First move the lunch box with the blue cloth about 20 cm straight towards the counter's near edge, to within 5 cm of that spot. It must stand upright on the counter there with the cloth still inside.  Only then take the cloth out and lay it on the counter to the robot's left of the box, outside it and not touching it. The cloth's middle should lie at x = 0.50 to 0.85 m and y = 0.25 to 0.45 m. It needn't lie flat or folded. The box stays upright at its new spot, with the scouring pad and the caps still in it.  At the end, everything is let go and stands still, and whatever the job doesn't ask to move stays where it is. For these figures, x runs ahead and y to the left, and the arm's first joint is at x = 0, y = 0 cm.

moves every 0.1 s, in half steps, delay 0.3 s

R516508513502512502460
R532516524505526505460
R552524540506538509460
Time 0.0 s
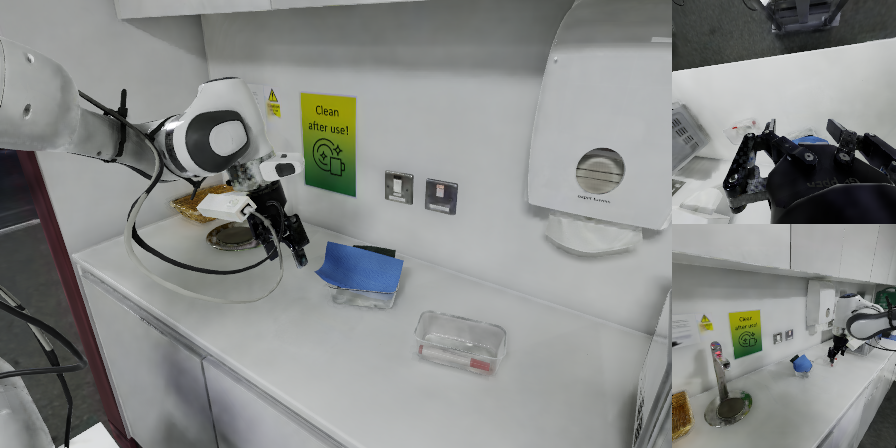C525 R477606423526597497430521569087e393520328

R568528551508546512460
R574530560508550512465
R576532563510552514474
R576532565510552514483
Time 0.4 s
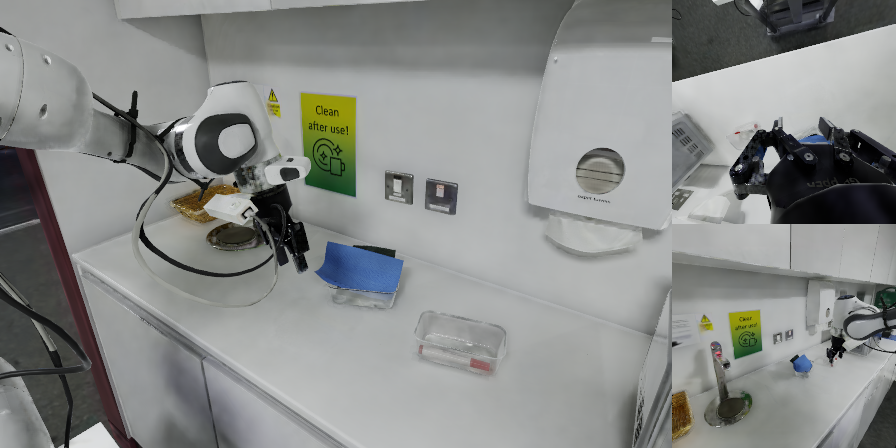C525 R480608424524597496439519577061e396520331

R574530562510552514492
R574528560508552514500
R572526560507552516500
R571526558507552516500
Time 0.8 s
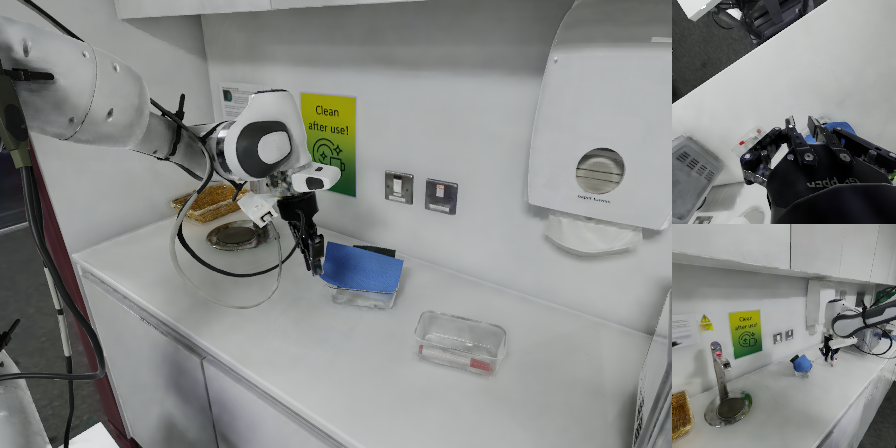C525 R490614432518598495459512590030e407521342

R571524558507552516500
R551516542504538513500
R548514539504536513500
R542512536504534511500
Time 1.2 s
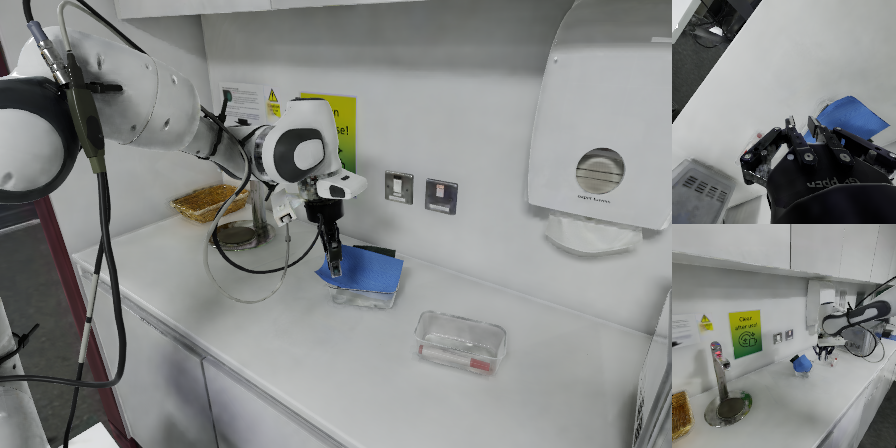C525 R501619440511599497485505599030e419525352

R540508536504534511500
R530504526502524509500
R528504524502522509500
R525504519502520509500
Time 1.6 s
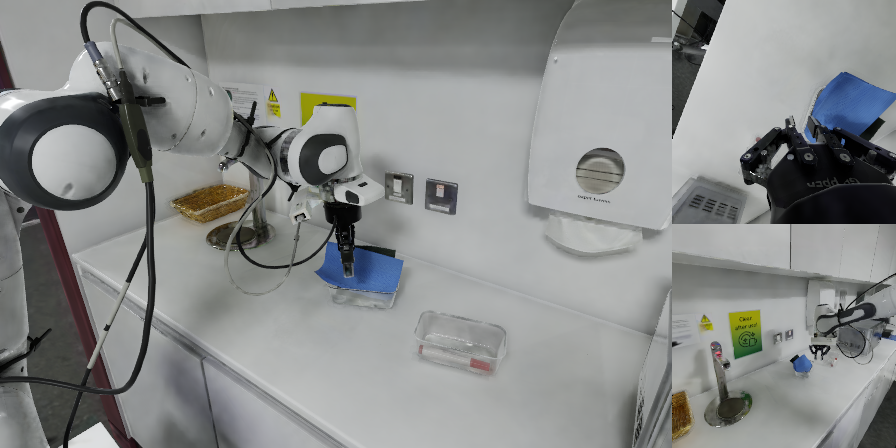C525 R507622445506600498502502600030e426529358

R523502518502518509500
R521502516501518508500
R520502514501516508500
R520502514501516508500
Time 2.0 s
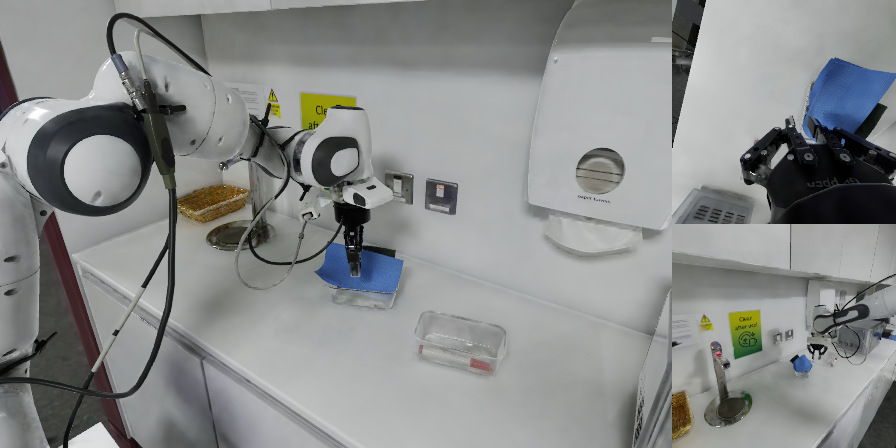C525 R510624448504600499511501599030e429532361

R520502514503516507500
R516500513501514506500
R511498508501510506500
R507496505501506506500
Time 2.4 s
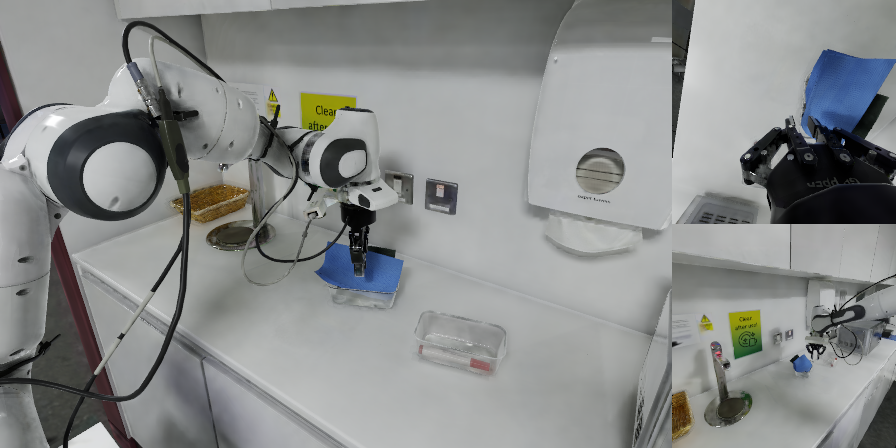C525 R513625450503600499517500599030e432534363

R504494503501504506500
R504492501499504504500
R502492500
R504494501
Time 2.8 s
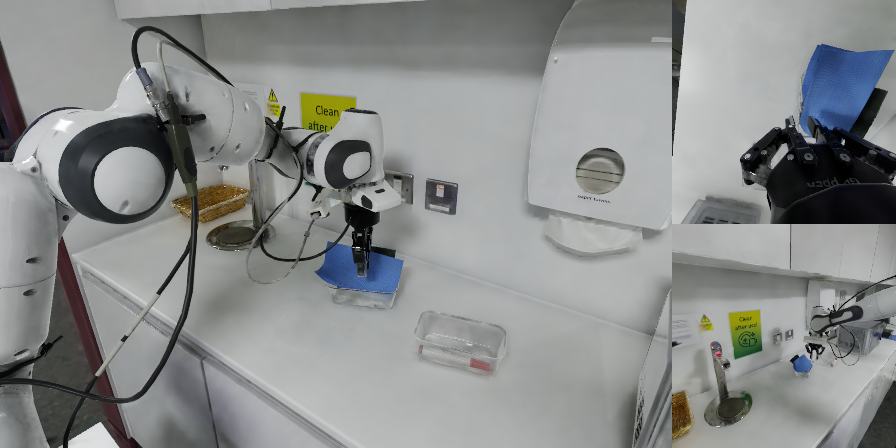C525 R514626451502600500520500598030e433535364

hold
hold
hold
hold
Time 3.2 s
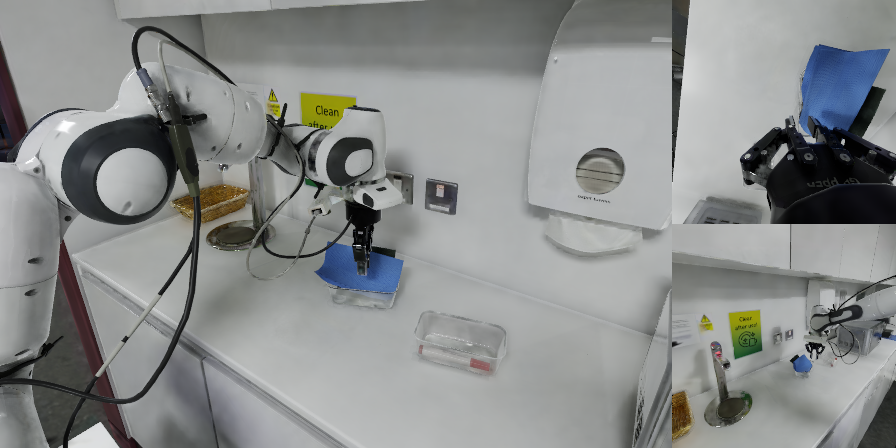C525 R514625451500600499521500598030e434535364

hold
hold
hold
R504526503500498500500
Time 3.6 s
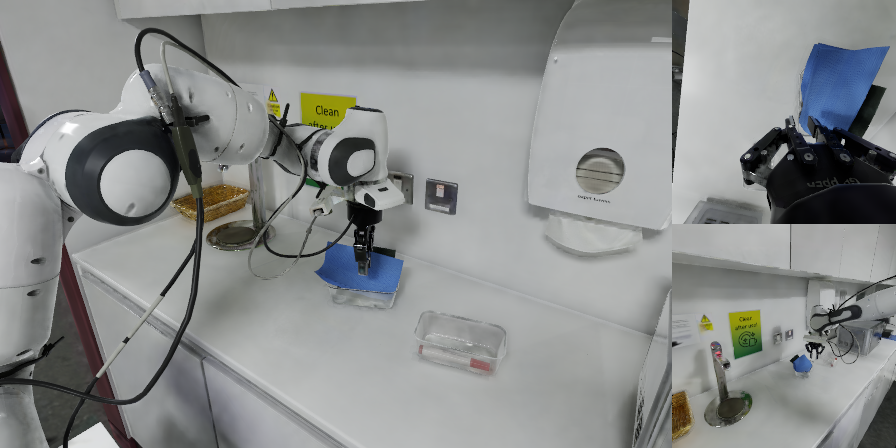C525 R514625451500600499521501598030e435536365

R508550503
R511564506500496500500
R515568509502494498500
R517554509503494496500
R513542506505494497500
R510532502505494497500
R508528501505494497500
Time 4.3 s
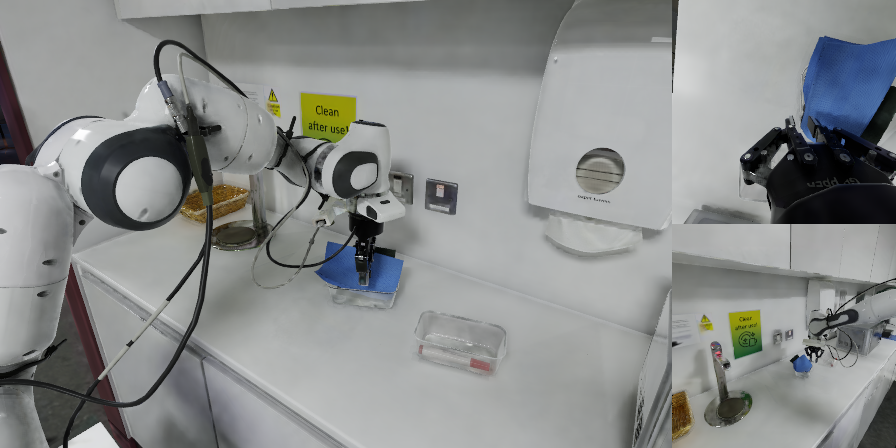C525 R515634451498600498521502598030e437538367

R506526499503494496500
R504526499503494496500
R504526499503494494500
R504526499505494495500
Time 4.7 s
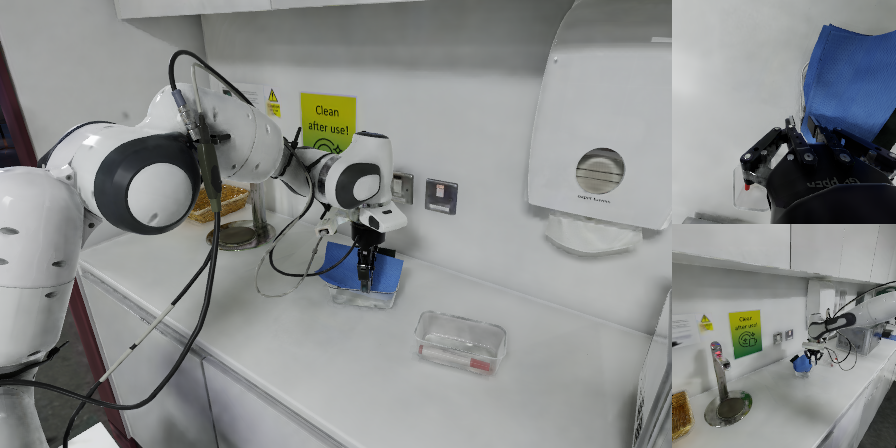C525 R516638452498600498521502598030e438540368

R502522498503494494500
R503516496503494496500
R503510496503494496500
R502506498503494494500
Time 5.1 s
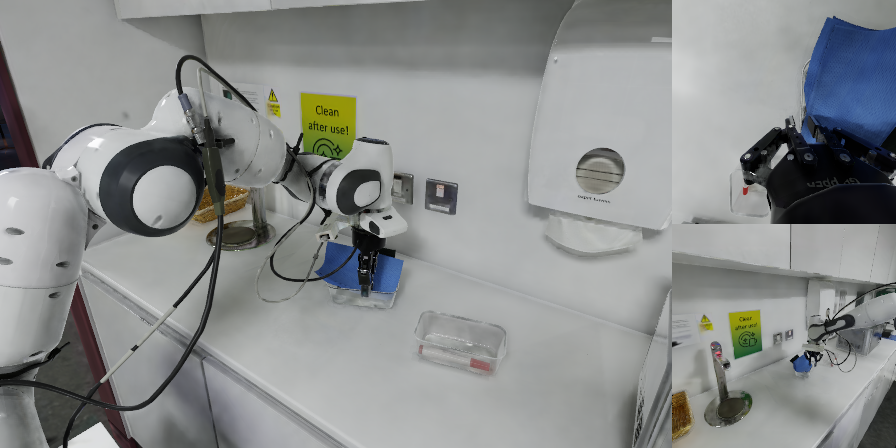C525 R516641452498600498521502598030e439541369

R502506498503494494500
R502506498503494494500
R501504496503494496500
R499502494
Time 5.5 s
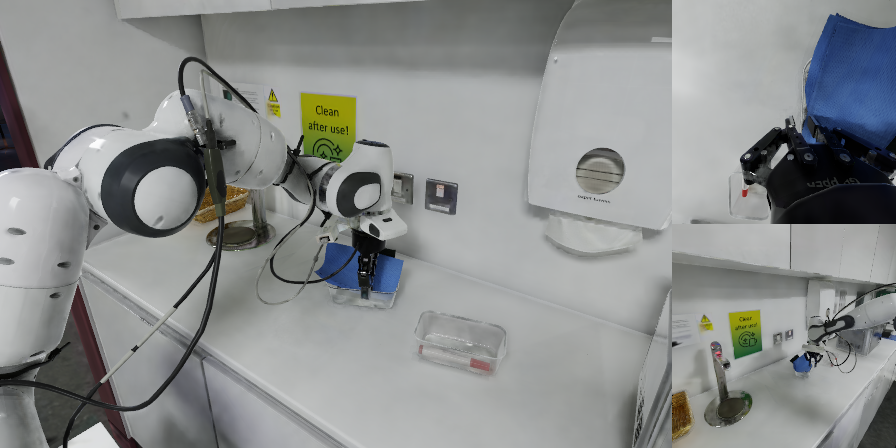C525 R516642452498600499521502598030e439541369

R499496494
R497494493
R497492495
R499494496
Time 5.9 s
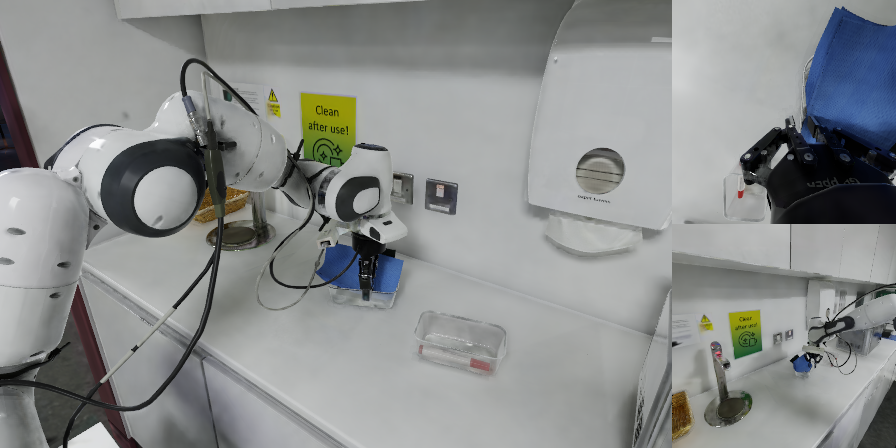C525 R516643452499600500518500598030e439541369

hold
hold
hold
hold
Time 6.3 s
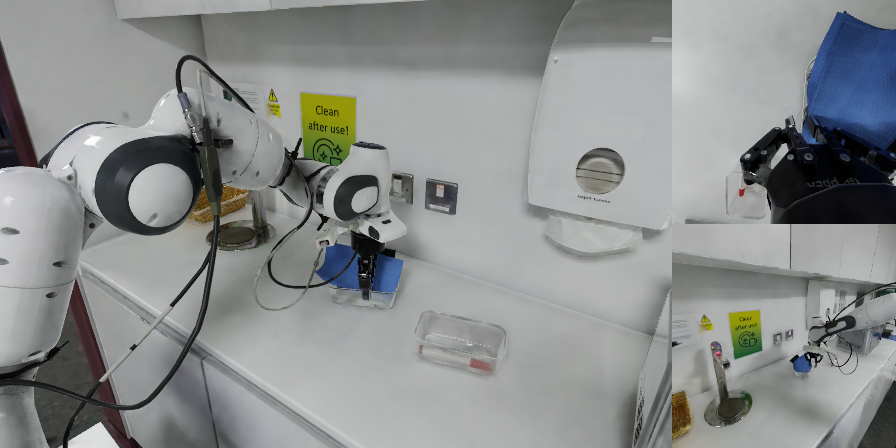C525 R516642452500600500518500598030e438540368

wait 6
R502502502500500500470
R502502502500500500470
R502502502500500500473
R502502502500500500483
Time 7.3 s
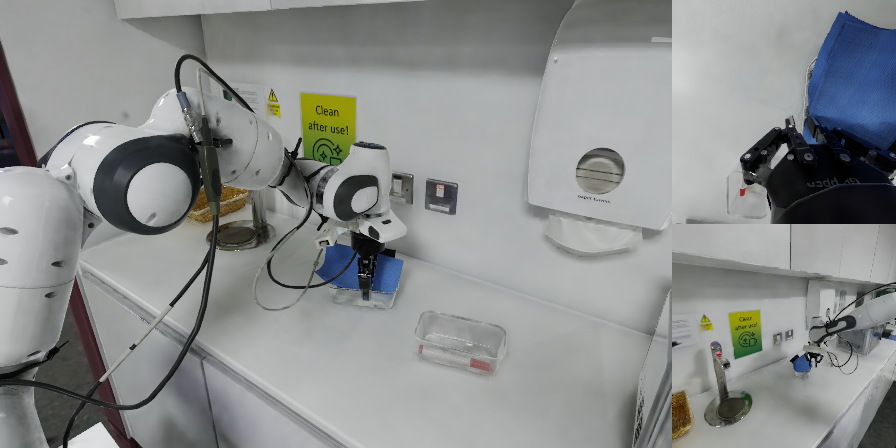C525 R516642452500600500518500598027e438540368

R502502502500500500492
R500502502498500500495
R500502502498500500495
R500502502498500500495
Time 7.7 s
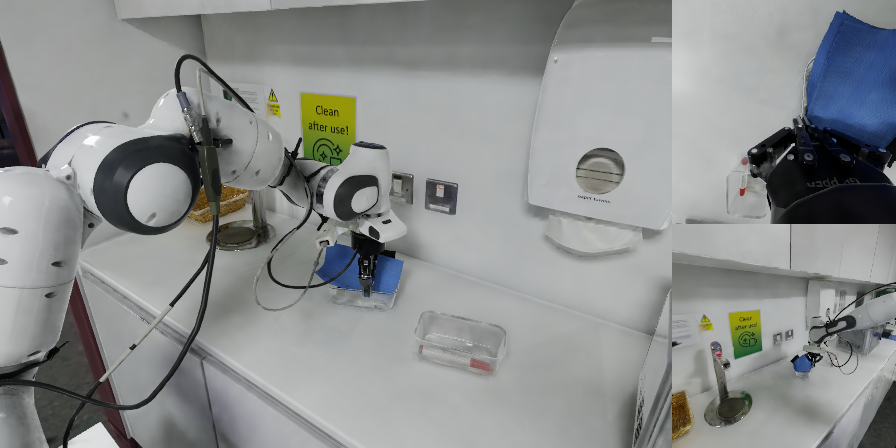C525 R516642452500600500518500598005e438540368

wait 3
R500504500
R490502488
R480502476
R462500452
R442500428
R442500426
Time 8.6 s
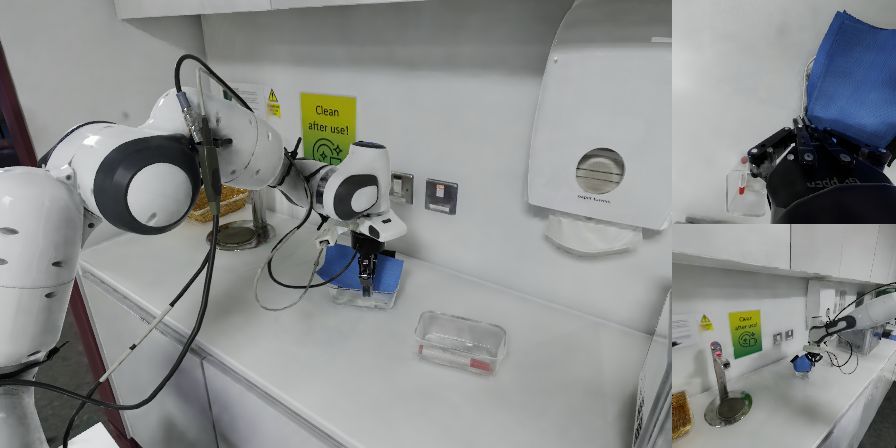C525 R516642452501600500518500598005e437539367

R433500412
R426504403
R430506406
R423508398
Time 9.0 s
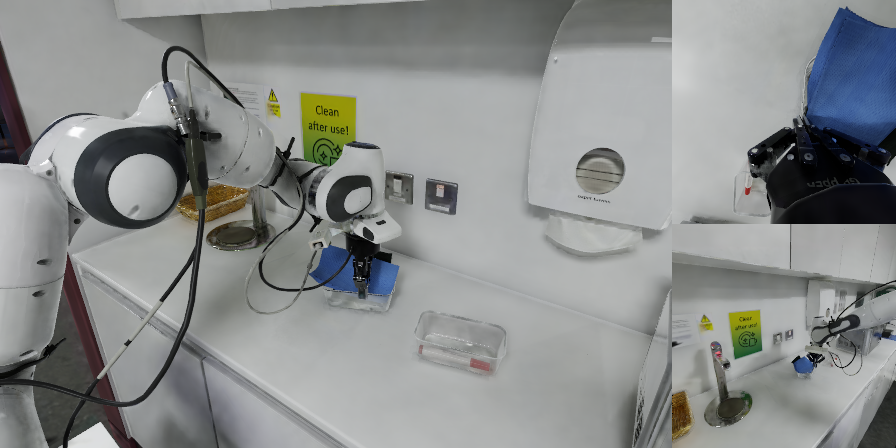C525 R512641447501600500518500598005e434535364

R420508394
R424510403
R421510400
R420512402
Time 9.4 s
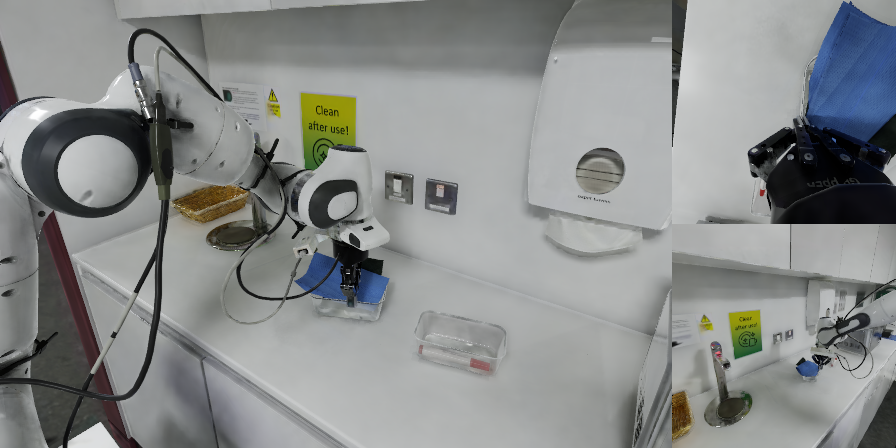C525 R505640437502600499519501598005e427530358

R424514405
R437514423503500505496
R444514431503500507496
R448516438503500507496
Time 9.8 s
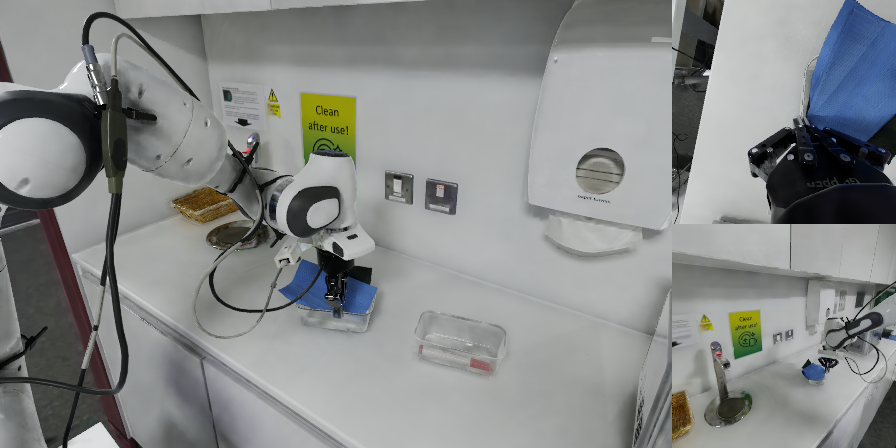C525 R498640427502600498518501598004e420525351

R452516442503500507496
R453518445503500505496
R456518449503500505496
R458518452503500505496
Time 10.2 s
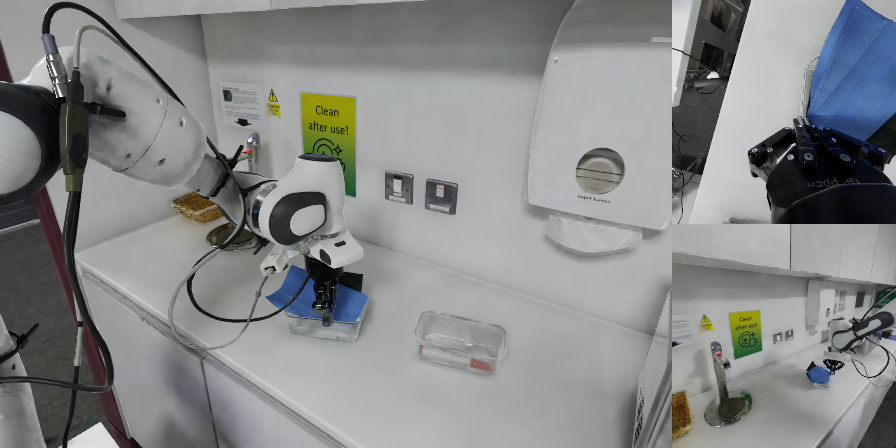C525 R494640421502600498518501598004e415523347

R462518454503500507496
R461518456503500507496
R463518457503500507496
R466518461503500507496
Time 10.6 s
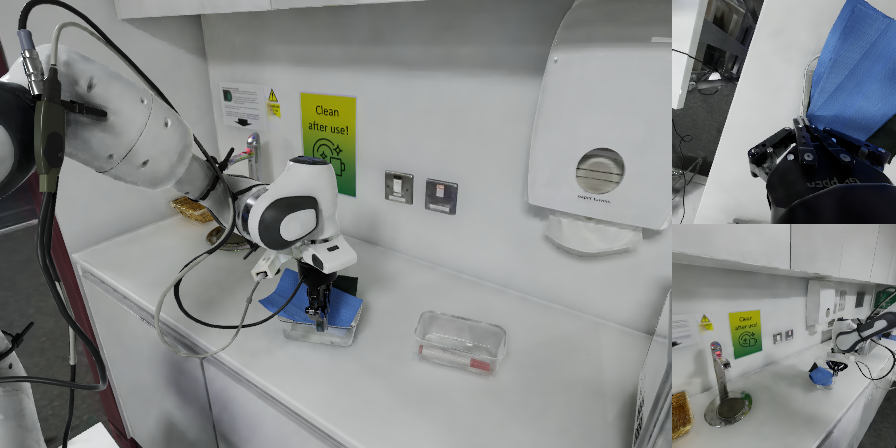C525 R491640418503600499518501598004e413522344

R470518466501500506496
R473518471501500506496
R474518473501502506496
R476518473501502506496
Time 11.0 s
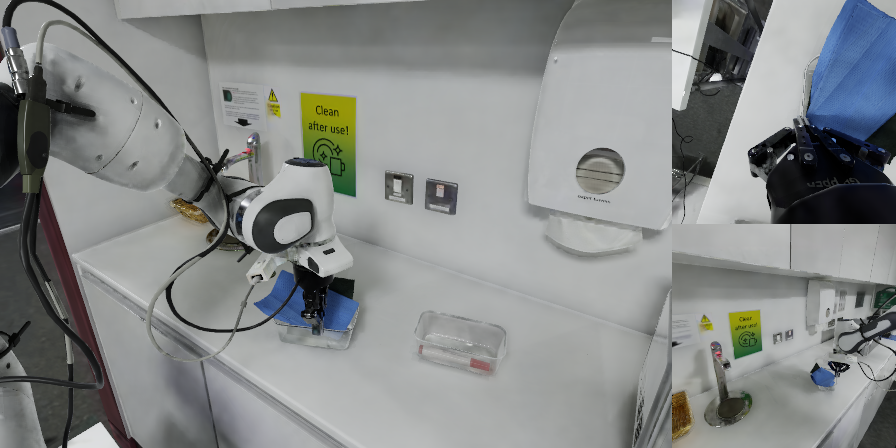C525 R489640416502600499518501598004e411522343

R476518473501502506496
R478516476
R480516478
R481514480
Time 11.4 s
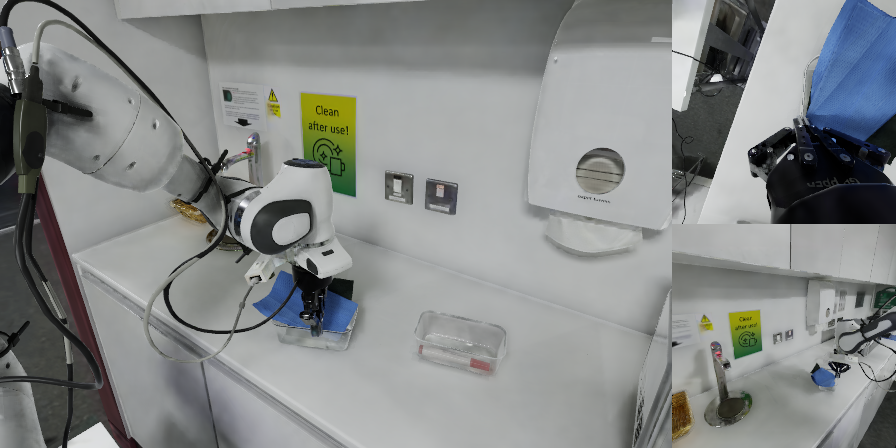C525 R489640415502600499519501598004e411521342

R483514483
R483514483
R484512485
R486510487
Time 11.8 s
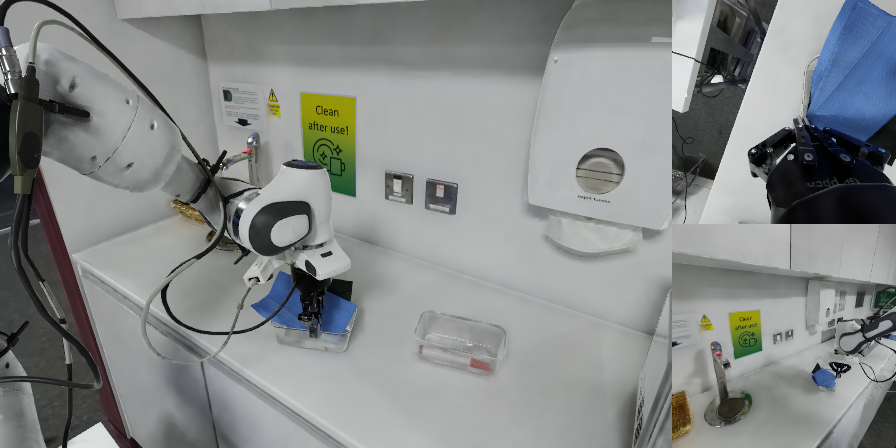C525 R488640415502600499519501598005e410521342

R488510488
R488510488
R488510490
R490508490
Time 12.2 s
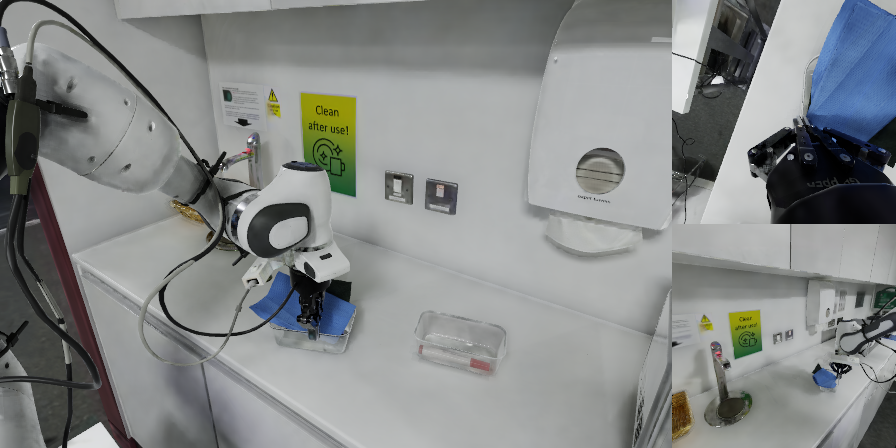C525 R488641414501600499519501598005e410521341

R491508492
R493506493
R493506495
R493506495
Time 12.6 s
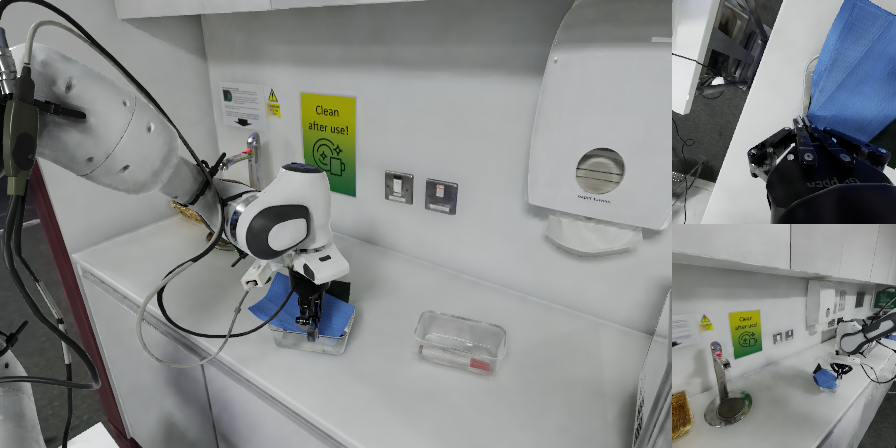C525 R487641413501600499519501598005e410521341

R495506495
R495504495
R494504497
R494504497
R496504497
R496502497
R496502497
R496502497
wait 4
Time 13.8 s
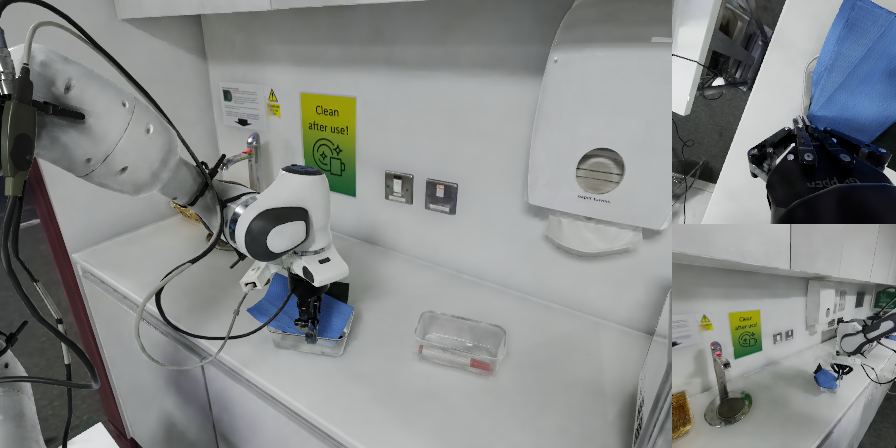C525 R487642413500600499519501598006e409521341

hold
R500502500500500500514
R500502500500500500513
R500502500500500500512
R508492510
R515482517505500497500
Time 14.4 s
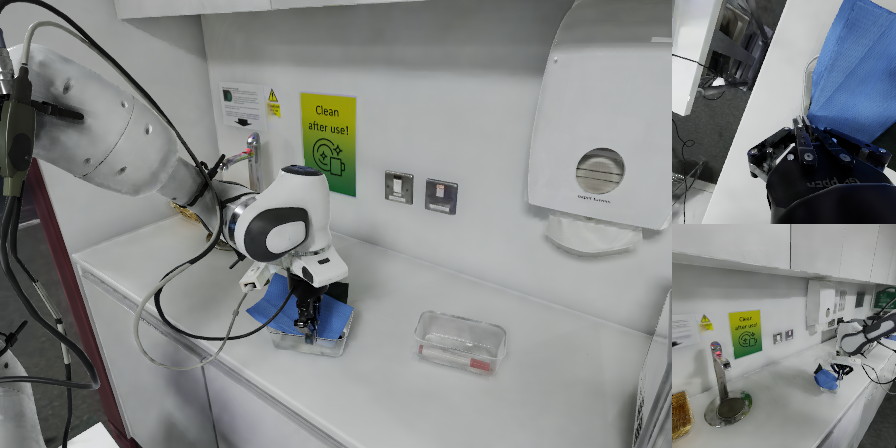C525 R486642412499600499519501598010e409521341

R517480517505500495500
R516482515
R510486512
R505492505
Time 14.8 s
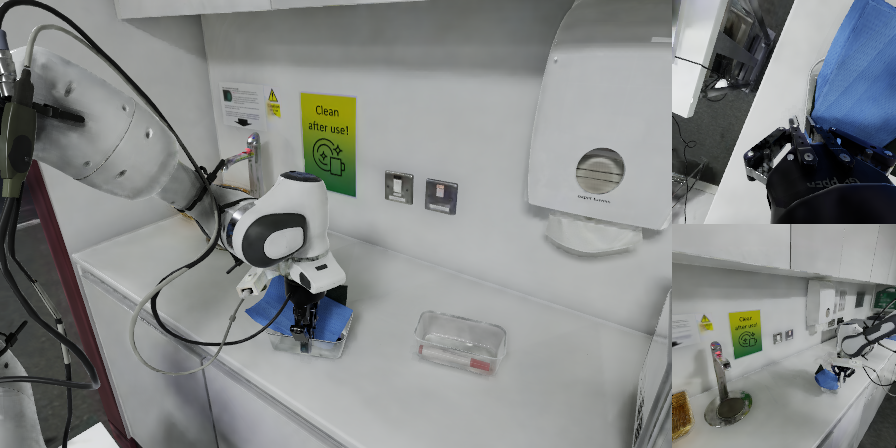C525 R485644411499600498518502598019e409521341

R502496502
hold
R496460501493502503500
R491422504487504504500
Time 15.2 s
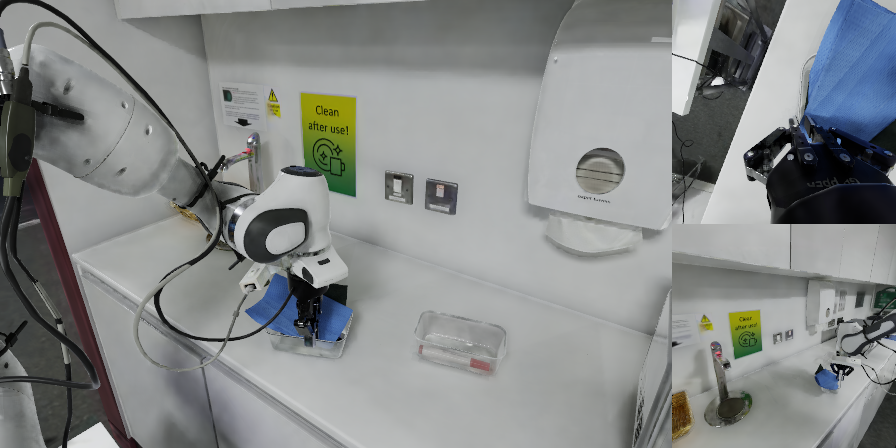C525 R487642413500600500518500598019e409521341

R480388523477508506534
R470372541471510505534
R464398563467510504531
R464434573467510504522
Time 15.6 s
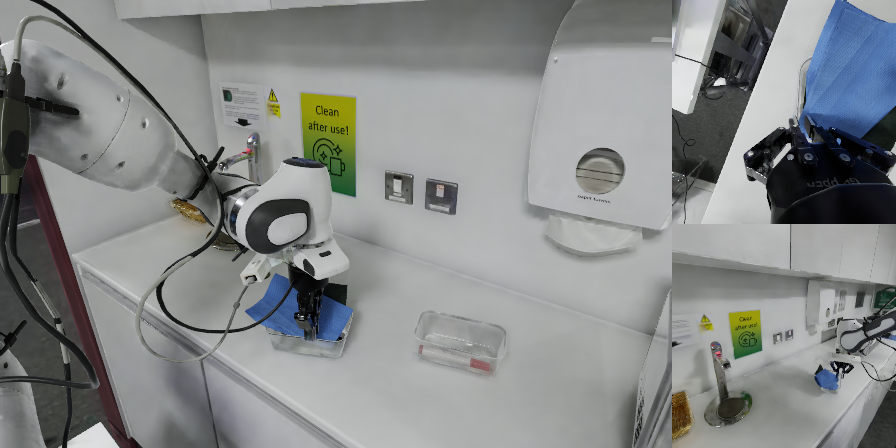C525 R486634414498600497519503598021e408521341

R469466578467510504513
R477490581469512504500
R482502586469512504500
R485504583471510505500
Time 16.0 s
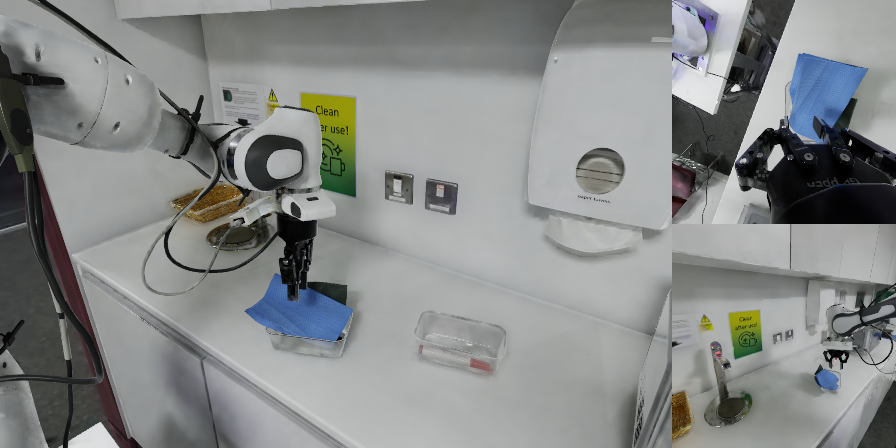C525 R479620423496599487521514597050e408521343

R494506564477508502500
R496504554480508500500
R498502544480508500500
R497498538482508499500
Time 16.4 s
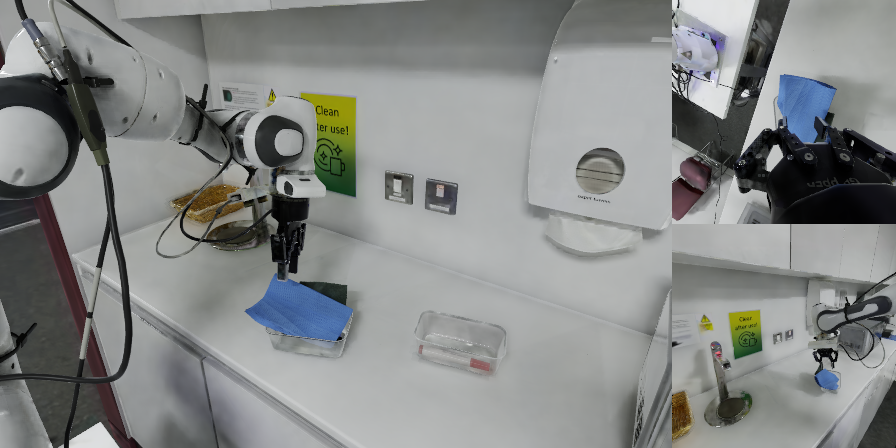C525 R473618436491597476524525594052e416525353

R497498536482506499500
R498500530484506497500
R500502524484506497500
R500502520486504497500
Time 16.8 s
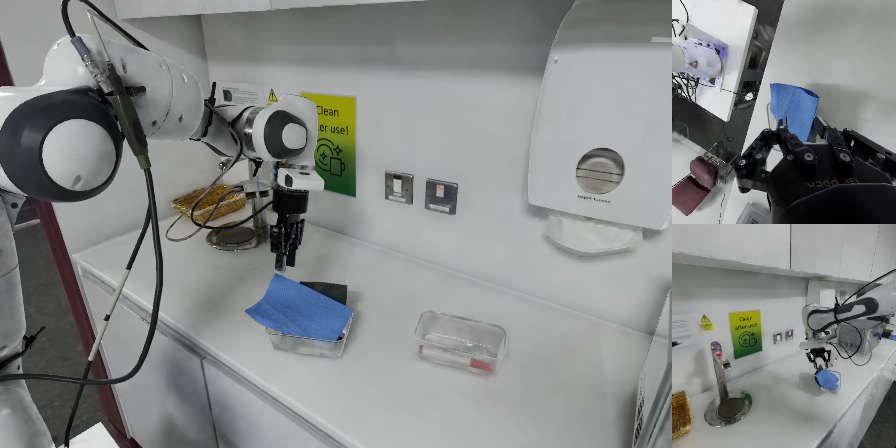C525 R471618443489595472525530592052e420528360

R501502516486504497500
R501502516487504495500
R501502514487504495500
R502502511489504496500
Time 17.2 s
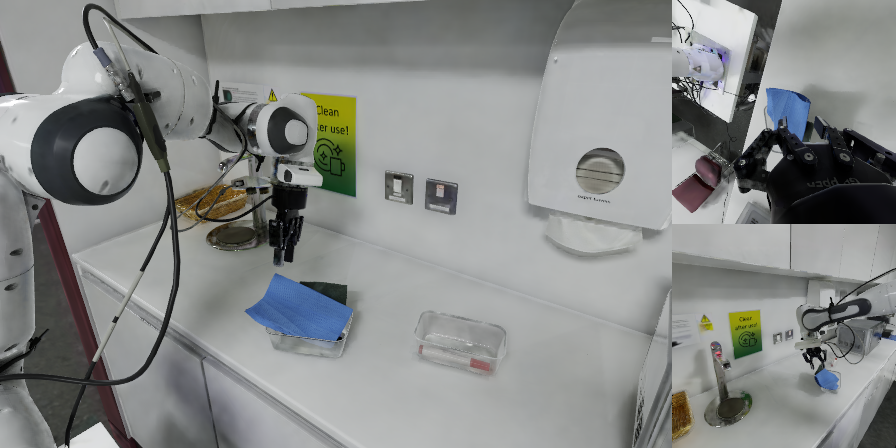C525 R470618446488594469526533591052e422531364

R505502505489504496500
R506502499489504496500
R507502497491504494500
R507504497491504494500
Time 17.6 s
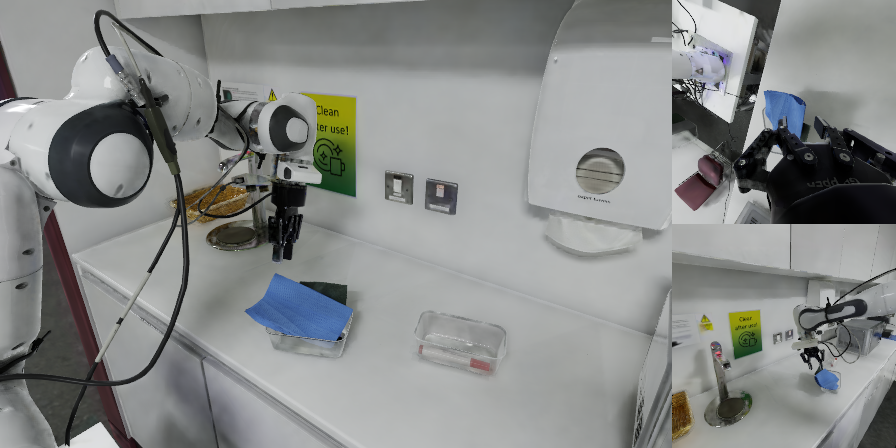C525 R469618449487594468526535590052e424532366

R505504495491504494500
R505504497492502497500
R502504500
hold
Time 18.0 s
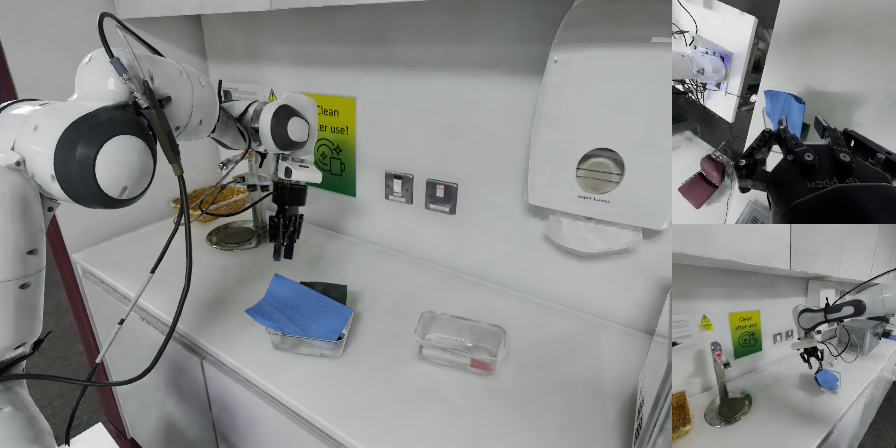C525 R470618448488593466527536589052e424533367

hold
hold
hold
hold
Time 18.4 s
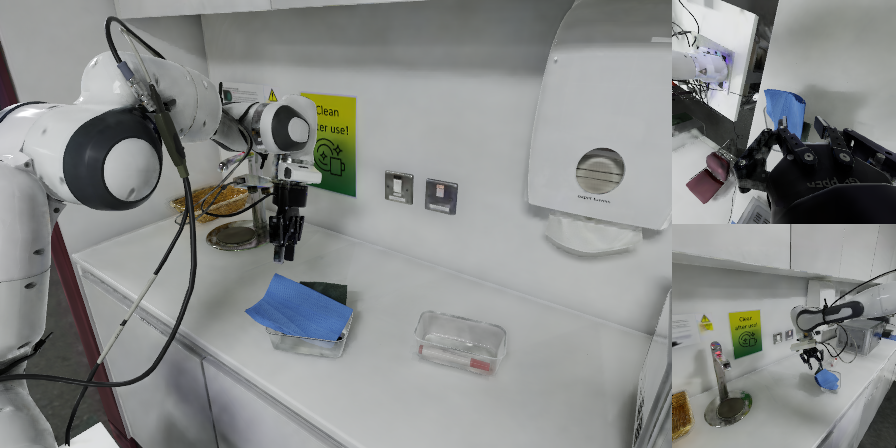C525 R470618449488593464528538588052e425534369

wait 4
R499524496500504500500
R497550493500510500500
R496570489500510500500
R497580485502508500500
R495576483504506499500
R495566481504504499500
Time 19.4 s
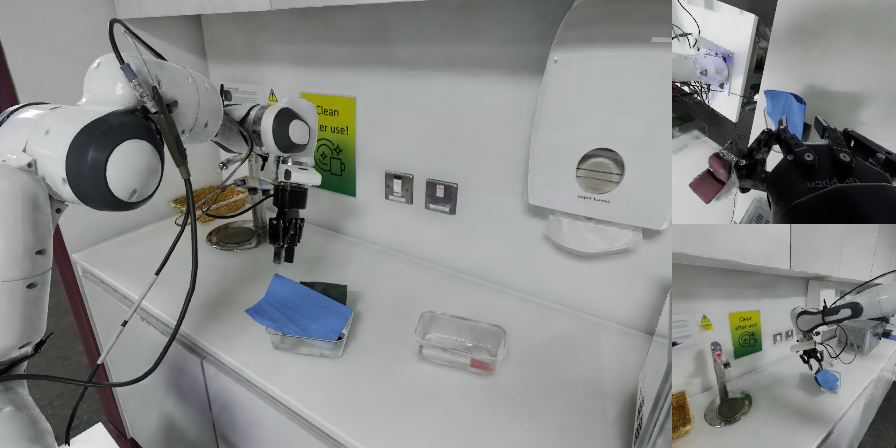C525 R470620448488592463529539587052e425534369

R497548483506504499500
R499536486506504499500
R500522488506504499460
R501512492506502499460
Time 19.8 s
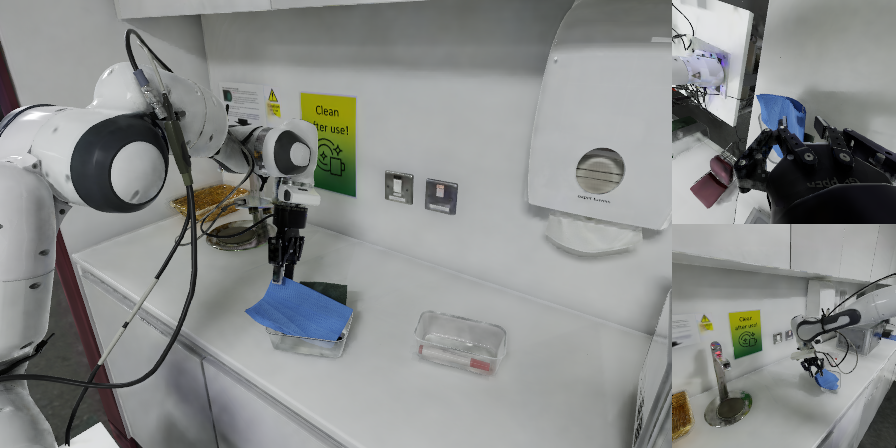C525 R468632446487592462531540586052e426535369

R501506494506502499460
R501504494506502499461
R501504494506502499470
R501504494506502499479
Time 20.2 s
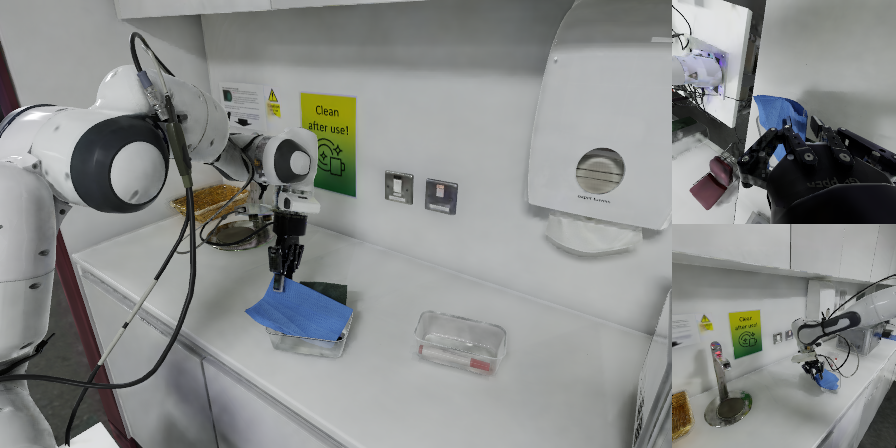C525 R468634445487592462531540586030e426535369

R499504494504502499488
R497504495504502501492
R496502497502502500492
R496502499502502502492
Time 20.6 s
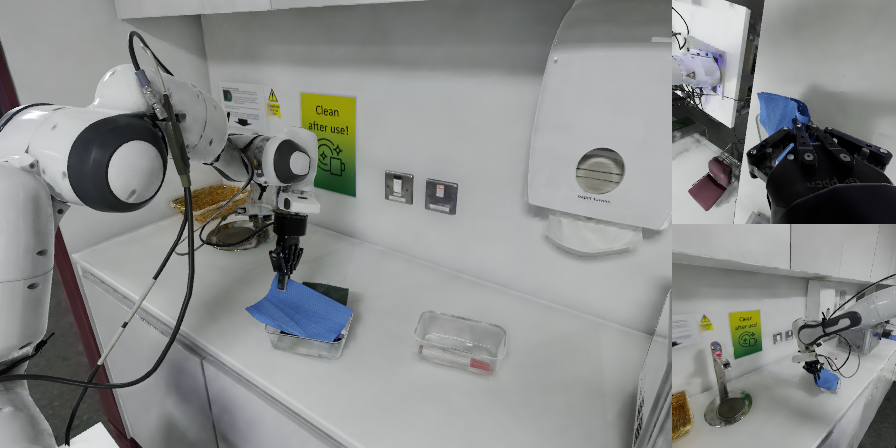C525 R469634445488592463532539587008e426534369

R496502499
hold
hold
hold
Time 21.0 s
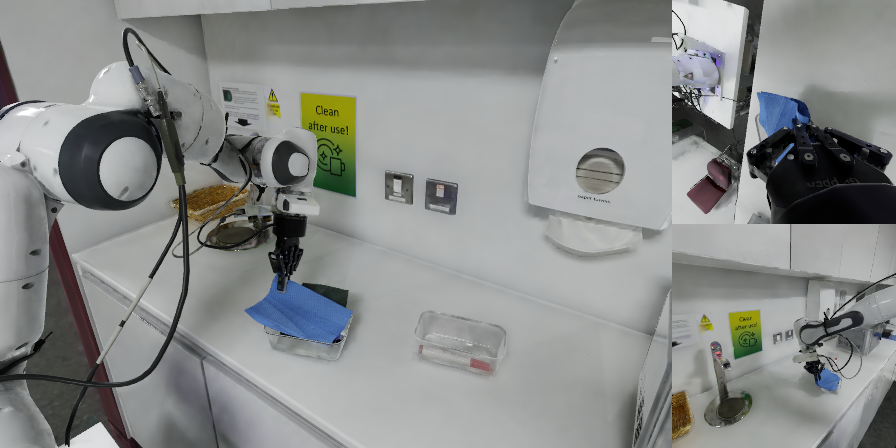C525 R469634444487593465532538587008e425533368

R498478502
R498452502
R491412502
R485376503
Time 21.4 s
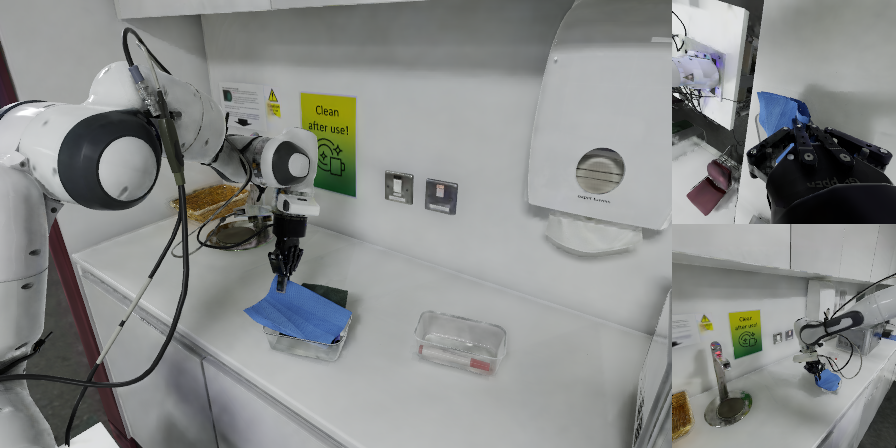C525 R468634444487593465533538587008e425533367

R470354507507498497492
R455350510516496493492
R440354507520496491492
R428362503520498489492
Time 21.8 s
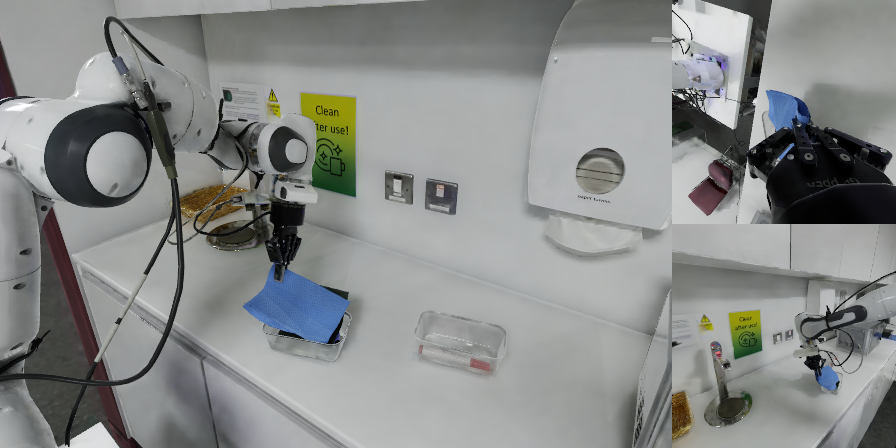C525 R467622445487593467534536587008e421530363

R444406494514498492492
R466448488505500495492
R484484485
R496502491
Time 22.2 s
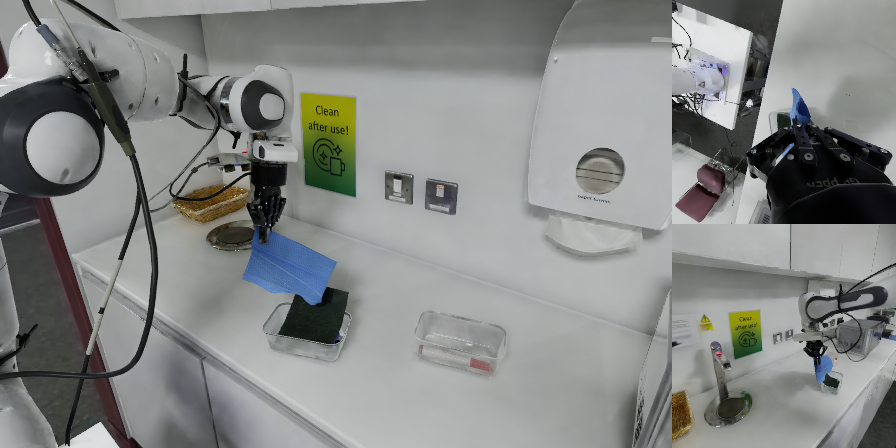C525 R459601448492597479533522592008e414526356

R499504496
hold
R502496502
R502496502
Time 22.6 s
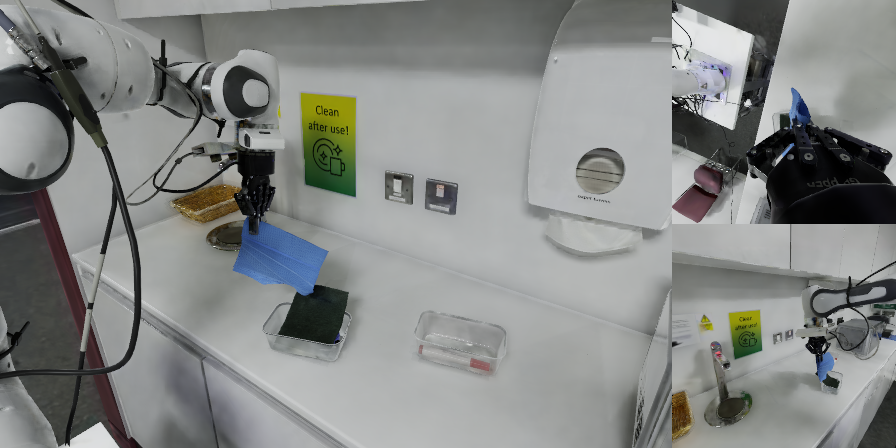C525 R457599446492598479533522592008e411524352

R502496502
R502496502
R502496502
R502496502
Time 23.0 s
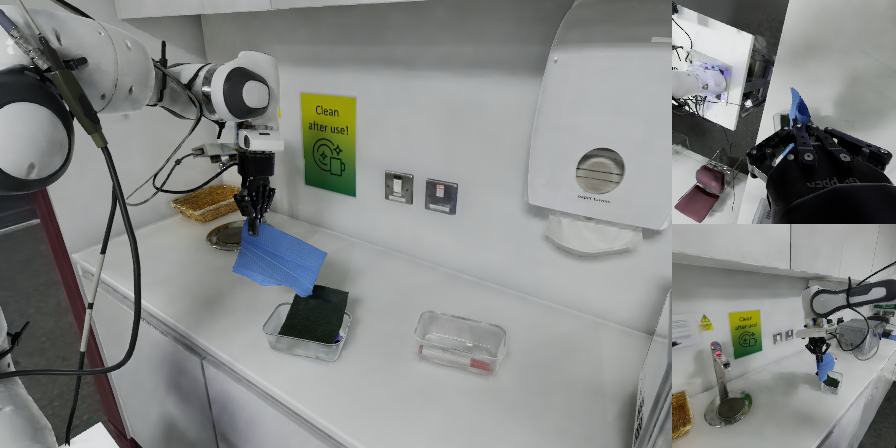C525 R457600446492598479534522591008e411524352

R502496502
hold
hold
hold
hold
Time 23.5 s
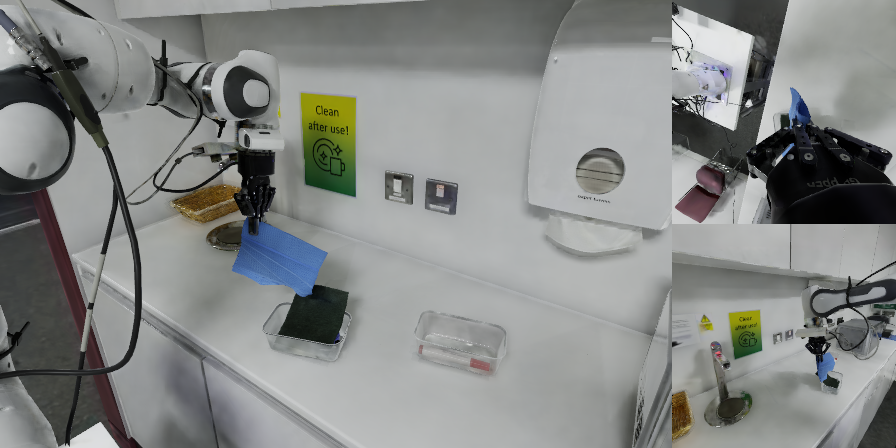C525 R457599446492598479534522591008e411524353

hold
hold
hold
hold
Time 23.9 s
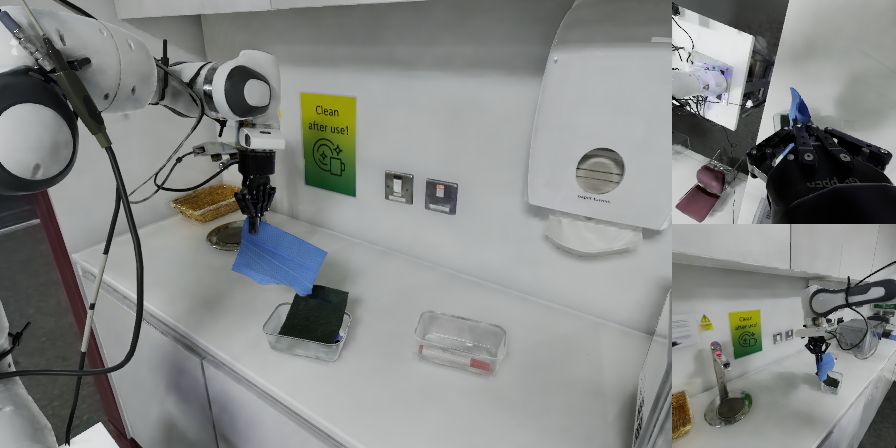C525 R457599447492597479534523591008e411524354

R480500519500490500492
R460498541500480500492
R450498552500476500492
R442502562500470500492
R441506566500466500492
R442508571500464502492
R462506552500472502492
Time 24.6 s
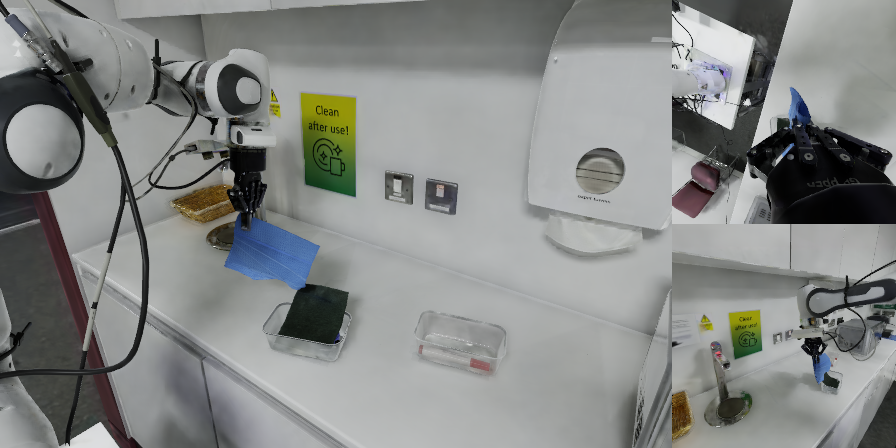C525 R449599453494598479526522594008e411525356

R464516550500472502492
R462528552500470502492
R452536560500464502492
R450552562500464500492
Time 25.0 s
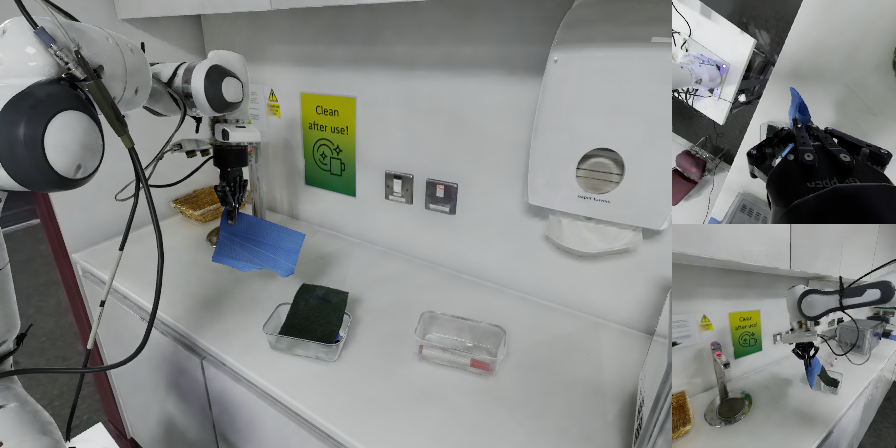C525 R441600461497598478513522597008e412527361

R454564563502464500492
R458572563504464501492
R475554548504472501492
R477556549506472501492
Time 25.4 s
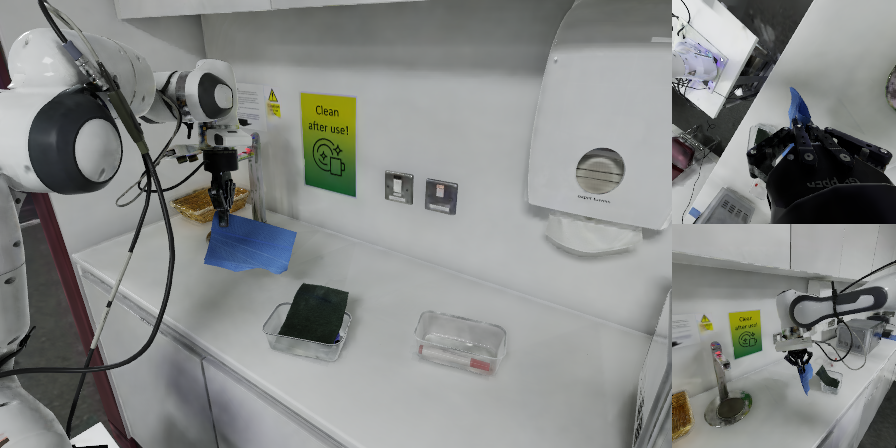C525 R434605467500597476500524597008e413530366

R474560550506472501492
R469568555506468501492
R476554544504474501492
R475558548504476501492
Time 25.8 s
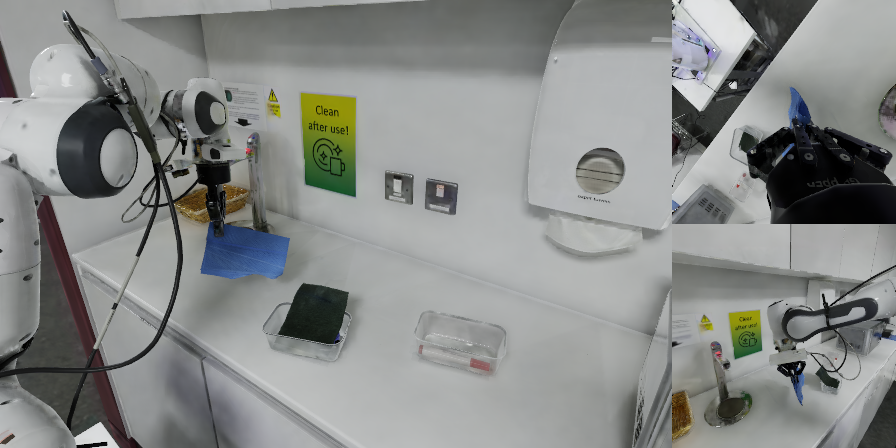C525 R429615474503597477487524596008e414533372

R474560554506474501492
R470570564506472501492
R476554551506478501492
R476558554504478501492
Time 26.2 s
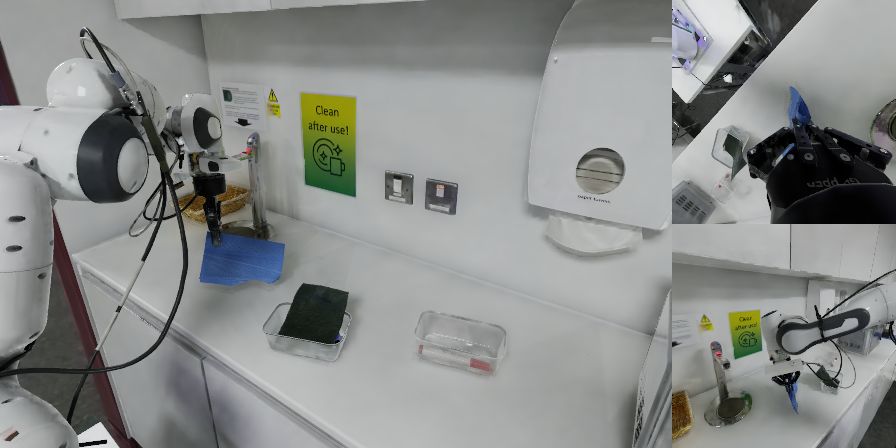C525 R424624480505597477476524594008e414537377

R479558557504476501492
R479560557504476501492
R480558555504478503492
R481550549504480503492
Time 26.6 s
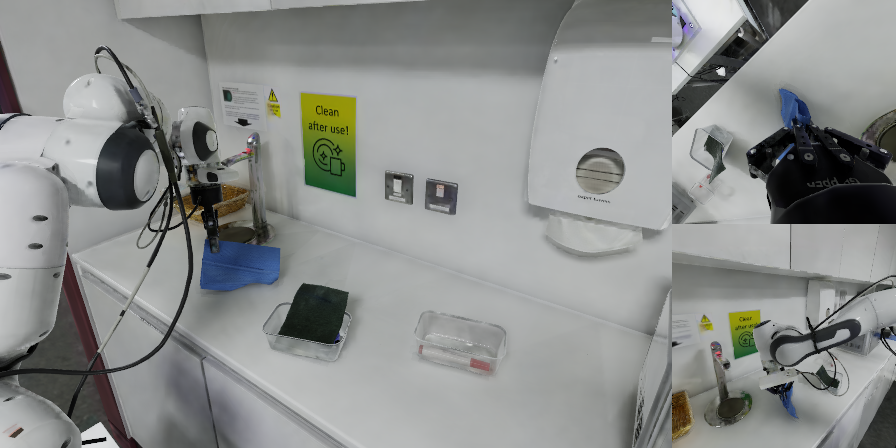C525 R421632486508597478468523592008e414542383

R483540546506482501492
R486532540506484501492
R488526534506486501492
R488520530504486501492
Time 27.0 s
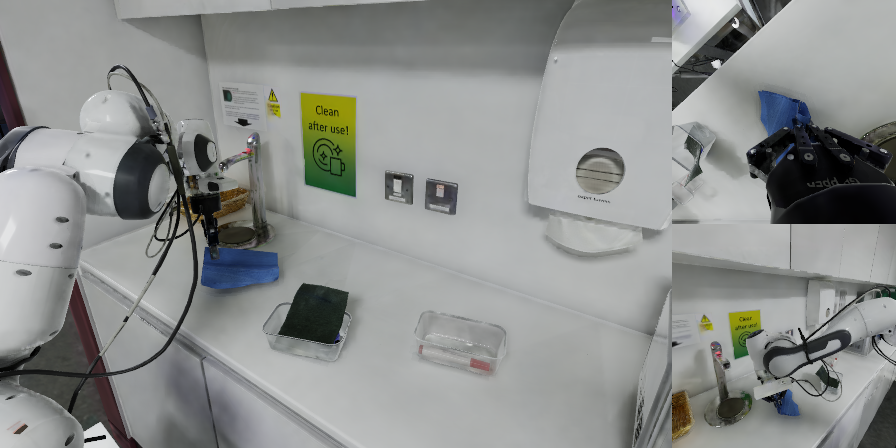C525 R418639490508597478462523589008e415546388

R489518528504486501492
R489518528504486501492
R489520526504486501492
R489520524504488501492
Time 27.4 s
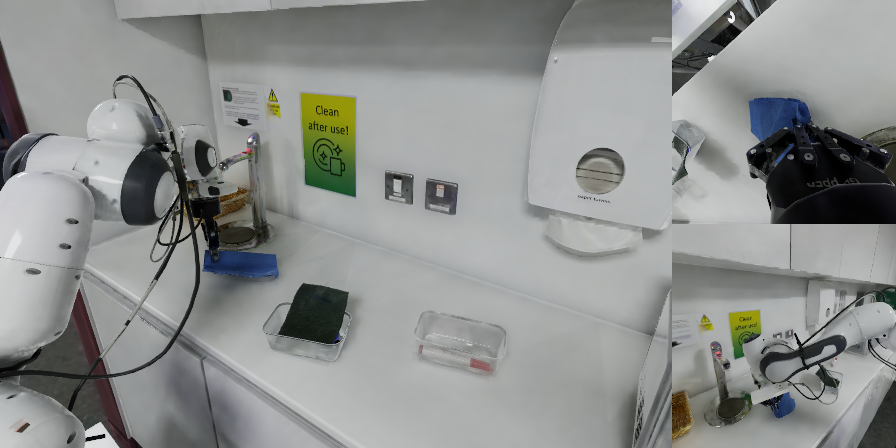C525 R417642494509597479458523588008e415550391

R492518521504488501540
R492514519504490501540
R493512517504490501540
R495508515504492501536
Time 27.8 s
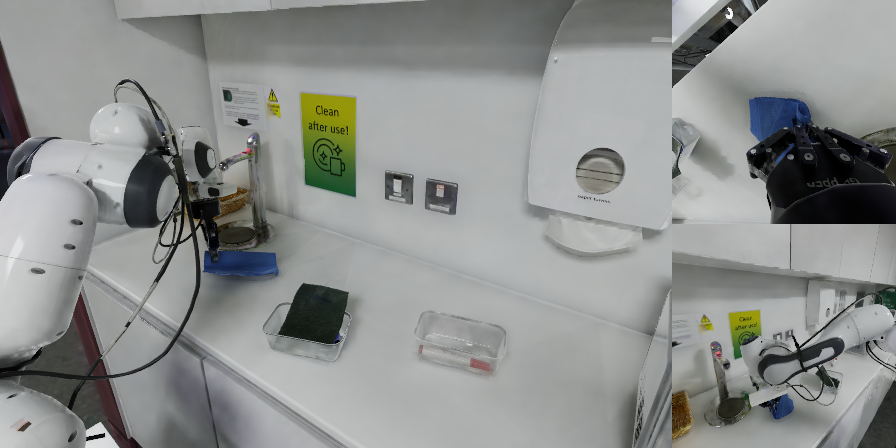C525 R416644495509597479457523587010e414551392

R495506513504492501527
R495504513504492499519
R496504511504494499510
R499504506
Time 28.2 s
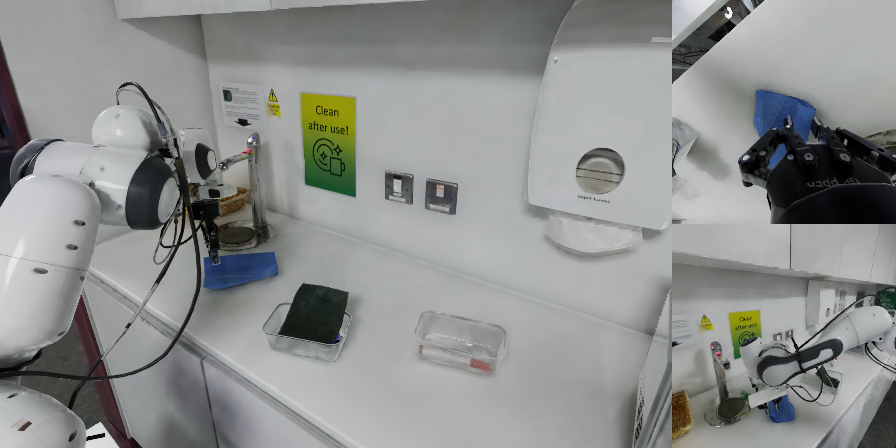C525 R416645496509597480456522587045e414552393

hold
hold
R503502496
hold
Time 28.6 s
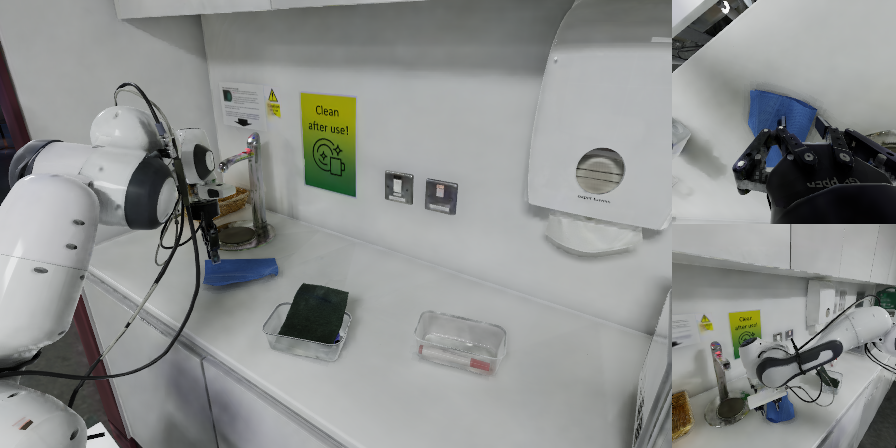C525 R415645498510598482454521586055e414552393

R499500496
R499500496
R499500496
R499500496
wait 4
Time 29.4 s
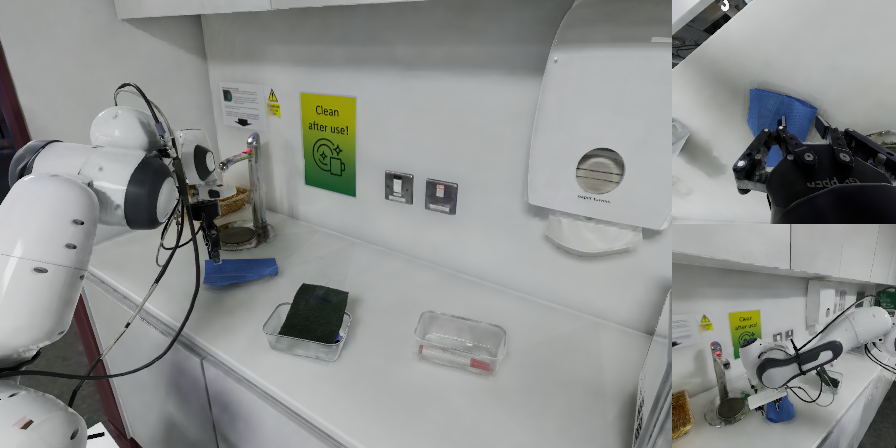C525 R415646498510598482453521586055e414552393

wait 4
R497458493500500500533
R492418490500500500533
R488376486498500502529
R482348478496500501521
R481384482495500503512
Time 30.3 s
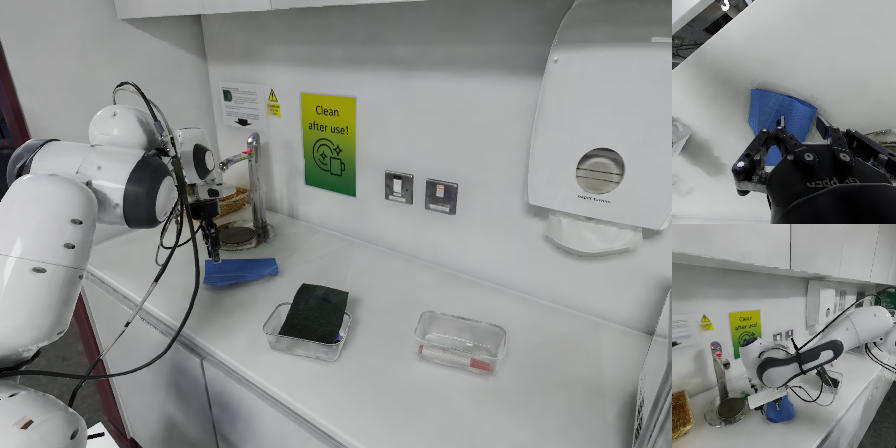C525 R416642498511598483453520586066e413550392

R484432489497498506500
R487478494495498507500
R491504496493500507500
R491510496493500507500
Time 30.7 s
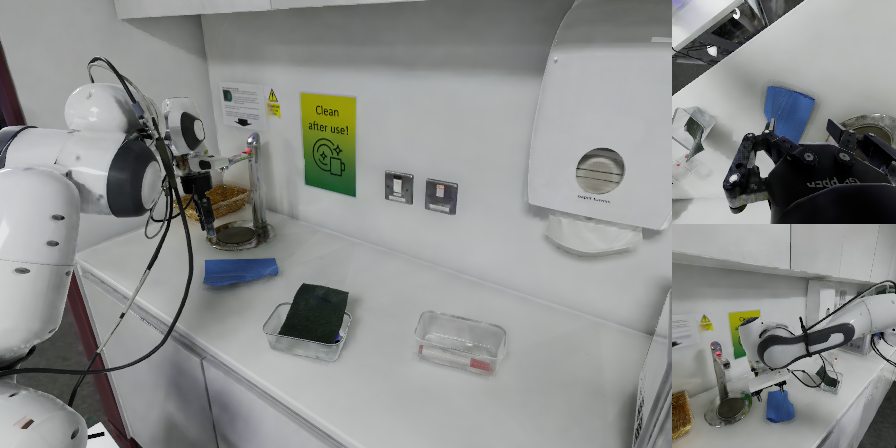C525 R415623496513598484454520587087e411545388

R490508498495500507500
R491504502495500507500
R495500505
R497498508
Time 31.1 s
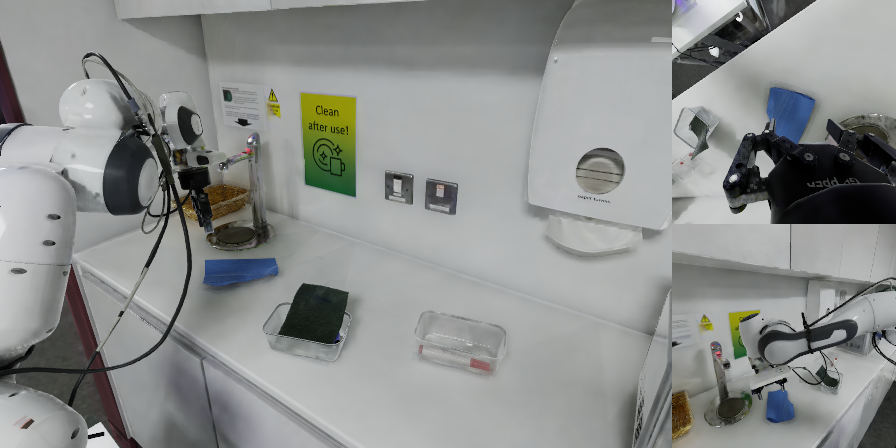C525 R414623495512598483454521586087e411545387

R497498508
R497498506
hold
hold
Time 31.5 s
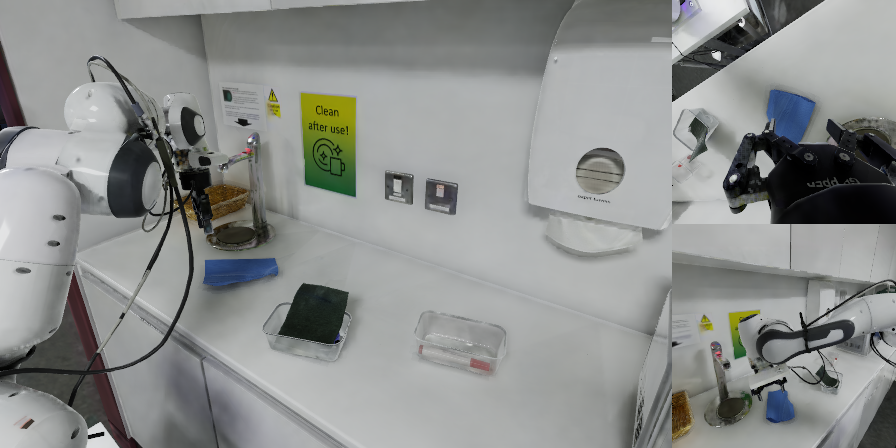C525 R414623495510598481454521586087e411546389

hold
hold
hold
hold
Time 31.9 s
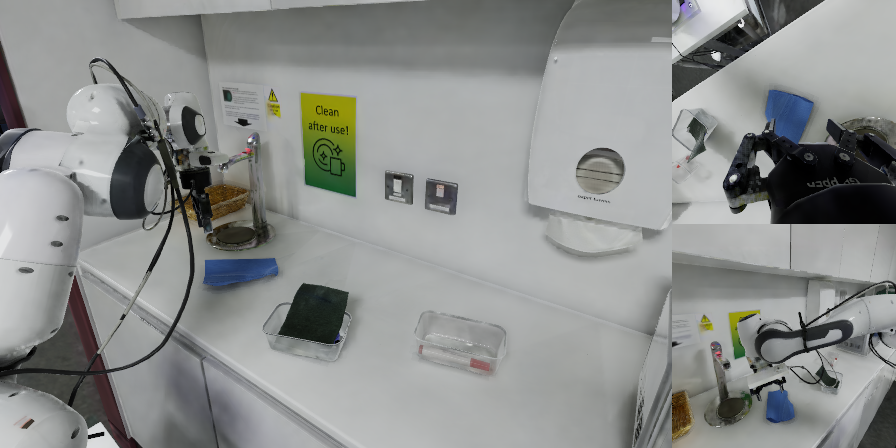C525 R413623496509598481453521586087e411547389

hold
hold
hold
hold
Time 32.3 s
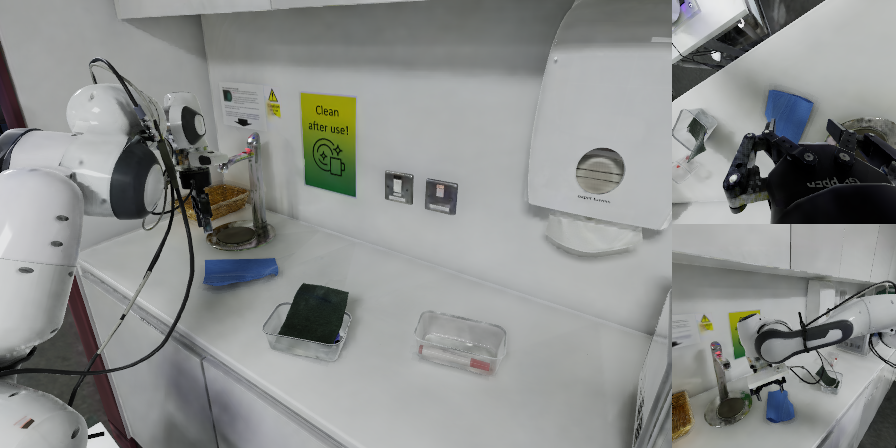C525 R413623496509598481453521586087e411547389

hold
hold
hold
hold
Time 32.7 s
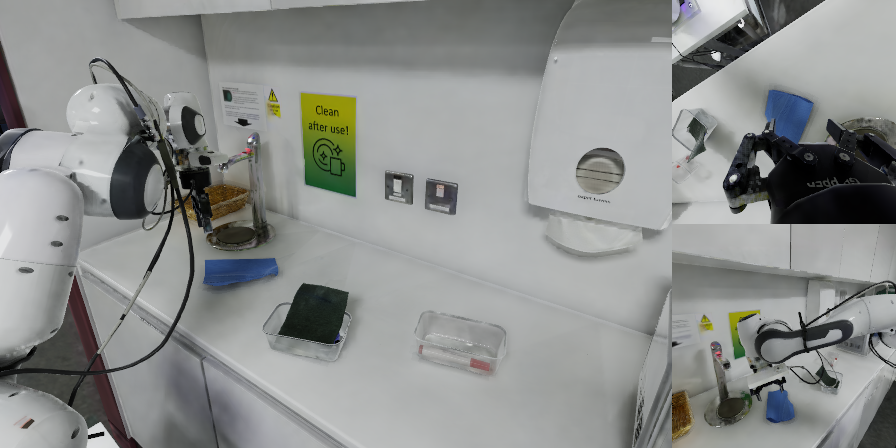C525 R413623496509598481453521586087e411547389

hold
hold
hold
hold
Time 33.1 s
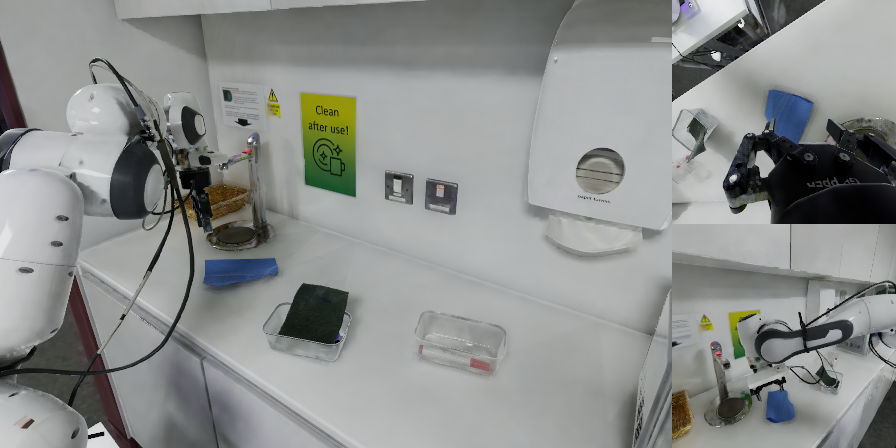C525 R413623496509598481453521586087e411547389

done
